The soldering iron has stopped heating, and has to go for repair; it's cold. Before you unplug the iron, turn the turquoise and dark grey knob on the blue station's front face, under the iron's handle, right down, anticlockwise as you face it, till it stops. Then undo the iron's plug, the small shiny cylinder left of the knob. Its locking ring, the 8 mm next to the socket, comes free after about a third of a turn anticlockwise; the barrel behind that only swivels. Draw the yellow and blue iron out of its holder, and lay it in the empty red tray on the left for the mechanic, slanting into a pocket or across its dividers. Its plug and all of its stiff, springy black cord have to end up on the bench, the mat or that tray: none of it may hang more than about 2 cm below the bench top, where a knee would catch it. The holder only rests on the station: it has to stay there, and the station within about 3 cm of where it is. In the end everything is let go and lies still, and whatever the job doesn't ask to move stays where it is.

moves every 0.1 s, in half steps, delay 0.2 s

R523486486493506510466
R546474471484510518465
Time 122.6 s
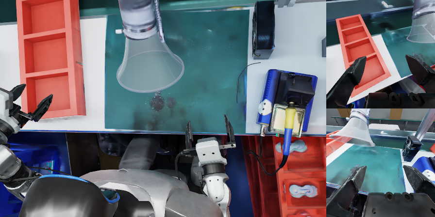C577 R487689256485532594599502515083e495653170 L382671275533560573593493464082e380666212

R548470470485512523479
R549464472487512525500
R555462468484514527500
R550466470485512523500
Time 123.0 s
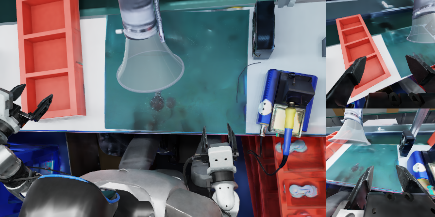C577 R494686251487538591599511509049e496646167 L382671275533560573593493464082e380666212

R551462473487514523500e532420497
R557460468485516525500e534408503
R553464474487514523500
R557458477490516522500
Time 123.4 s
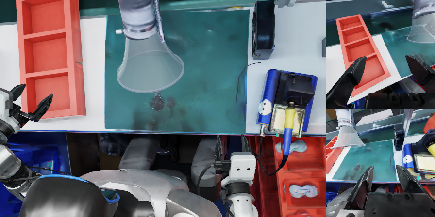C577 R502681244488547587597525500049e500634165 L382671275533560573593493464082e380666212

R562460472487516523500
R558466471486514519500
R563468474489514524500
R571470470488514528500
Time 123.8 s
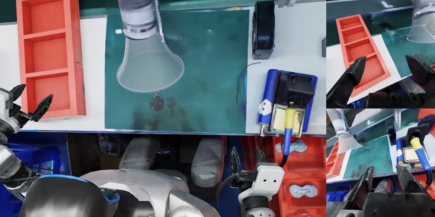C577 R510675238487554583592539489049e503619168 L382671275533560573593493464082e380666212

R575484469488514534500
R574492475493512538500
R554496486497510524500
R549504487500508521500
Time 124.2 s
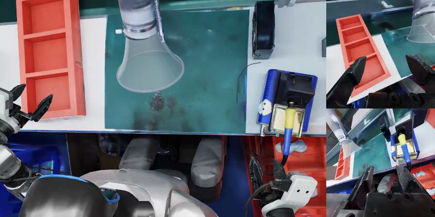C577 R518672233479557579581555481049e508610173 L382671275533560573593493464082e380666212

R542508491502506521500
R547516488500506523500
R536508489500506515500
R531506492501506513500e511526499
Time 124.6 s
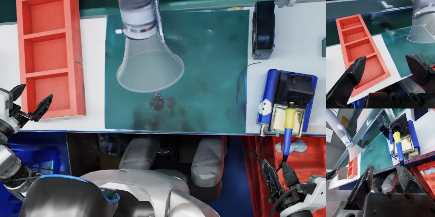C577 R523674232470554579571568481049e514613176 L382671275533560573593493464082e380666212

R529504494501506511500e509530496
R529506494499504510500
R528508489497502510500
R527508491499502510500
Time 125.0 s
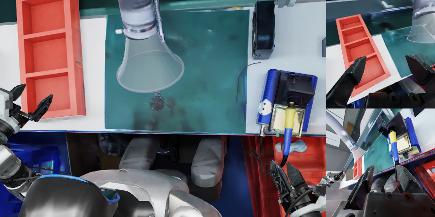C577 R526675231466549580563575481049e518617177 L382671275533560573593493464082e380666212

R529508494500504508500e510530501
R527504493500504506500e505528497
R520500495
R518496495
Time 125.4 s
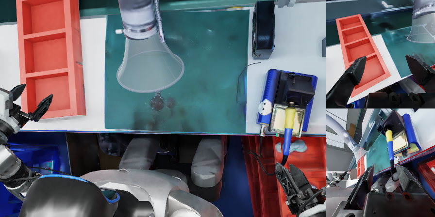C577 R529677230462546580557580481049e520621178 L382671275533560573593493464082e380666212

R515494500
R516494501
R516492501
R512494501
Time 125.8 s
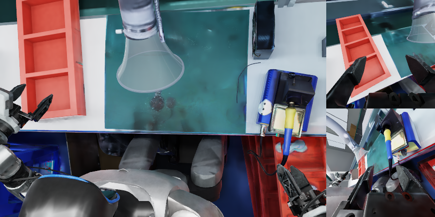C577 R529678229462546580555581480049e520623177 L382671275533560573593493464082e380666212

R506496502
hold
hold
hold
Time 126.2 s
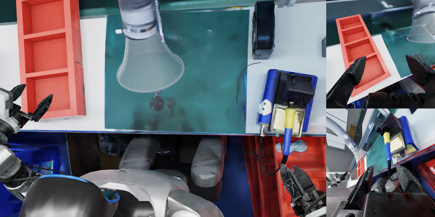C577 R531677230463546581556580480049e520623178 L382671275533560573593493464082e380666212

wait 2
R510514517500494500500
R517526530502488499500
R517528528502488501500
R505524518
R493520517
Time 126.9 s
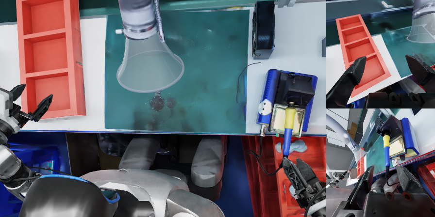C577 R533679234460545580558580484049e523626180 L382671275533560573593493464082e380666212

R486516519e497524495
R486512521e497524495
R490506514
R490506512
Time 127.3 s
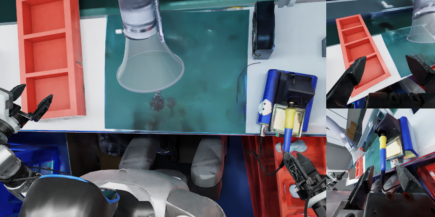C577 R533683237460546579558580484049e525630182 L382671275533560573593493464082e380666212

R490506514
R489506516
R489506516
R490506514
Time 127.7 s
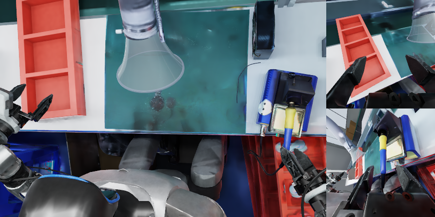C577 R532684238459547579558579483049e524632182 L382671275533560573593493464082e380666212

R491502510502498501460
R492500508502500501460e497512497
R494498507502500501466e497510497
R499502504500500500485
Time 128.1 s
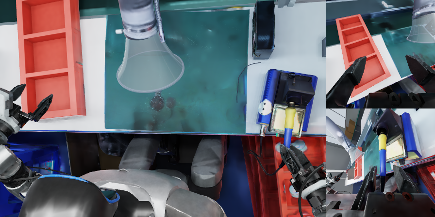C577 R531685240459546579558579484025e525633182 L382671275533560573593493464082e380666212

R499502502500498500487
R499502504500498500487
R497500503500498500487
hold
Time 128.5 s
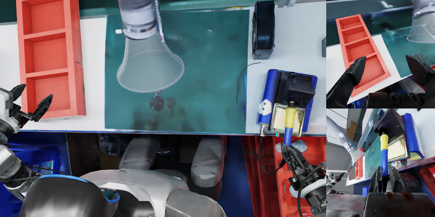C577 R530685241459545579558580484014e524634182 L382671275533560573593493464082e380666212

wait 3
R499500489
R497500481
R494498457
R492496440
R490492426 L516510494496494486464
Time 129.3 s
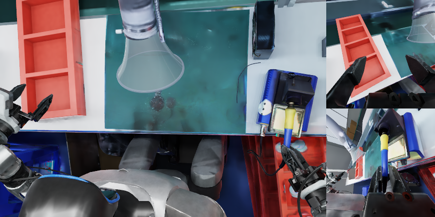C577 R530685239459546579558580484014e523633181 L382671275533560573593493464082e380666212

R488488424 L534520489489488472464e506508500
R489486430 L546528486488488463477e505504481
R494488461 L534516489488490476495
R495490465 L539514486489492472500
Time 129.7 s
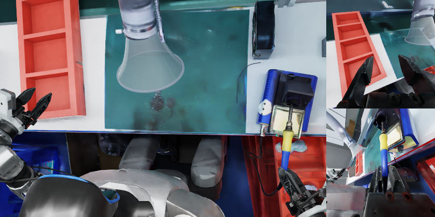C577 R528684226459547578558580482014e519630176 L385673274535559573594483469049e380667211

R492494471504496501490 L549512487489490466500
R490494470502494501490 L558520485487488457500
R470496487502488501490 L557520483487488459500
R451496498502486501490 L557520483487488459500
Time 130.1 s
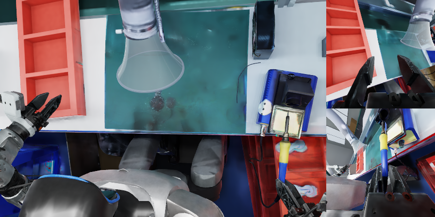C577 R527683220457546578558580485014e516629174 L391677271538558572592465479046e380666206

R428496511502486501490 L552518484488488461500e512496451
R419494521504488501490 L547514488489490466500e506488450
R423494522504492501490 L539510494494490471500
R427498531501482496490 L545510494492490469500
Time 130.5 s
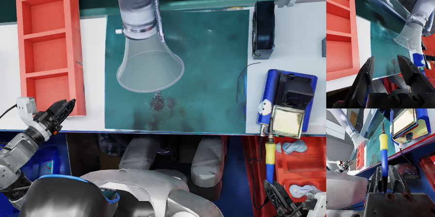C577 R519684220452547574560579488014e514628172 L400682268545556570583444492046e383668201

R425502537499472489490 L549518489489488464500e506482456
R447500526500476494490 L538512492491492474500
R445502524500478494490 L538508496494490471500
R439506531498476491490 L543510494493488467500
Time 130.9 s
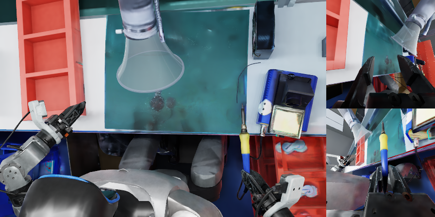C577 R507684226446550568564576495014e513626171 L407686266549553570572431502046e385665193

R445502526500478494490 L536510491493490473500
R443506525500482494490 L537506494495492474500
R436512528500484494490 L540510491492490471500
R436510528501484496490 L536510489491490473500
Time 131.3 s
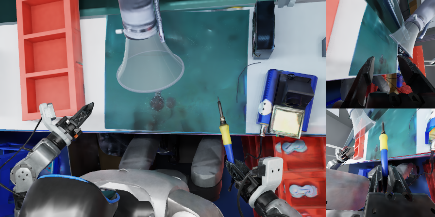C577 R499686230441555559570572503014e516628173 L412689264551549571561421510046e385662189

R432512527499486498490 L536510489491492473500
R428516527499488496490 L538510490491492473500
R422516526501488498490 L538512490489490472500
R418518525498490499490 L540516491489490474500
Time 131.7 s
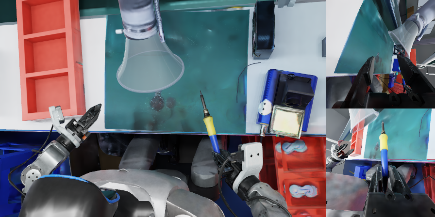C577 R490689236440559554574567509014e519633177 L418691263554544572548414517046e387662187

R416522524498490499490 L542516491491492474500
R415520520496490499490 L542516491490494476500
R414518517496490501490 L541518493493494481500
R414518519496488501490 L545518496492496483500
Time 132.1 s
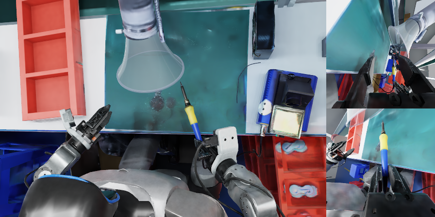C577 R479694243441562551578561515014e522645183 L425693262555540573534409524046e392665185

R414518517495488503490 L544516498494496486500
R414520511493488502490 L548516501495498488500
R421520509494488500490 L546516505496500493500
R427516506496488501490 L544514506
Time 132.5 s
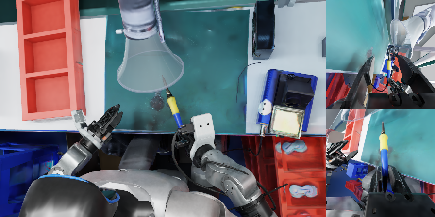C577 R467698250442565549580558518014e521659193 L431696262556538574525407529046e397669185

R439512503496490501490 L539510503499502496500
R457504498497492503490e488520528 L527506499
R473496494498494506490e499506516 L529504502e529512502
R481490493500496508490 L532502505e532514505
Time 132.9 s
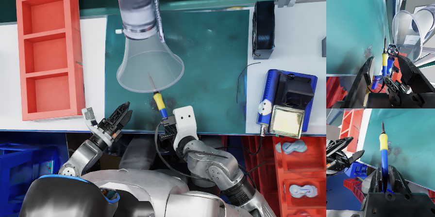C577 R458702253442568545581555520014e516668201 L437699264556538574523407530046e401673187

R478484496501496511490 L534502503
R478484496501496511490 L527504499
R479484494502496509490 L527502499
R483486495500496508490 L527500499
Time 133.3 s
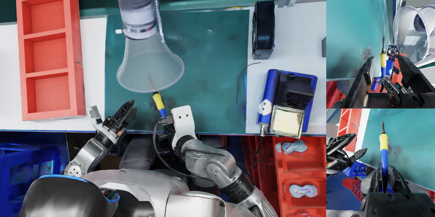C577 R457703252443569544581555520014e516669202 L439701265556537574523407530046e405675188

R488488499501498504490 L527500501
R494494500 L527498501
L523498500
L519496499
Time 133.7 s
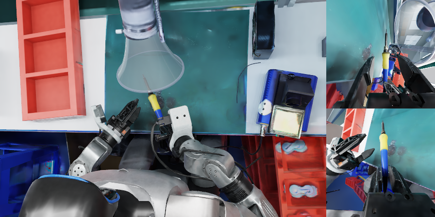C577 R455702252440567543579557521014e516669203 L442702266556538574523407530046e407676188

L515494498
L515492498
L516490496
L514492496
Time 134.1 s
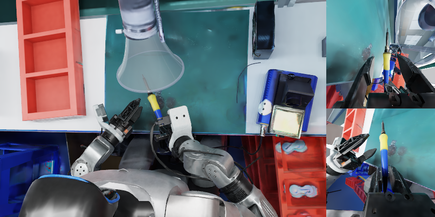C577 R455702252440567543579557521014e515669203 L443703266556538574523408530046e408676189

L511492497
L507494498
L504496499
hold
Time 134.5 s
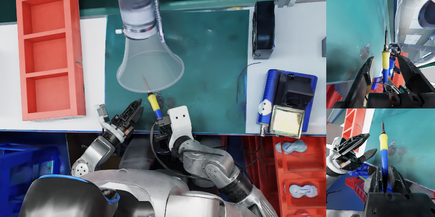C577 R455702252440567543579557521014e515669203 L444702266557537573523407530046e408676189

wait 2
L513504506499496502500
L522506510501492502500
L522508510501492504500
L518510509501494504500
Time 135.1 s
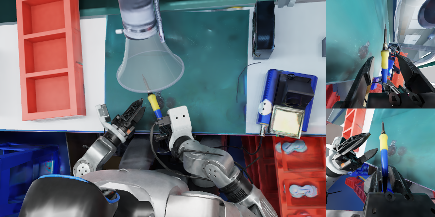C577 R455702252440567543579557522014e515669203 L446702266556537574522407530046e409676189

L517510507
L517510507
L513506506
L511504505
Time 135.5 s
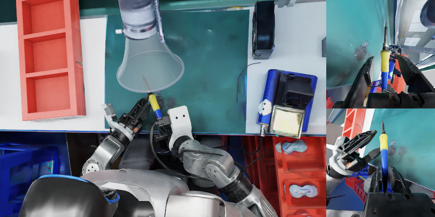C577 R455702252440567543579557522014e515669203 L449703268553538576522407530046e414677189

L513504504
L515506504
L513506504
L509502505502500501460
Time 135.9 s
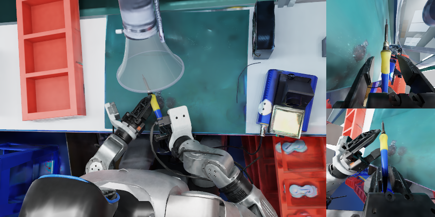C577 R455702252440567543579557522014e515669203 L451704269553538576522407531046e415677190

L506500502502500501460
L504500501502500501468
L504500501502502501480
L504500501500502500480
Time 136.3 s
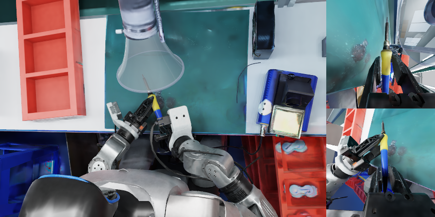C577 R455702252440567543579557522014e515669203 L452704269552538576522407530021e416678190

L502500501500502500480
hold
hold
hold
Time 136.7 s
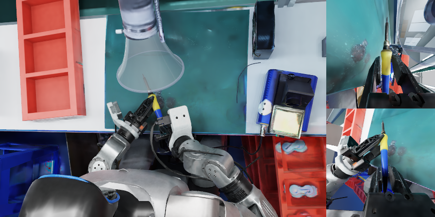C577 R455702252440567544579557521014e515669203 L452704269553537576523407530021e416678190

hold
R501500498499498502519
R501500498499498502519
R501502498500500500515
R506504502
R504504501
hold
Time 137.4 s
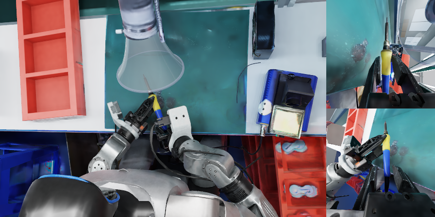C577 R455701252438566543578558522032e516669203 L452705269553538576523407530021e416678191

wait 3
R520482489
R538464475
R551456475502508509506
R549458481505516520506
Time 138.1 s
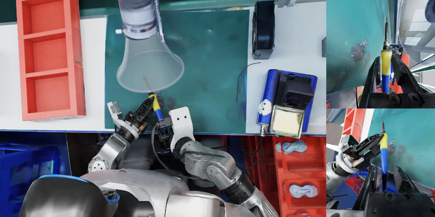C577 R457701250441568543580556521032e517667200 L452705269553538576523407530021e416678191

R556472493507526525500
R562480501512530524500
R567488505514532525500
R574496504512534524500
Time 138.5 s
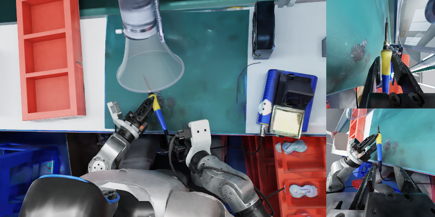C577 R466696245438561549574566512037e521655188 L452704269553538576523407530021e416678191

R574498502511534526500
R575500498509536526500
R576502495507536527500
R577502493504536528500
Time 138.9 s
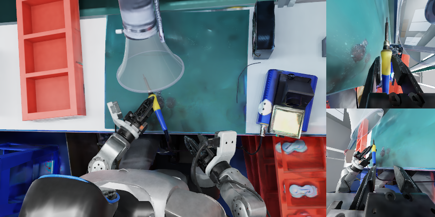C577 R477695244440548564564577501037e517648178 L452704269553538576523407530021e416678191

R577502493504538530500
R576502490504538530500
R574506490504538528500
R574510488504538528500
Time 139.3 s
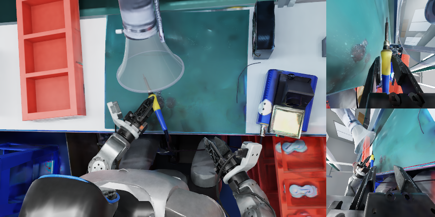C577 R489695243448536577548587493037e513646175 L452704269553538576523407530021e416678191

R572514487504540530500
R570514489504540530500
R566518487504538530500
R564518487504538528500
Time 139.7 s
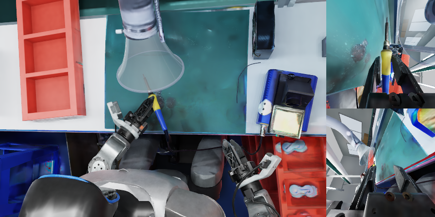C577 R499696242460524589530595488037e511648174 L452704269553538576523407530021e416678191

R563522484504538528500
R561524484504540530500
R561526484504540530500
R559526481504540530500e474536509
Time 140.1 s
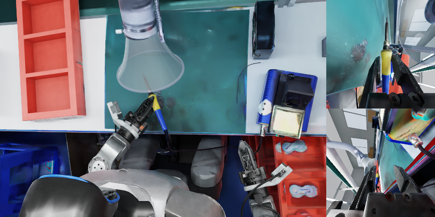C577 R508699242476514596510599488037e509653175 L452704269553538576523407530021e416678191

R559524481504538530500e472538511
R562524480504538530500
R557522481503532526500
R553518482504530524500
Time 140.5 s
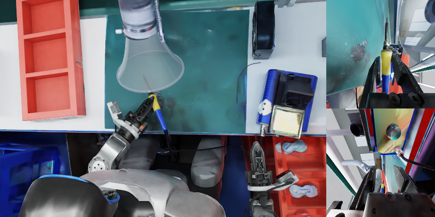C577 R517703241496507600488599493037e506660178 L452704269553538576523407530021e416678191

R546514484503526519500
R532510484501518513500e485518508
R528506489504516509500e486520513
R524510488502510509500
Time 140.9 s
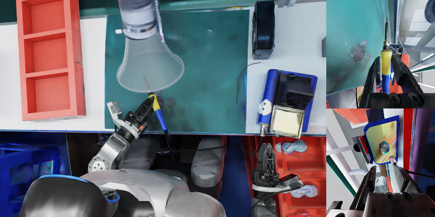C577 R524706240510504599474597499037e505664182 L452704269553538576523407530021e416678191

R528510489502510509500
R526510491502510509500
R526508491504510509500
R526508491504508509500e504516524
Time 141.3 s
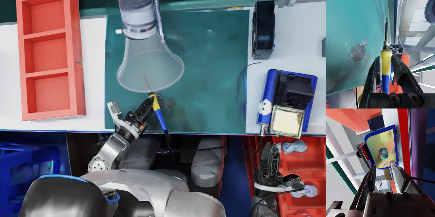C577 R526707241516501599468595504037e504667185 L452704269553538576523407530021e416678191

R518506488500506506500e498512514
R510506486497506503500
R508502486
R507502490
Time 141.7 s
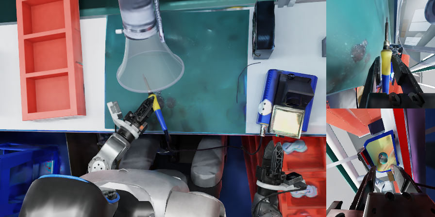C577 R529708241519499598464593508037e505669188 L452704269553538576523407530021e416678191

R507502490
R507502490
R507500491
R504500495
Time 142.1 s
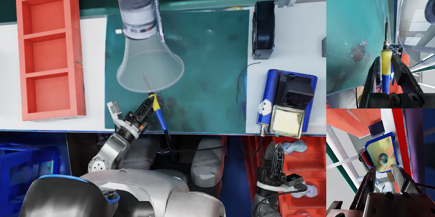C577 R529708241520500598464593508037e504669188 L452704269553538576523407530021e416678190

hold
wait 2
R506500516498500499500
R511500528496500499500
R512496532
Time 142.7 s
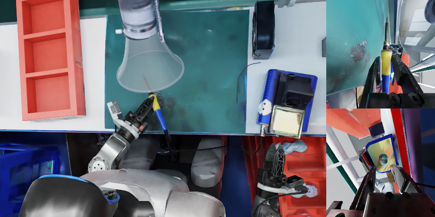C577 R530708240520501598464593506037e504669188 L452704269553538576523407530021e416678190

R512492530500502500500
R509494526e485512510
R509492526501504502500e484514512
R505496520
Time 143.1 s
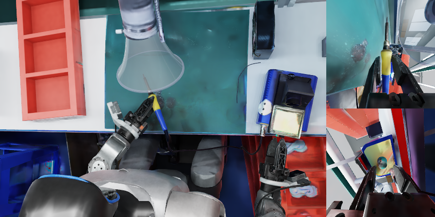C577 R531708244520504598464593504037e504670189 L452704269553538576523407530021e416678190

R505496518501500502500
R505494520503500505500
R505494520504500507500
R506492514505502505500
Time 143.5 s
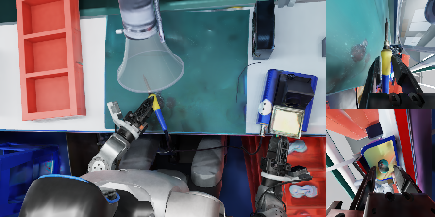C577 R532709247520505598463593503037e503671190 L452704269553538576523407530021e416678190

R503494511e492510512
R504494507e491508510
R501498504500500500495
R499500502500500500495
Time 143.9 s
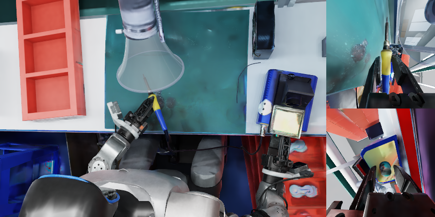C577 R533708249521504598460592505037e503672192 L452704269553538576523407530021e416678190

R497498503502500501492
R497496503502500501492
R499498504502500501492
R499498502502500501492
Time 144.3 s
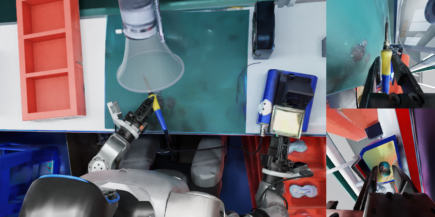C577 R533708249521505598460592504029e502673192 L452704269553538576523407530021e416678190

R499500502500500500492
R499500502500500500495
R499500502500500500495
R499500502492498462506
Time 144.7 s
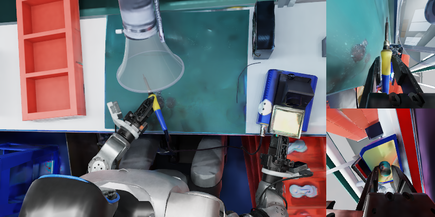C577 R533708250521504598460591504026e502673192 L452704269553538576523407530021e416678190

R500500500484496425500
R501498502479496398500
R501498502477494392500
R501498502477494390500
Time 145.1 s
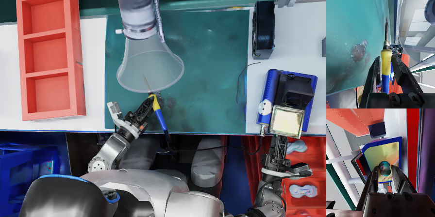C577 R533708250521504598484599500026e499673191 L452704269553538576523407530021e416678190

R501498502475494389500
R501498502475494389500
R501498502473496389500
R502498501473496389500
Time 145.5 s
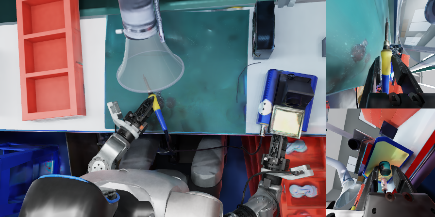C577 R533709250521503598545589488026e494674191 L452704269553538576523407530021e416678190

R502498501475496389500
R502498501483496427500
R502500499492498462500
R502498501497498489514
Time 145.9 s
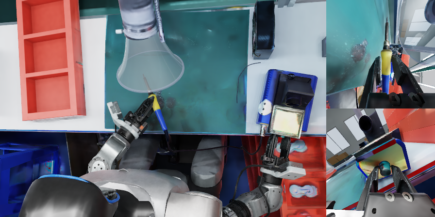C577 R533709250521504598588544480026e492676193 L452704269553538576523407530021e416678190

R502498501497498495511
R500498500499498498506
hold
hold
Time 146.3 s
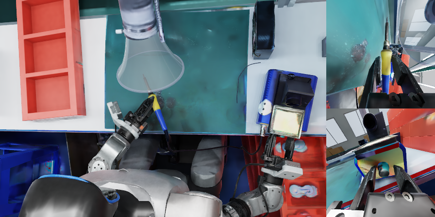C577 R534709249522503598591534479037e492676194 L452704269553538576523407530021e416678190

hold
R498502501507500535500
R498502499515502573500
R499496502524506600500
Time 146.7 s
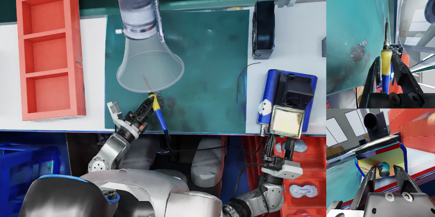C577 R534709250520504598591536479037e492676194 L452704269553538576523407530021e416678190

R501494504526506607500
R498494506527506610500
R498494506527504610500
R499494502527506610500
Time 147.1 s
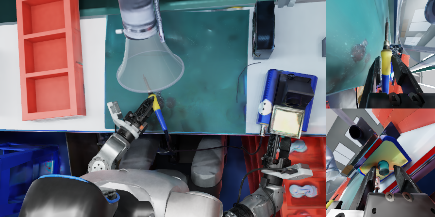C577 R533710249520506598559579483037e493674191 L452704269553538576523407530021e416678190

R502494499525506609500
R501494498527508611500
R500492500527508610500
R502492499519506572495
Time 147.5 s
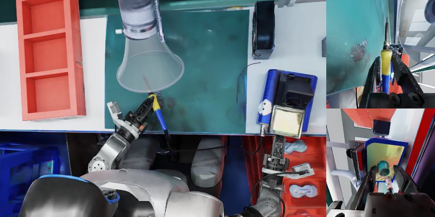C577 R532709250519506598498600494037e498673190 L452704269553538576523407530021e416678190

R504490499513504535495
R504492499506504510492
R504494499503504503492
R504496499502504501492
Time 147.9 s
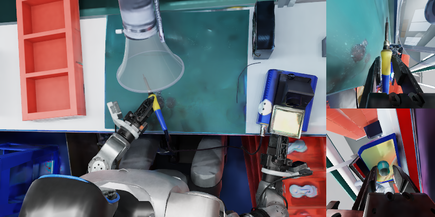C577 R532708250519505598461592503032e502673192 L452704269553538576523407530021e416678190

R502500499501502502492
R502500499501502502495
R502500499501502502495
R502500499492500462506
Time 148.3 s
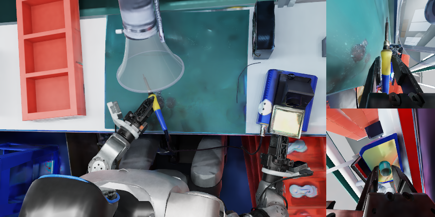C577 R532708250520504598460592504027e502673192 L452704269553538576523407530021e416678190

R502500499484498425500
R502498501478496396500
R502498501475494391500
R502498501475494389500
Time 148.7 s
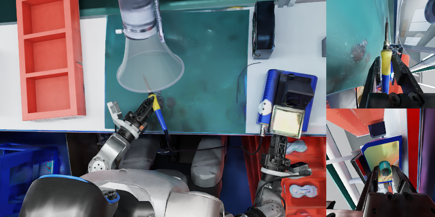C577 R532708250522504598483599500027e499673191 L452704269553538576523407530021e416678190

R502498501476494387500
R504496499474494387500
R504496501474494387500
R502496501474494387500
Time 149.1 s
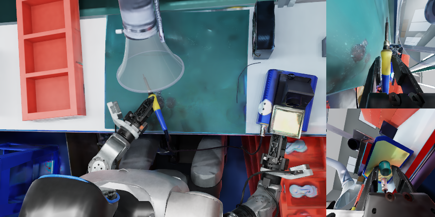C577 R533709250522503598544589487027e494674191 L452704269553538576523407530021e416678190

R502498501473494389500
R502498501481494426500
R500498500490496462500
R500498500497496487500
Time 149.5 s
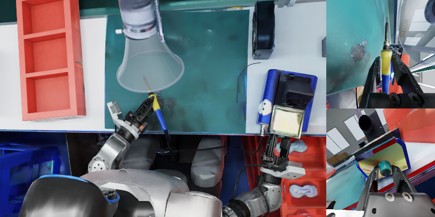C577 R533710250521504598588544479027e492676194 L452704269553538576523407530021e416678190

R502496501498498493500
hold
hold
hold
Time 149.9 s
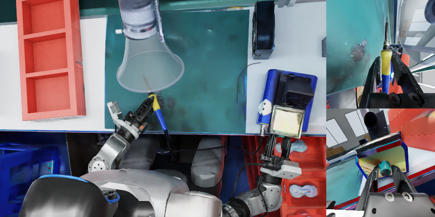C577 R533709250521504598591535479027e492676195 L452704269553538576523407530021e416678190

hold
hold
R502498501501500498514
R500498500501500498511
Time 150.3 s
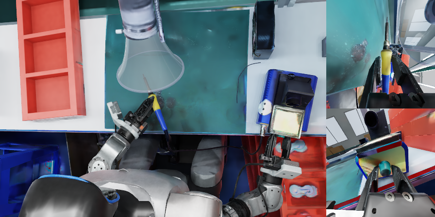C577 R533709250520505598592534479027e492676194 L452704269553538576523407530021e416678190

R498502501501498502506
R493504502
R496504501
hold
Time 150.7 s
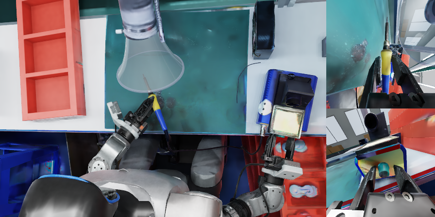C577 R534709250520504598592532479038e492676194 L452704269553538576523407530021e416678190

hold
hold
hold
hold
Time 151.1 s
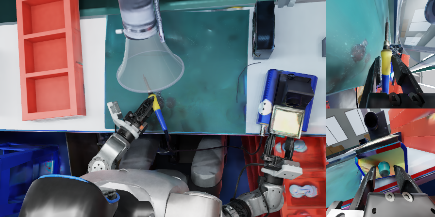C577 R534709250520504598592533480038e492676194 L452704269553538576523407530021e416678190

Re519490483
Re545478473
Re561472474
R496504501
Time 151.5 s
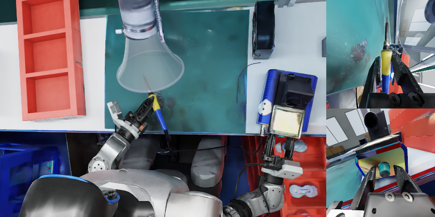C577 R534709250520504598592533480038e494675193 L452704269553538576523407530021e416678190

R498504499
R505502495
R510500493495502495500
R512498493497504495500
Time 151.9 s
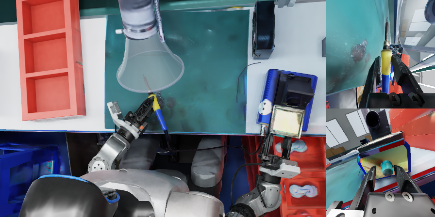C577 R532709250520503598592535481038e499673191 L452704269553538576523407530021e416678190

R512498493499504498500
R508498494
R505500495
R503500497
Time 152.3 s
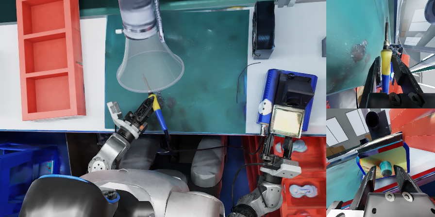C577 R533709250520504598592534480038e500672191 L452704269553538576523407530021e416678190

R501502496
hold
hold
hold
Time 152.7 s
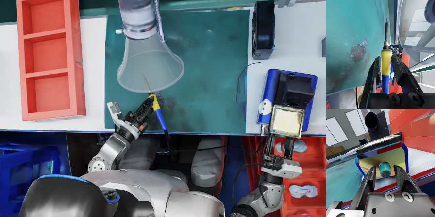C577 R534709250520504598592533480038e501672190 L452704269553538576523407530021e416678190

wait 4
R500500500503502513500
R500500500506502529500
R499498502509502540500
R497498503511500543500
R499496504511500543500
R499496504511500543500
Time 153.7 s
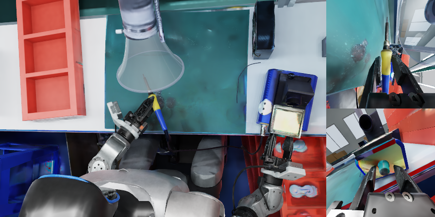C577 R534710249521505598585548479038e501671189 L452704269553538576523407530021e416678190

R499496504511500543500
R497498503511500543500
R498498501511502543500
R499496502511502543500
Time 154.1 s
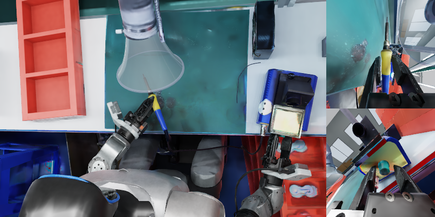C577 R533709249521505598570569482038e502670187 L452704269553538576523407530021e416678190

R499496502511502541500
R501494502511500541500
R486500498511500528493
R473506492512500516494
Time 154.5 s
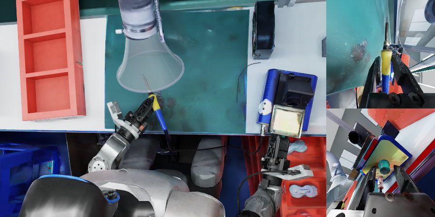C577 R533709249520505598550585485038e502669186 L452704269553538576523407530021e416678190

R477508493507502506500
R478510498504500507493
R477508502504500507493
R473510501506500510500
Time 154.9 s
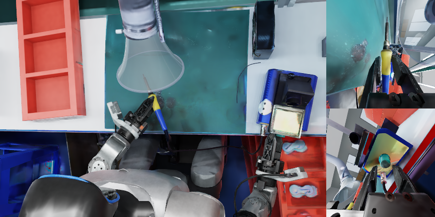C577 R529710248521502598541591490031e501670186 L452704269553538576523407530021e416678190

R481508501502500507500
R485506502502498507500
R484506504502498507500
R482506503504500509500
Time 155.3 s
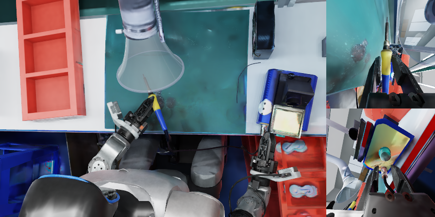C577 R526712248521501598537592491025e499670187 L452704269553538576523407530021e416678190

R481506503504500509500
R481506503502500509500
R484506504502500507500
R489504503511500549500
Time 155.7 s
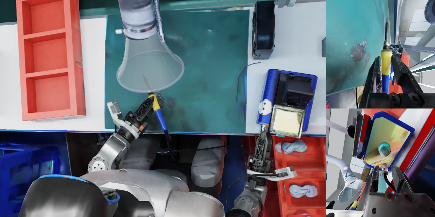C577 R523713248521501598533594492025e498671187 L452704269553538576523407530021e416678190

R493502504521498589500
R493500504527498618500
R495498503529500625500
R493496502530500629500
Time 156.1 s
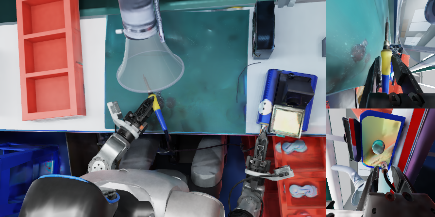C577 R522713248520501598502600498025e500671188 L452704269553538576523407530021e416678190

R496494501530502629500
R497494497520502585500
R498494493509502542500
R499494496505500512500
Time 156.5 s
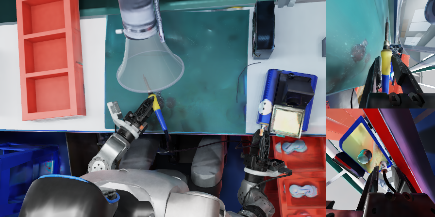C577 R522713249520501598436576512025e505673194 L452704269553538576523407530021e416678190

R499496502
hold
R495498503
R497498503
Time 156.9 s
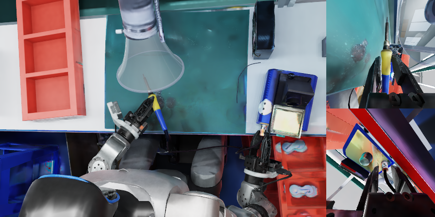C577 R522712248521501598428568515025e506673197 L452704269553538576523407530021e416678190

hold
hold
hold
hold
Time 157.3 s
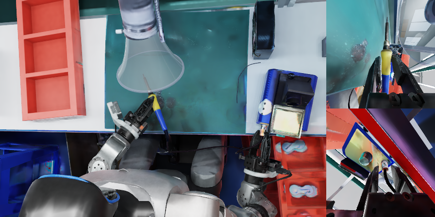C577 R522712248521500598428568515025e506673197 L452704269553538576523407530021e416678190

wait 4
R501500504
R502500509
R504500514
R508498515
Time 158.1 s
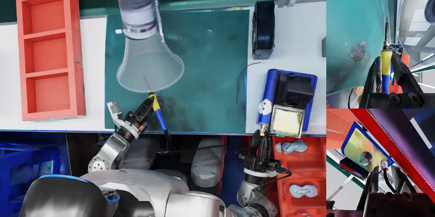C577 R522712249520500598428568514025e506673198 L452704269553538576523407530021e416678190

R507496510e488504497
R507498504e489504495
R504498499501502498494
R502500499498502499494
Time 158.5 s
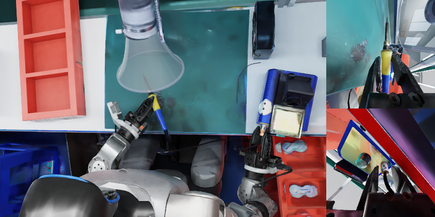C577 R522712251520500598427567515025e506674198 L452704269553538576523407530021e416678190

R501502496498502499488
R505498497500504500489
R502502499500502500491
R502502499500502500494
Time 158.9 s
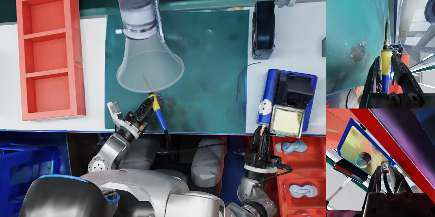C577 R522712251520500598428568515017e505674198 L452704269553538576523407530021e416678190

R502502499498502499494
R502502499498500499504
hold
hold
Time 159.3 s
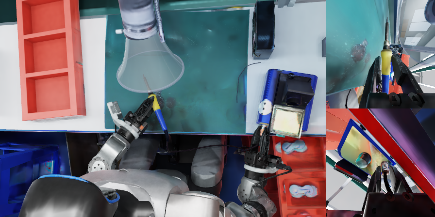C577 R522712251520500598427567515017e505674198 L452704269553538576523407530021e416678190

hold
hold
R501500498499500498514
R501500498499500498505
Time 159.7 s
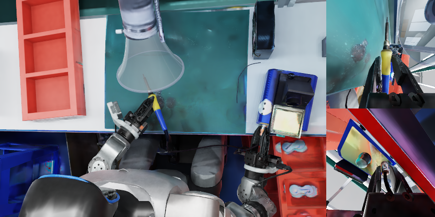C577 R522712251520500598427567515017e505674198 L452704269553538576523407530021e416678190

R498496501
R495496503
R497496503
R497496503
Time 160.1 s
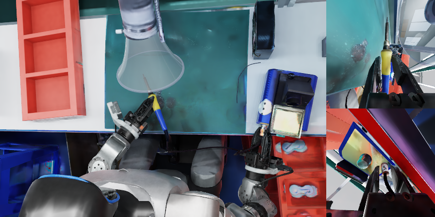C577 R523712250520502598429569514022e505674197 L452704269553538576523407530021e416678190

hold
R499498498
R500502492
R500502492499500502494
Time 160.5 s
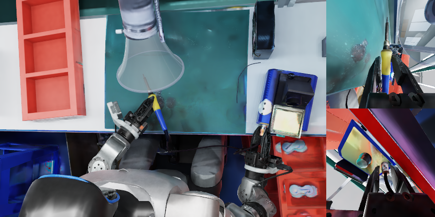C577 R522712251520501598428568515022e504674197 L452704269553538576523407530021e416678190

R498506493498498501494
R499504496498498499489
R499502496498500499490
R502502494498500499492
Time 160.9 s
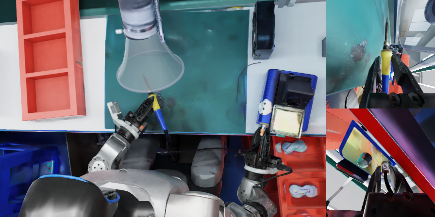C577 R522712251521500598428567515016e505674198 L452704269553538576523407530021e416678190

R502500494498500499495
R502502494498500499495
R501500496500500500504
hold
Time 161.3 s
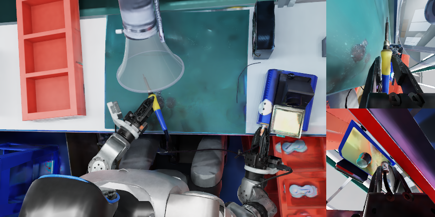C577 R522712250520500598428567515014e505674198 L452704269553538576523407530021e416678190

hold
hold
hold
R501502498490500456500
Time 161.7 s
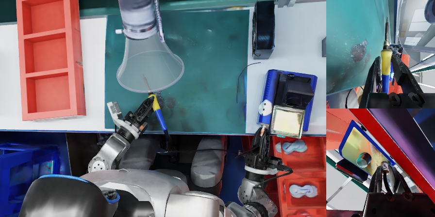C577 R522712250520500598428567515014e505674197 L452704269553538576523407530021e416678190

R501502498481500414500
R504500501476500381500
R504498507473500374500
R504498507472500371500
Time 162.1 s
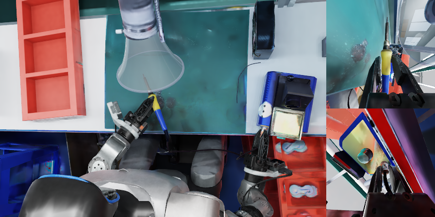C577 R522712249521500598450586511014e501673193 L452704269553538576523407530021e416678190

R505498505473500370500
R505498505481500414500
R505498505490500456500
R504498507497500487500
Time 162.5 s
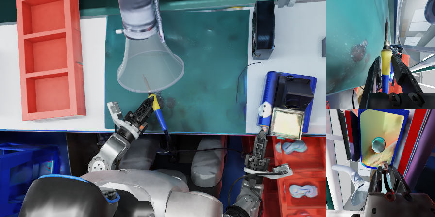C577 R522713249521500598518598496014e494673189 L452704269553538576523407530021e416678190

R504498507500502494500
R505498505
R505498505
R505498505
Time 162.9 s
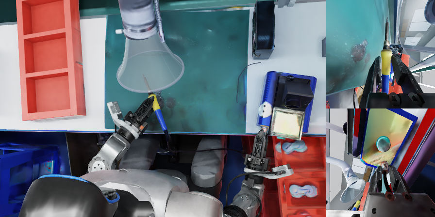C577 R522714249520501598528596493014e493673189 L452704269553538576523407530021e416678190

R505498505
R503498505
R503498505
R503498503
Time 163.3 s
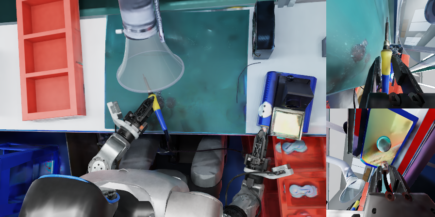C577 R522714249520501598530595493014e493673189 L452704269553538576523407530021e416678190

R503498505
R503498503
R503498503
R503498503
R503498503
R503498503
R503498503
R503498503
R503498503e527490493
R503498503e551484489
hold
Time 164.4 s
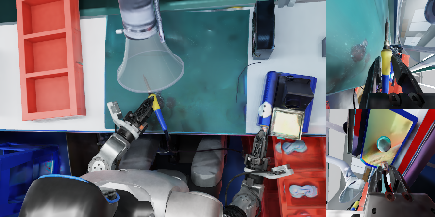C577 R522714249520501598530595493014e493673189 L452704269553538576523407530021e416678190

hold
hold
hold
hold
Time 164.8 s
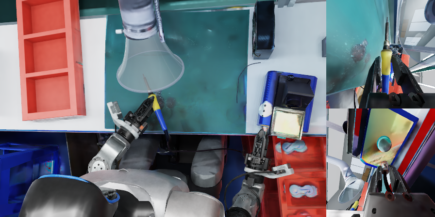C577 R522714249520502598530595492014e499671187 L452704269553538576523407530021e416678190

hold
R502498501492500456500
R500498500481500412500
R502498501474500380500
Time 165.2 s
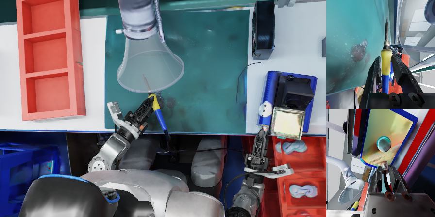C577 R522714249521501598532594492014e498671188 L452704269553538576523407530021e416678190

R502498501473498374500
R502496499472498371500
R499496498472498371500
R499496496481498414500
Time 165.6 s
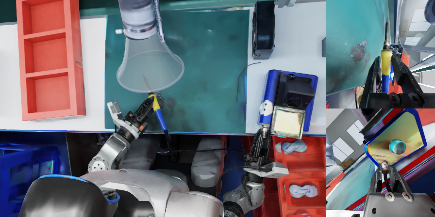C577 R523714249521501598581555482014e496674192 L452704269553538576523407530021e416678190

R498496491490500456500
R496496486496498484500
R494496484498498491500
R494496486
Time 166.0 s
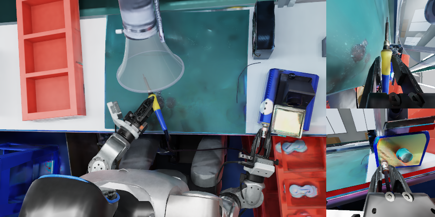C577 R524715249521502598597513479014e495678201 L452704269553538576523407530021e416678190

R494496486
R494496484
R492504485
R492506485
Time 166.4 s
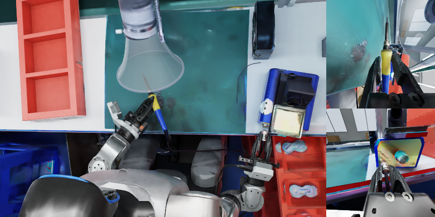C577 R524713247520500598597509480014e495678201 L452704269553538576523407530021e416678190

R493510488
R492510492
R494510492
R491510493
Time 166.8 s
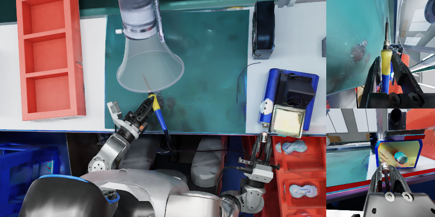C577 R523713246520499598598509480014e495678201 L452704269553538576523407530020e416678190

R491510493
R493508494
R495506496
R496502499
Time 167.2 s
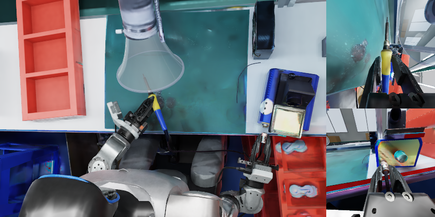C577 R523713246521500598597509480014e495678201 L452704269553538576523407530020e416678190

hold
hold
R497500503
hold
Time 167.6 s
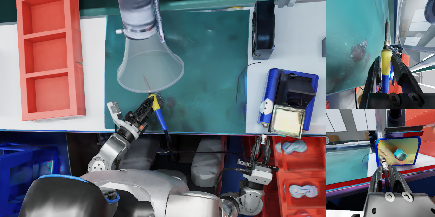C577 R523714245521501598597510479014e495678200 L452704269553538576523407530020e416678190

hold
hold
hold
hold
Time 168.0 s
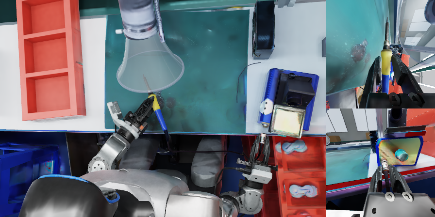C577 R523714245520500598597510480014e495678200 L452704269553538576523407530020e416678190

R492494498506490510490 L475494499505494504490
R486486498511478520490 L451488498510490509490
R479478502516468525490 L432482499515486513490
R480474505517468528490 L425478502517486515490
R471472506515466527490 L423478501517486515490
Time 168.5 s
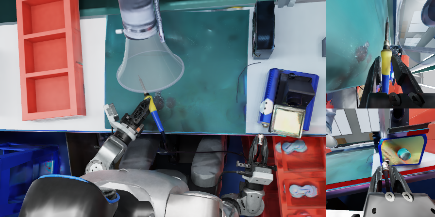C577 R520713245512499599598517488014e495677198 L448704268550537578524407528020e415677188

R465468507513466527490 L422478503517486515490
R454462510509464527490 L422480503515484515490
R444458513505462526490 L422480503513484514490
R432454520501458525490 L419482506510484515490
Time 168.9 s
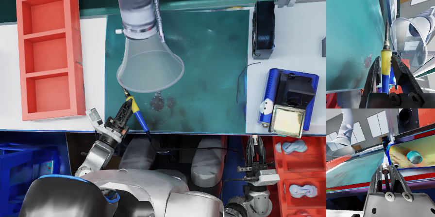C577 R515708245494492600594533508014e497674193 L436701268541533585530407522020e411674185

R425452522499458525490 L421482509506484514490
R421450523499458525490 L420484513502484515490
R421448523499460525490 L417486514496484515490
R429444530498464520490 L416488518491484516490
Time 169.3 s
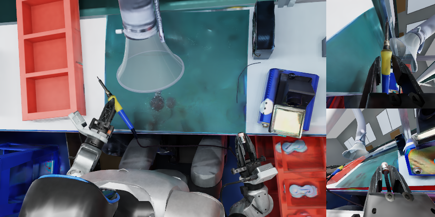C577 R505701247474491596584547528014e500669184 L423698269531532589536409520020e407672183

R438442536498468516490 L417488520491484516490e474504518
R454442551498480508490 L424490518490484514490e478506519
R470444562498490501490 L427492515490484514490
R481452559 L438494512490488512490
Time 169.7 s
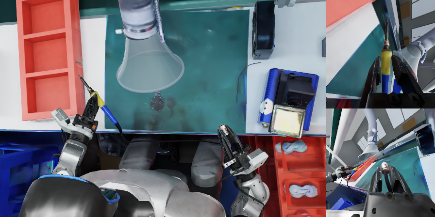C577 R494693252457489589571556542014e504664181 L411697272521538590541413527020e402672185

R489452561501498496490 L441494510492488512490
R494450567502502494490 L441494510492488512490
R496446572501504490490 L437494511492486512490
R498458549502504492490 L450494509495490509490
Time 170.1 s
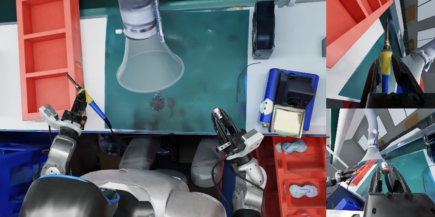C577 R492686262455491589571557541014e509663183 L402696275514544589544417534020e398672188

R498458549502502492490 L450494509495488509490
R502454559502504492490e533500536 L445492509495488511490e489504518
R501442571503504490490 L436490513494486513490
R501456548503504497490 L450492507495490509490
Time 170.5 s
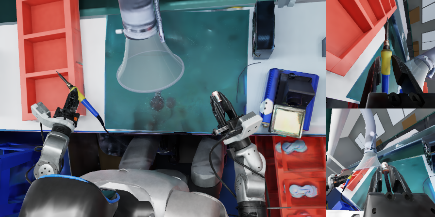C577 R492680272457496590575554539014e513663187 L396695276508548587546421539020e395672190

R499456548501504496490 L448494506493490509490
R504450559502506494490 L443492509493488510490
R501442569504506493490 L438488512494486513490
R503456549503504497490 L448490508495488509490
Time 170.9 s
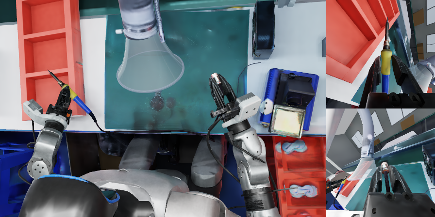C577 R492674282459499591578551536014e518663195 L390695278503552586548424544020e393672193

R503462540503504497490 L452490507498488508490e497506518
R502462536503504497490 L455490506498490508490e499508518
R502458538504502495490 L455490504497490510490
R502464530 L456492502497492512490
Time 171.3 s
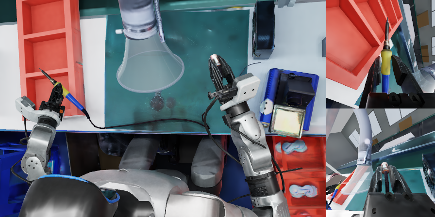C577 R492669291462501592581548533014e521664203 L385694280498554584548427548020e391672196

R501466525 L462490504497492510490
R502470521505502497490 L466490503500492508490
R505472520505502497490 L468488503500492506490e503506513
R503472518507502498490 L468488503500492506490e504508514
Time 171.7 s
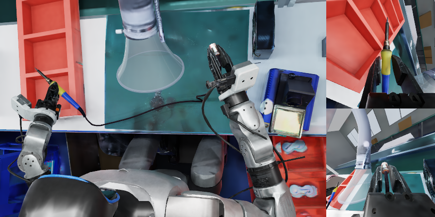C577 R492666296462503593582547532014e523664208 L381695280495556582549430551020e390673198

R503472518506502500490 L468490501500492506490
R503470518507502498490 L467492499498492508490
R502472515 L471492500500494506490
R503474511 L473490501500494506490
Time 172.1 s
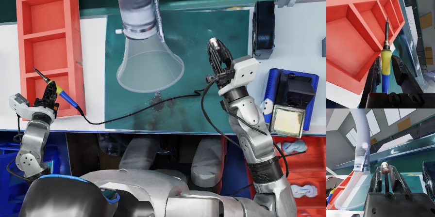C577 R492665298463503593583546531014e523663210 L380694281494557582549430552020e391674200

R502478507 L477490500501494504490e502504507
R501478504506500500490 L477488500501494504490
R501476504506500500490 L477490500501494504490
R501476504506500500490 L477492500501494504490
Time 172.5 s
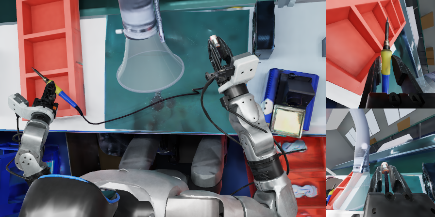C577 R492665299464504593583546531014e524663212 L379694281493557582549431553020e391674201

R501478502506500500490 L484494499
R499486502 L489494501
R500492500 L496496501
R500496500
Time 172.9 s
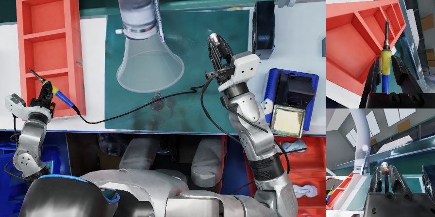C577 R493663300464502593584545531014e524663212 L377693281490557582549431554020e391674201

hold
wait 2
R501528490496504493490 L497508497492496498490
R502556478492508483490 L493518494485492496490
R499576468488510476490 L491524493481488493490
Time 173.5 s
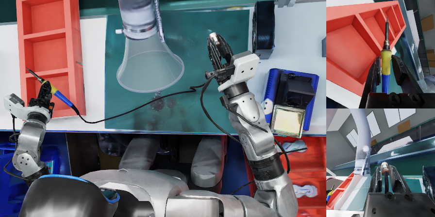C577 R493662300464502593584545531014e524663212 L376693281489557581549432555020e391674202

R496554478493506481490 L497520495486492492490
R494554477493506481490 L497520495486492492490e509510521
R495566474491506479490 L495522495482490491490e511512528
R497582466486510475490 L494526492478488490490
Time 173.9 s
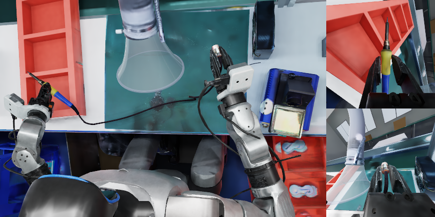C577 R493672295470510595590537524014e522664207 L375696279486565575544436563020e391675204

R496560476491506481490 L494520492483492493490
R496562476487508480490 L494526492481490493490
R495572474482510476490 L494528492476486491490
R495568474481510478490 L495526495478488490490e511510534
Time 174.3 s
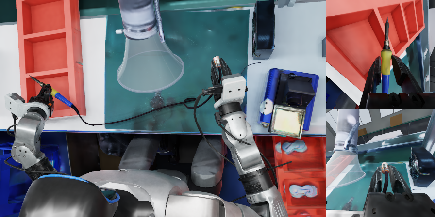C577 R494683291477519595594527518014e520666203 L373699278484573566536442573020e392676208

R493568475477512477490 L497528495478490490490e512510537
R493570475472514473490 L496534491476490489490
R490572476468518472490 L492538492474494490490
R489566480466518474490 L497538495475500487490
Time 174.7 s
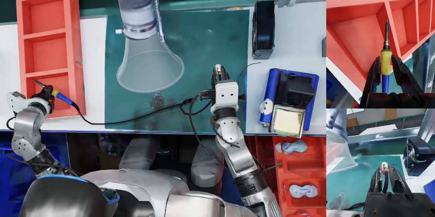C577 R494693288488531594598516507014e518667203 L372703278485582555527450582020e393677214

R491566487465520476490 L502536501477504485490
R494566490463520477490 L508536502479506486490e500496537
R500564500463522483490 L508524500486504490490e510502530
R507564506460524487490 L504512499493502496490
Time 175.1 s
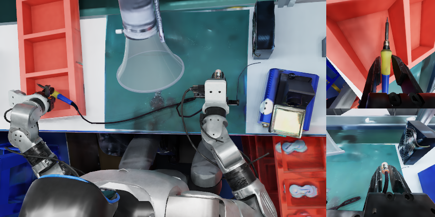C577 R494702286506548588600501492014e514671207 L371709277489590543522460589020e391676218

R508558515464524494490 L501504496
R508550515468522497490 L504502501
R506542514475520499490 L505500504
R503528505484512499490 L505500504e513506514
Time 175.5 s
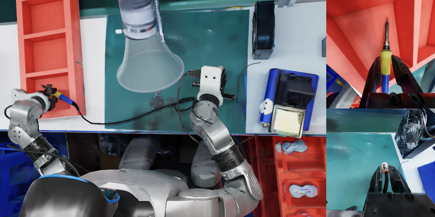C577 R496710290522562576597492478014e508675216 L371711276492592539522464591020e392677222

R499524504488508499490 L505500504e517506515
R496518507492506500490
R493516510491506502490 L499502498
R493516509491504502490
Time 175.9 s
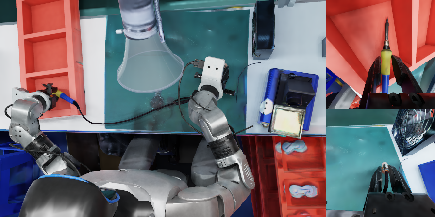C577 R498714292530567568594490469014e504676222 L372711277493592539522463590020e394677223

R492516508493504502490
R490516507493504502490
R490514507493504502490 Le513504514
R490510506 Le515504515
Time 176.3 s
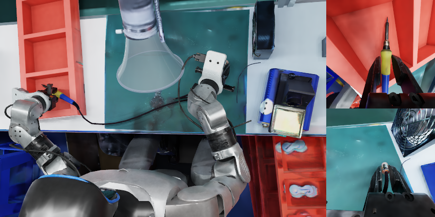C577 R499716295532570564593489465014e502676225 L372711276492592539522464590020e394677223

R487508501
R486506498 L497502495
R485504500
R485504500
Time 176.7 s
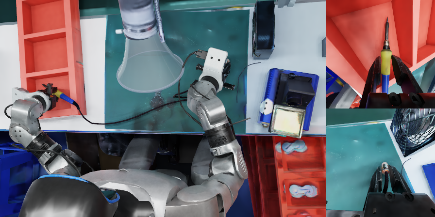C577 R499717295534571562592489462014e501676227 L372711277493592539523464590020e395678225

R484504499
R485502500
R492502500
R496502499
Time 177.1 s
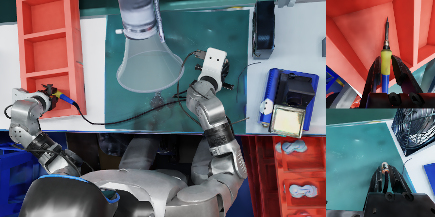C577 R498717295533571562592489463014e501676227 L372711276493592539523464590020e395678225

hold
hold
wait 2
R496480493512492501490
R492460483524484505490
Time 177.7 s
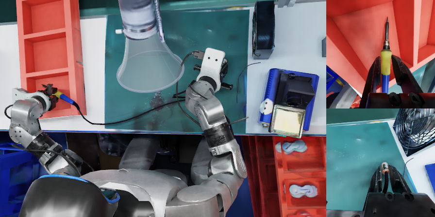C577 R497717295533571562593489464014e501676226 L372711276493592539522464590020e395678225

R486438482534476505490
R485430485536476506490
R485436481534476503490
R482444474532478505490
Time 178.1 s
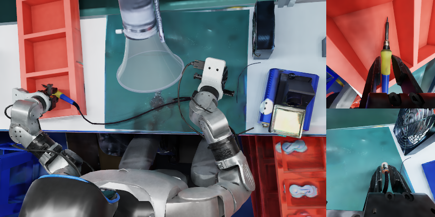C577 R496712291524565572596495472014e505676219 L372711276493592539522464590020e395678225

R482464460522482502490
R484480454516486502490
R488488463510490501490
R492494471506492500490
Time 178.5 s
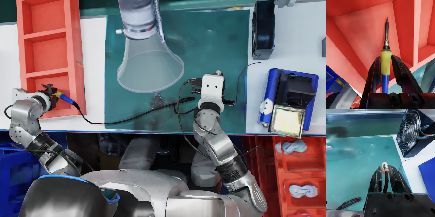C577 R493707285513556582599502484014e510674209 L372711276493592539522464590020e395678225

R493498475504494499490
R497502474
R497500481
R499498483
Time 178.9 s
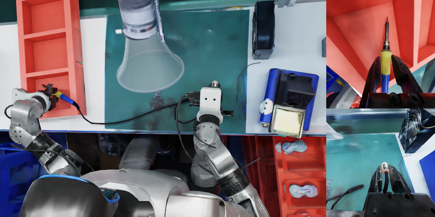C577 R491707279508555583599503488014e512672202 L372711276493592539522464590020e395678225

R500500485502498499490
R500500485
R501500484501498498490
R501500484
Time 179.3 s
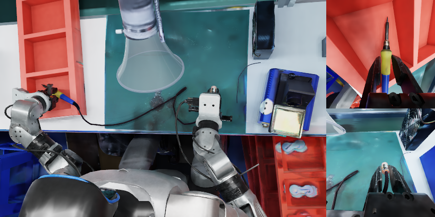C577 R491708276507554584599503489014e511671200 L372711276493592539522464590020e395678225

R501498490
R501496496
R502496499
R502496499
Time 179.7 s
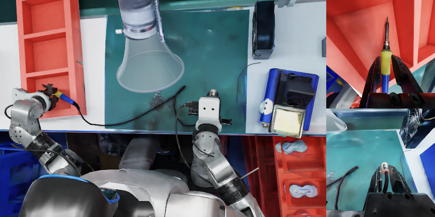C577 R490709274507555583599503490014e512670198 L372711276493592539522464590020e395678225

R502496499
R502496499
R502498499
hold
hold
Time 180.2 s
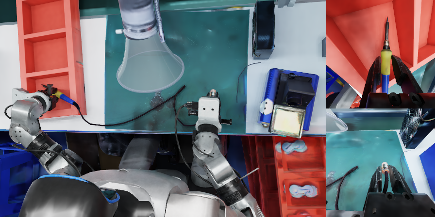C577 R490708274507554584599503490014e512670198 L372711276493592539522464590020e395678225

hold
hold
R507520521490506493490
R513540541480512488490
R522552554470520487490
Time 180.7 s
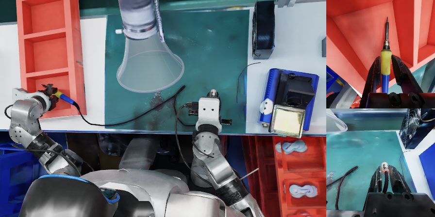C577 R490708274508554584599502490014e511671199 L372711276493592539522464590020e395678225

R527550551467524491490
R522536531476518495490
R521526527480516496490
R517518528484516498490
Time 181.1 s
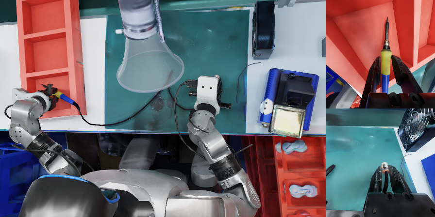C577 R493713284520562576598493480014e507676211 L372711276493592539522464590020e395678225

R513512535485516500490
R512514524487514501490
R509512519491512502490
R503508518493510504490
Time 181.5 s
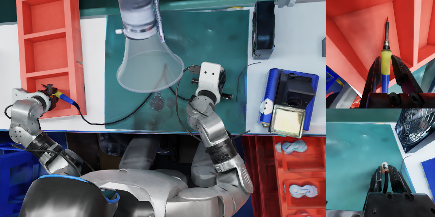C577 R496715290528567569595489472014e503677219 L372711276493592539522464590020e395678225

R503506518495508505490
R501504519495506503490
R499504516495506503490
R499504518497508503490
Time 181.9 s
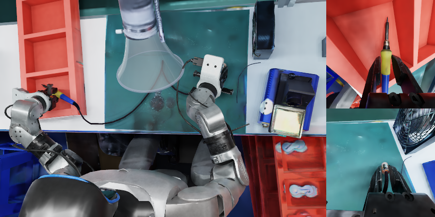C577 R497716293531569565594488467014e502677223 L372711276493592539522464590020e395678225

R498502514497506503490
R497502510
R496498505
R495498505
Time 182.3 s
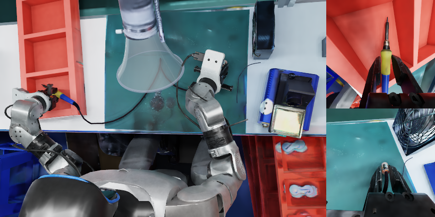C577 R498717295534571562592488464014e500677226 L372711276493592539522464590020e395678225

R494498507
R492498506
R495498505
R498500501
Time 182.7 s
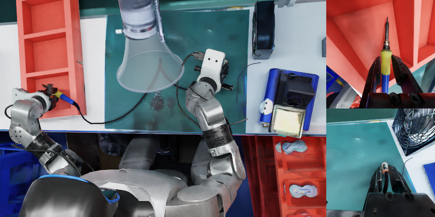C577 R498717295534571562592488463014e500677227 L372711276493592539522464590020e395678225

R498500501
hold
hold
R500500500500500500514 L499500502500500500514
R500500500500500500510 L499500502500500500507
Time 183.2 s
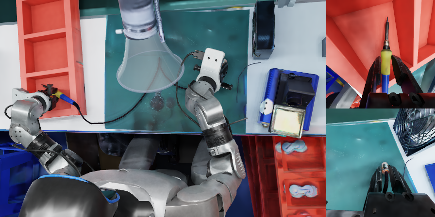C577 R497717295533571562592489464014e500676227 L372711276493592539522464590020e395678225

R500500500500500500507 L500500500500500500505
hold
hold
hold
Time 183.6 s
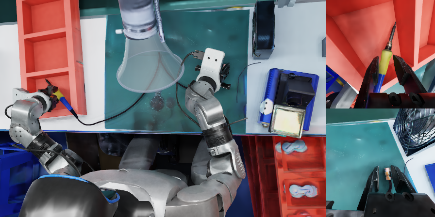C577 R497717295533571562592489464024e500676227 L372711276493592539522464591028e395678225

hold
R500500500500500500510 L498498501499500502509
R500500500500500500510 L500498500500500500509
R500500500500500500505 L500500500500500500506
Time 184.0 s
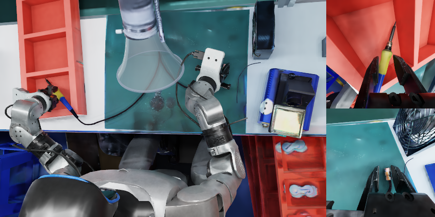C577 R497717295533571562592489464026e500676227 L372711276493592539522464590029e395678225

hold
hold
hold
R499484498502496501500 L499488498506502508507
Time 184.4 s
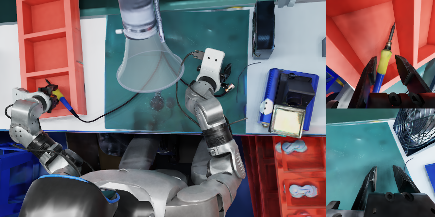C577 R497717295533571562592489464034e500676227 L372711277493592539523464590037e396678225

R500468494504494501500 L499478496513502514507
R498454491506490502500 L499468496517502519500
R501454490506490502500 L497466495519500520500
R497448481509482505500 L493456494520500524500
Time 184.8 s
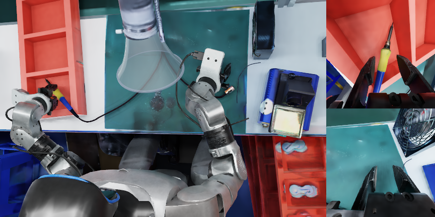C577 R497714295531571563593490466034e501676226 L372709276489590543525461588043e397679223

R494442469511474505500 L492448492523500527500
R491440460515464506500 L488448492521504529500
R483442456514460508500 L486452492520508526500
R486446453516458509500 L483456493520516524500
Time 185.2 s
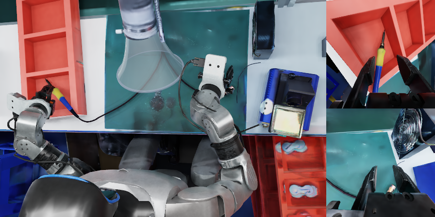C577 R498706291523568570597492476034e507675220 L371702275478581554532454583043e399681218

R482446453516458511500 L483458493523520523500
R486444454518458511500 L483460493524524519500
R486442454518458511500 L483460493522526517500
R488442455518460509500 L482460491519526514500
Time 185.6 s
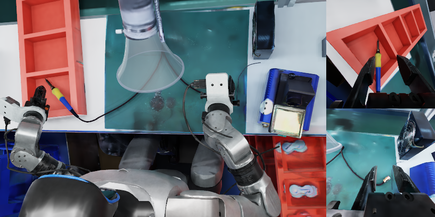C577 R496698281501564577600498501034e518668209 L369695275473570566547449572043e398680213

R491440458521460508500 L484462491518524511500
R496454478517474505500 L490478493511514505500
R501470496513488499500 L491492493504504501500
R502484507509498498500 L491502493
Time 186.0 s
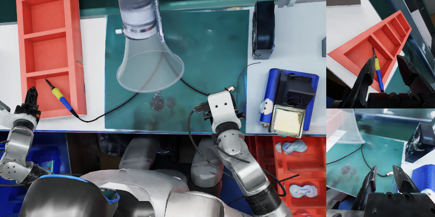C577 R494691272477558579597505525034e524658198 L366688274479559578562446557043e393678208

R506494502 L491502493
R508498500 L493504494
R507500498 L493504494
R506500500 L495502495
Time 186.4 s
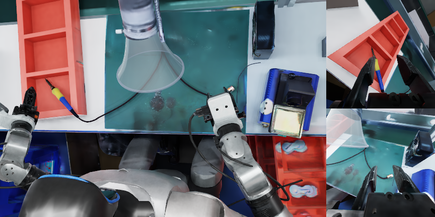C577 R493688273474554580596504528034e525656196 L366687274480558579563446555043e393677207

R504500499e506492502 L497502495
hold
hold
hold
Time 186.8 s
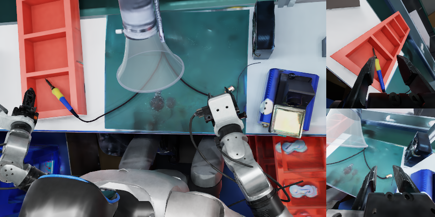C577 R494687273475553581596503528034e525655195 L365687273479558579563446556043e393677207

hold
hold
hold
hold
hold
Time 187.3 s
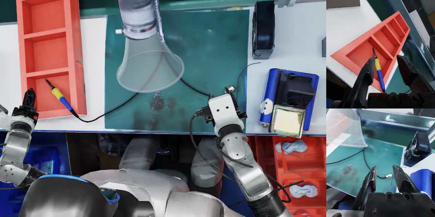C577 R494688273475553581596502528034e525655195 L365688273479558579563446556043e393677207

hold
hold
hold
hold
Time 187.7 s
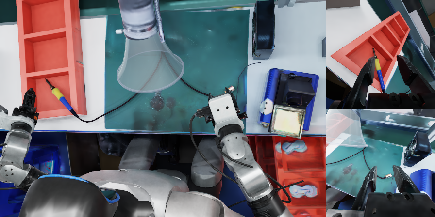C577 R494688273475553581596502528034e525655195 L365688273479558579563446556043e393677207

hold
hold
hold
hold
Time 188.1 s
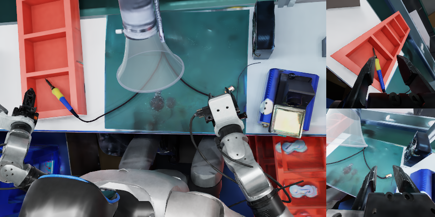C577 R494688272475553581596503528034e525655195 L365687273479558579563446556043e393677207

hold
hold
hold
hold
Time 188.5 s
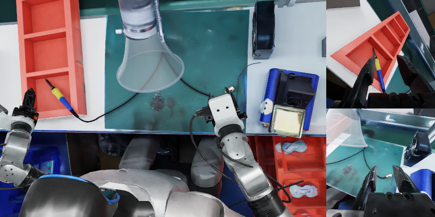C577 R494688272475553581596503528034e525655195 L365687273479558579563446556043e393677207

done
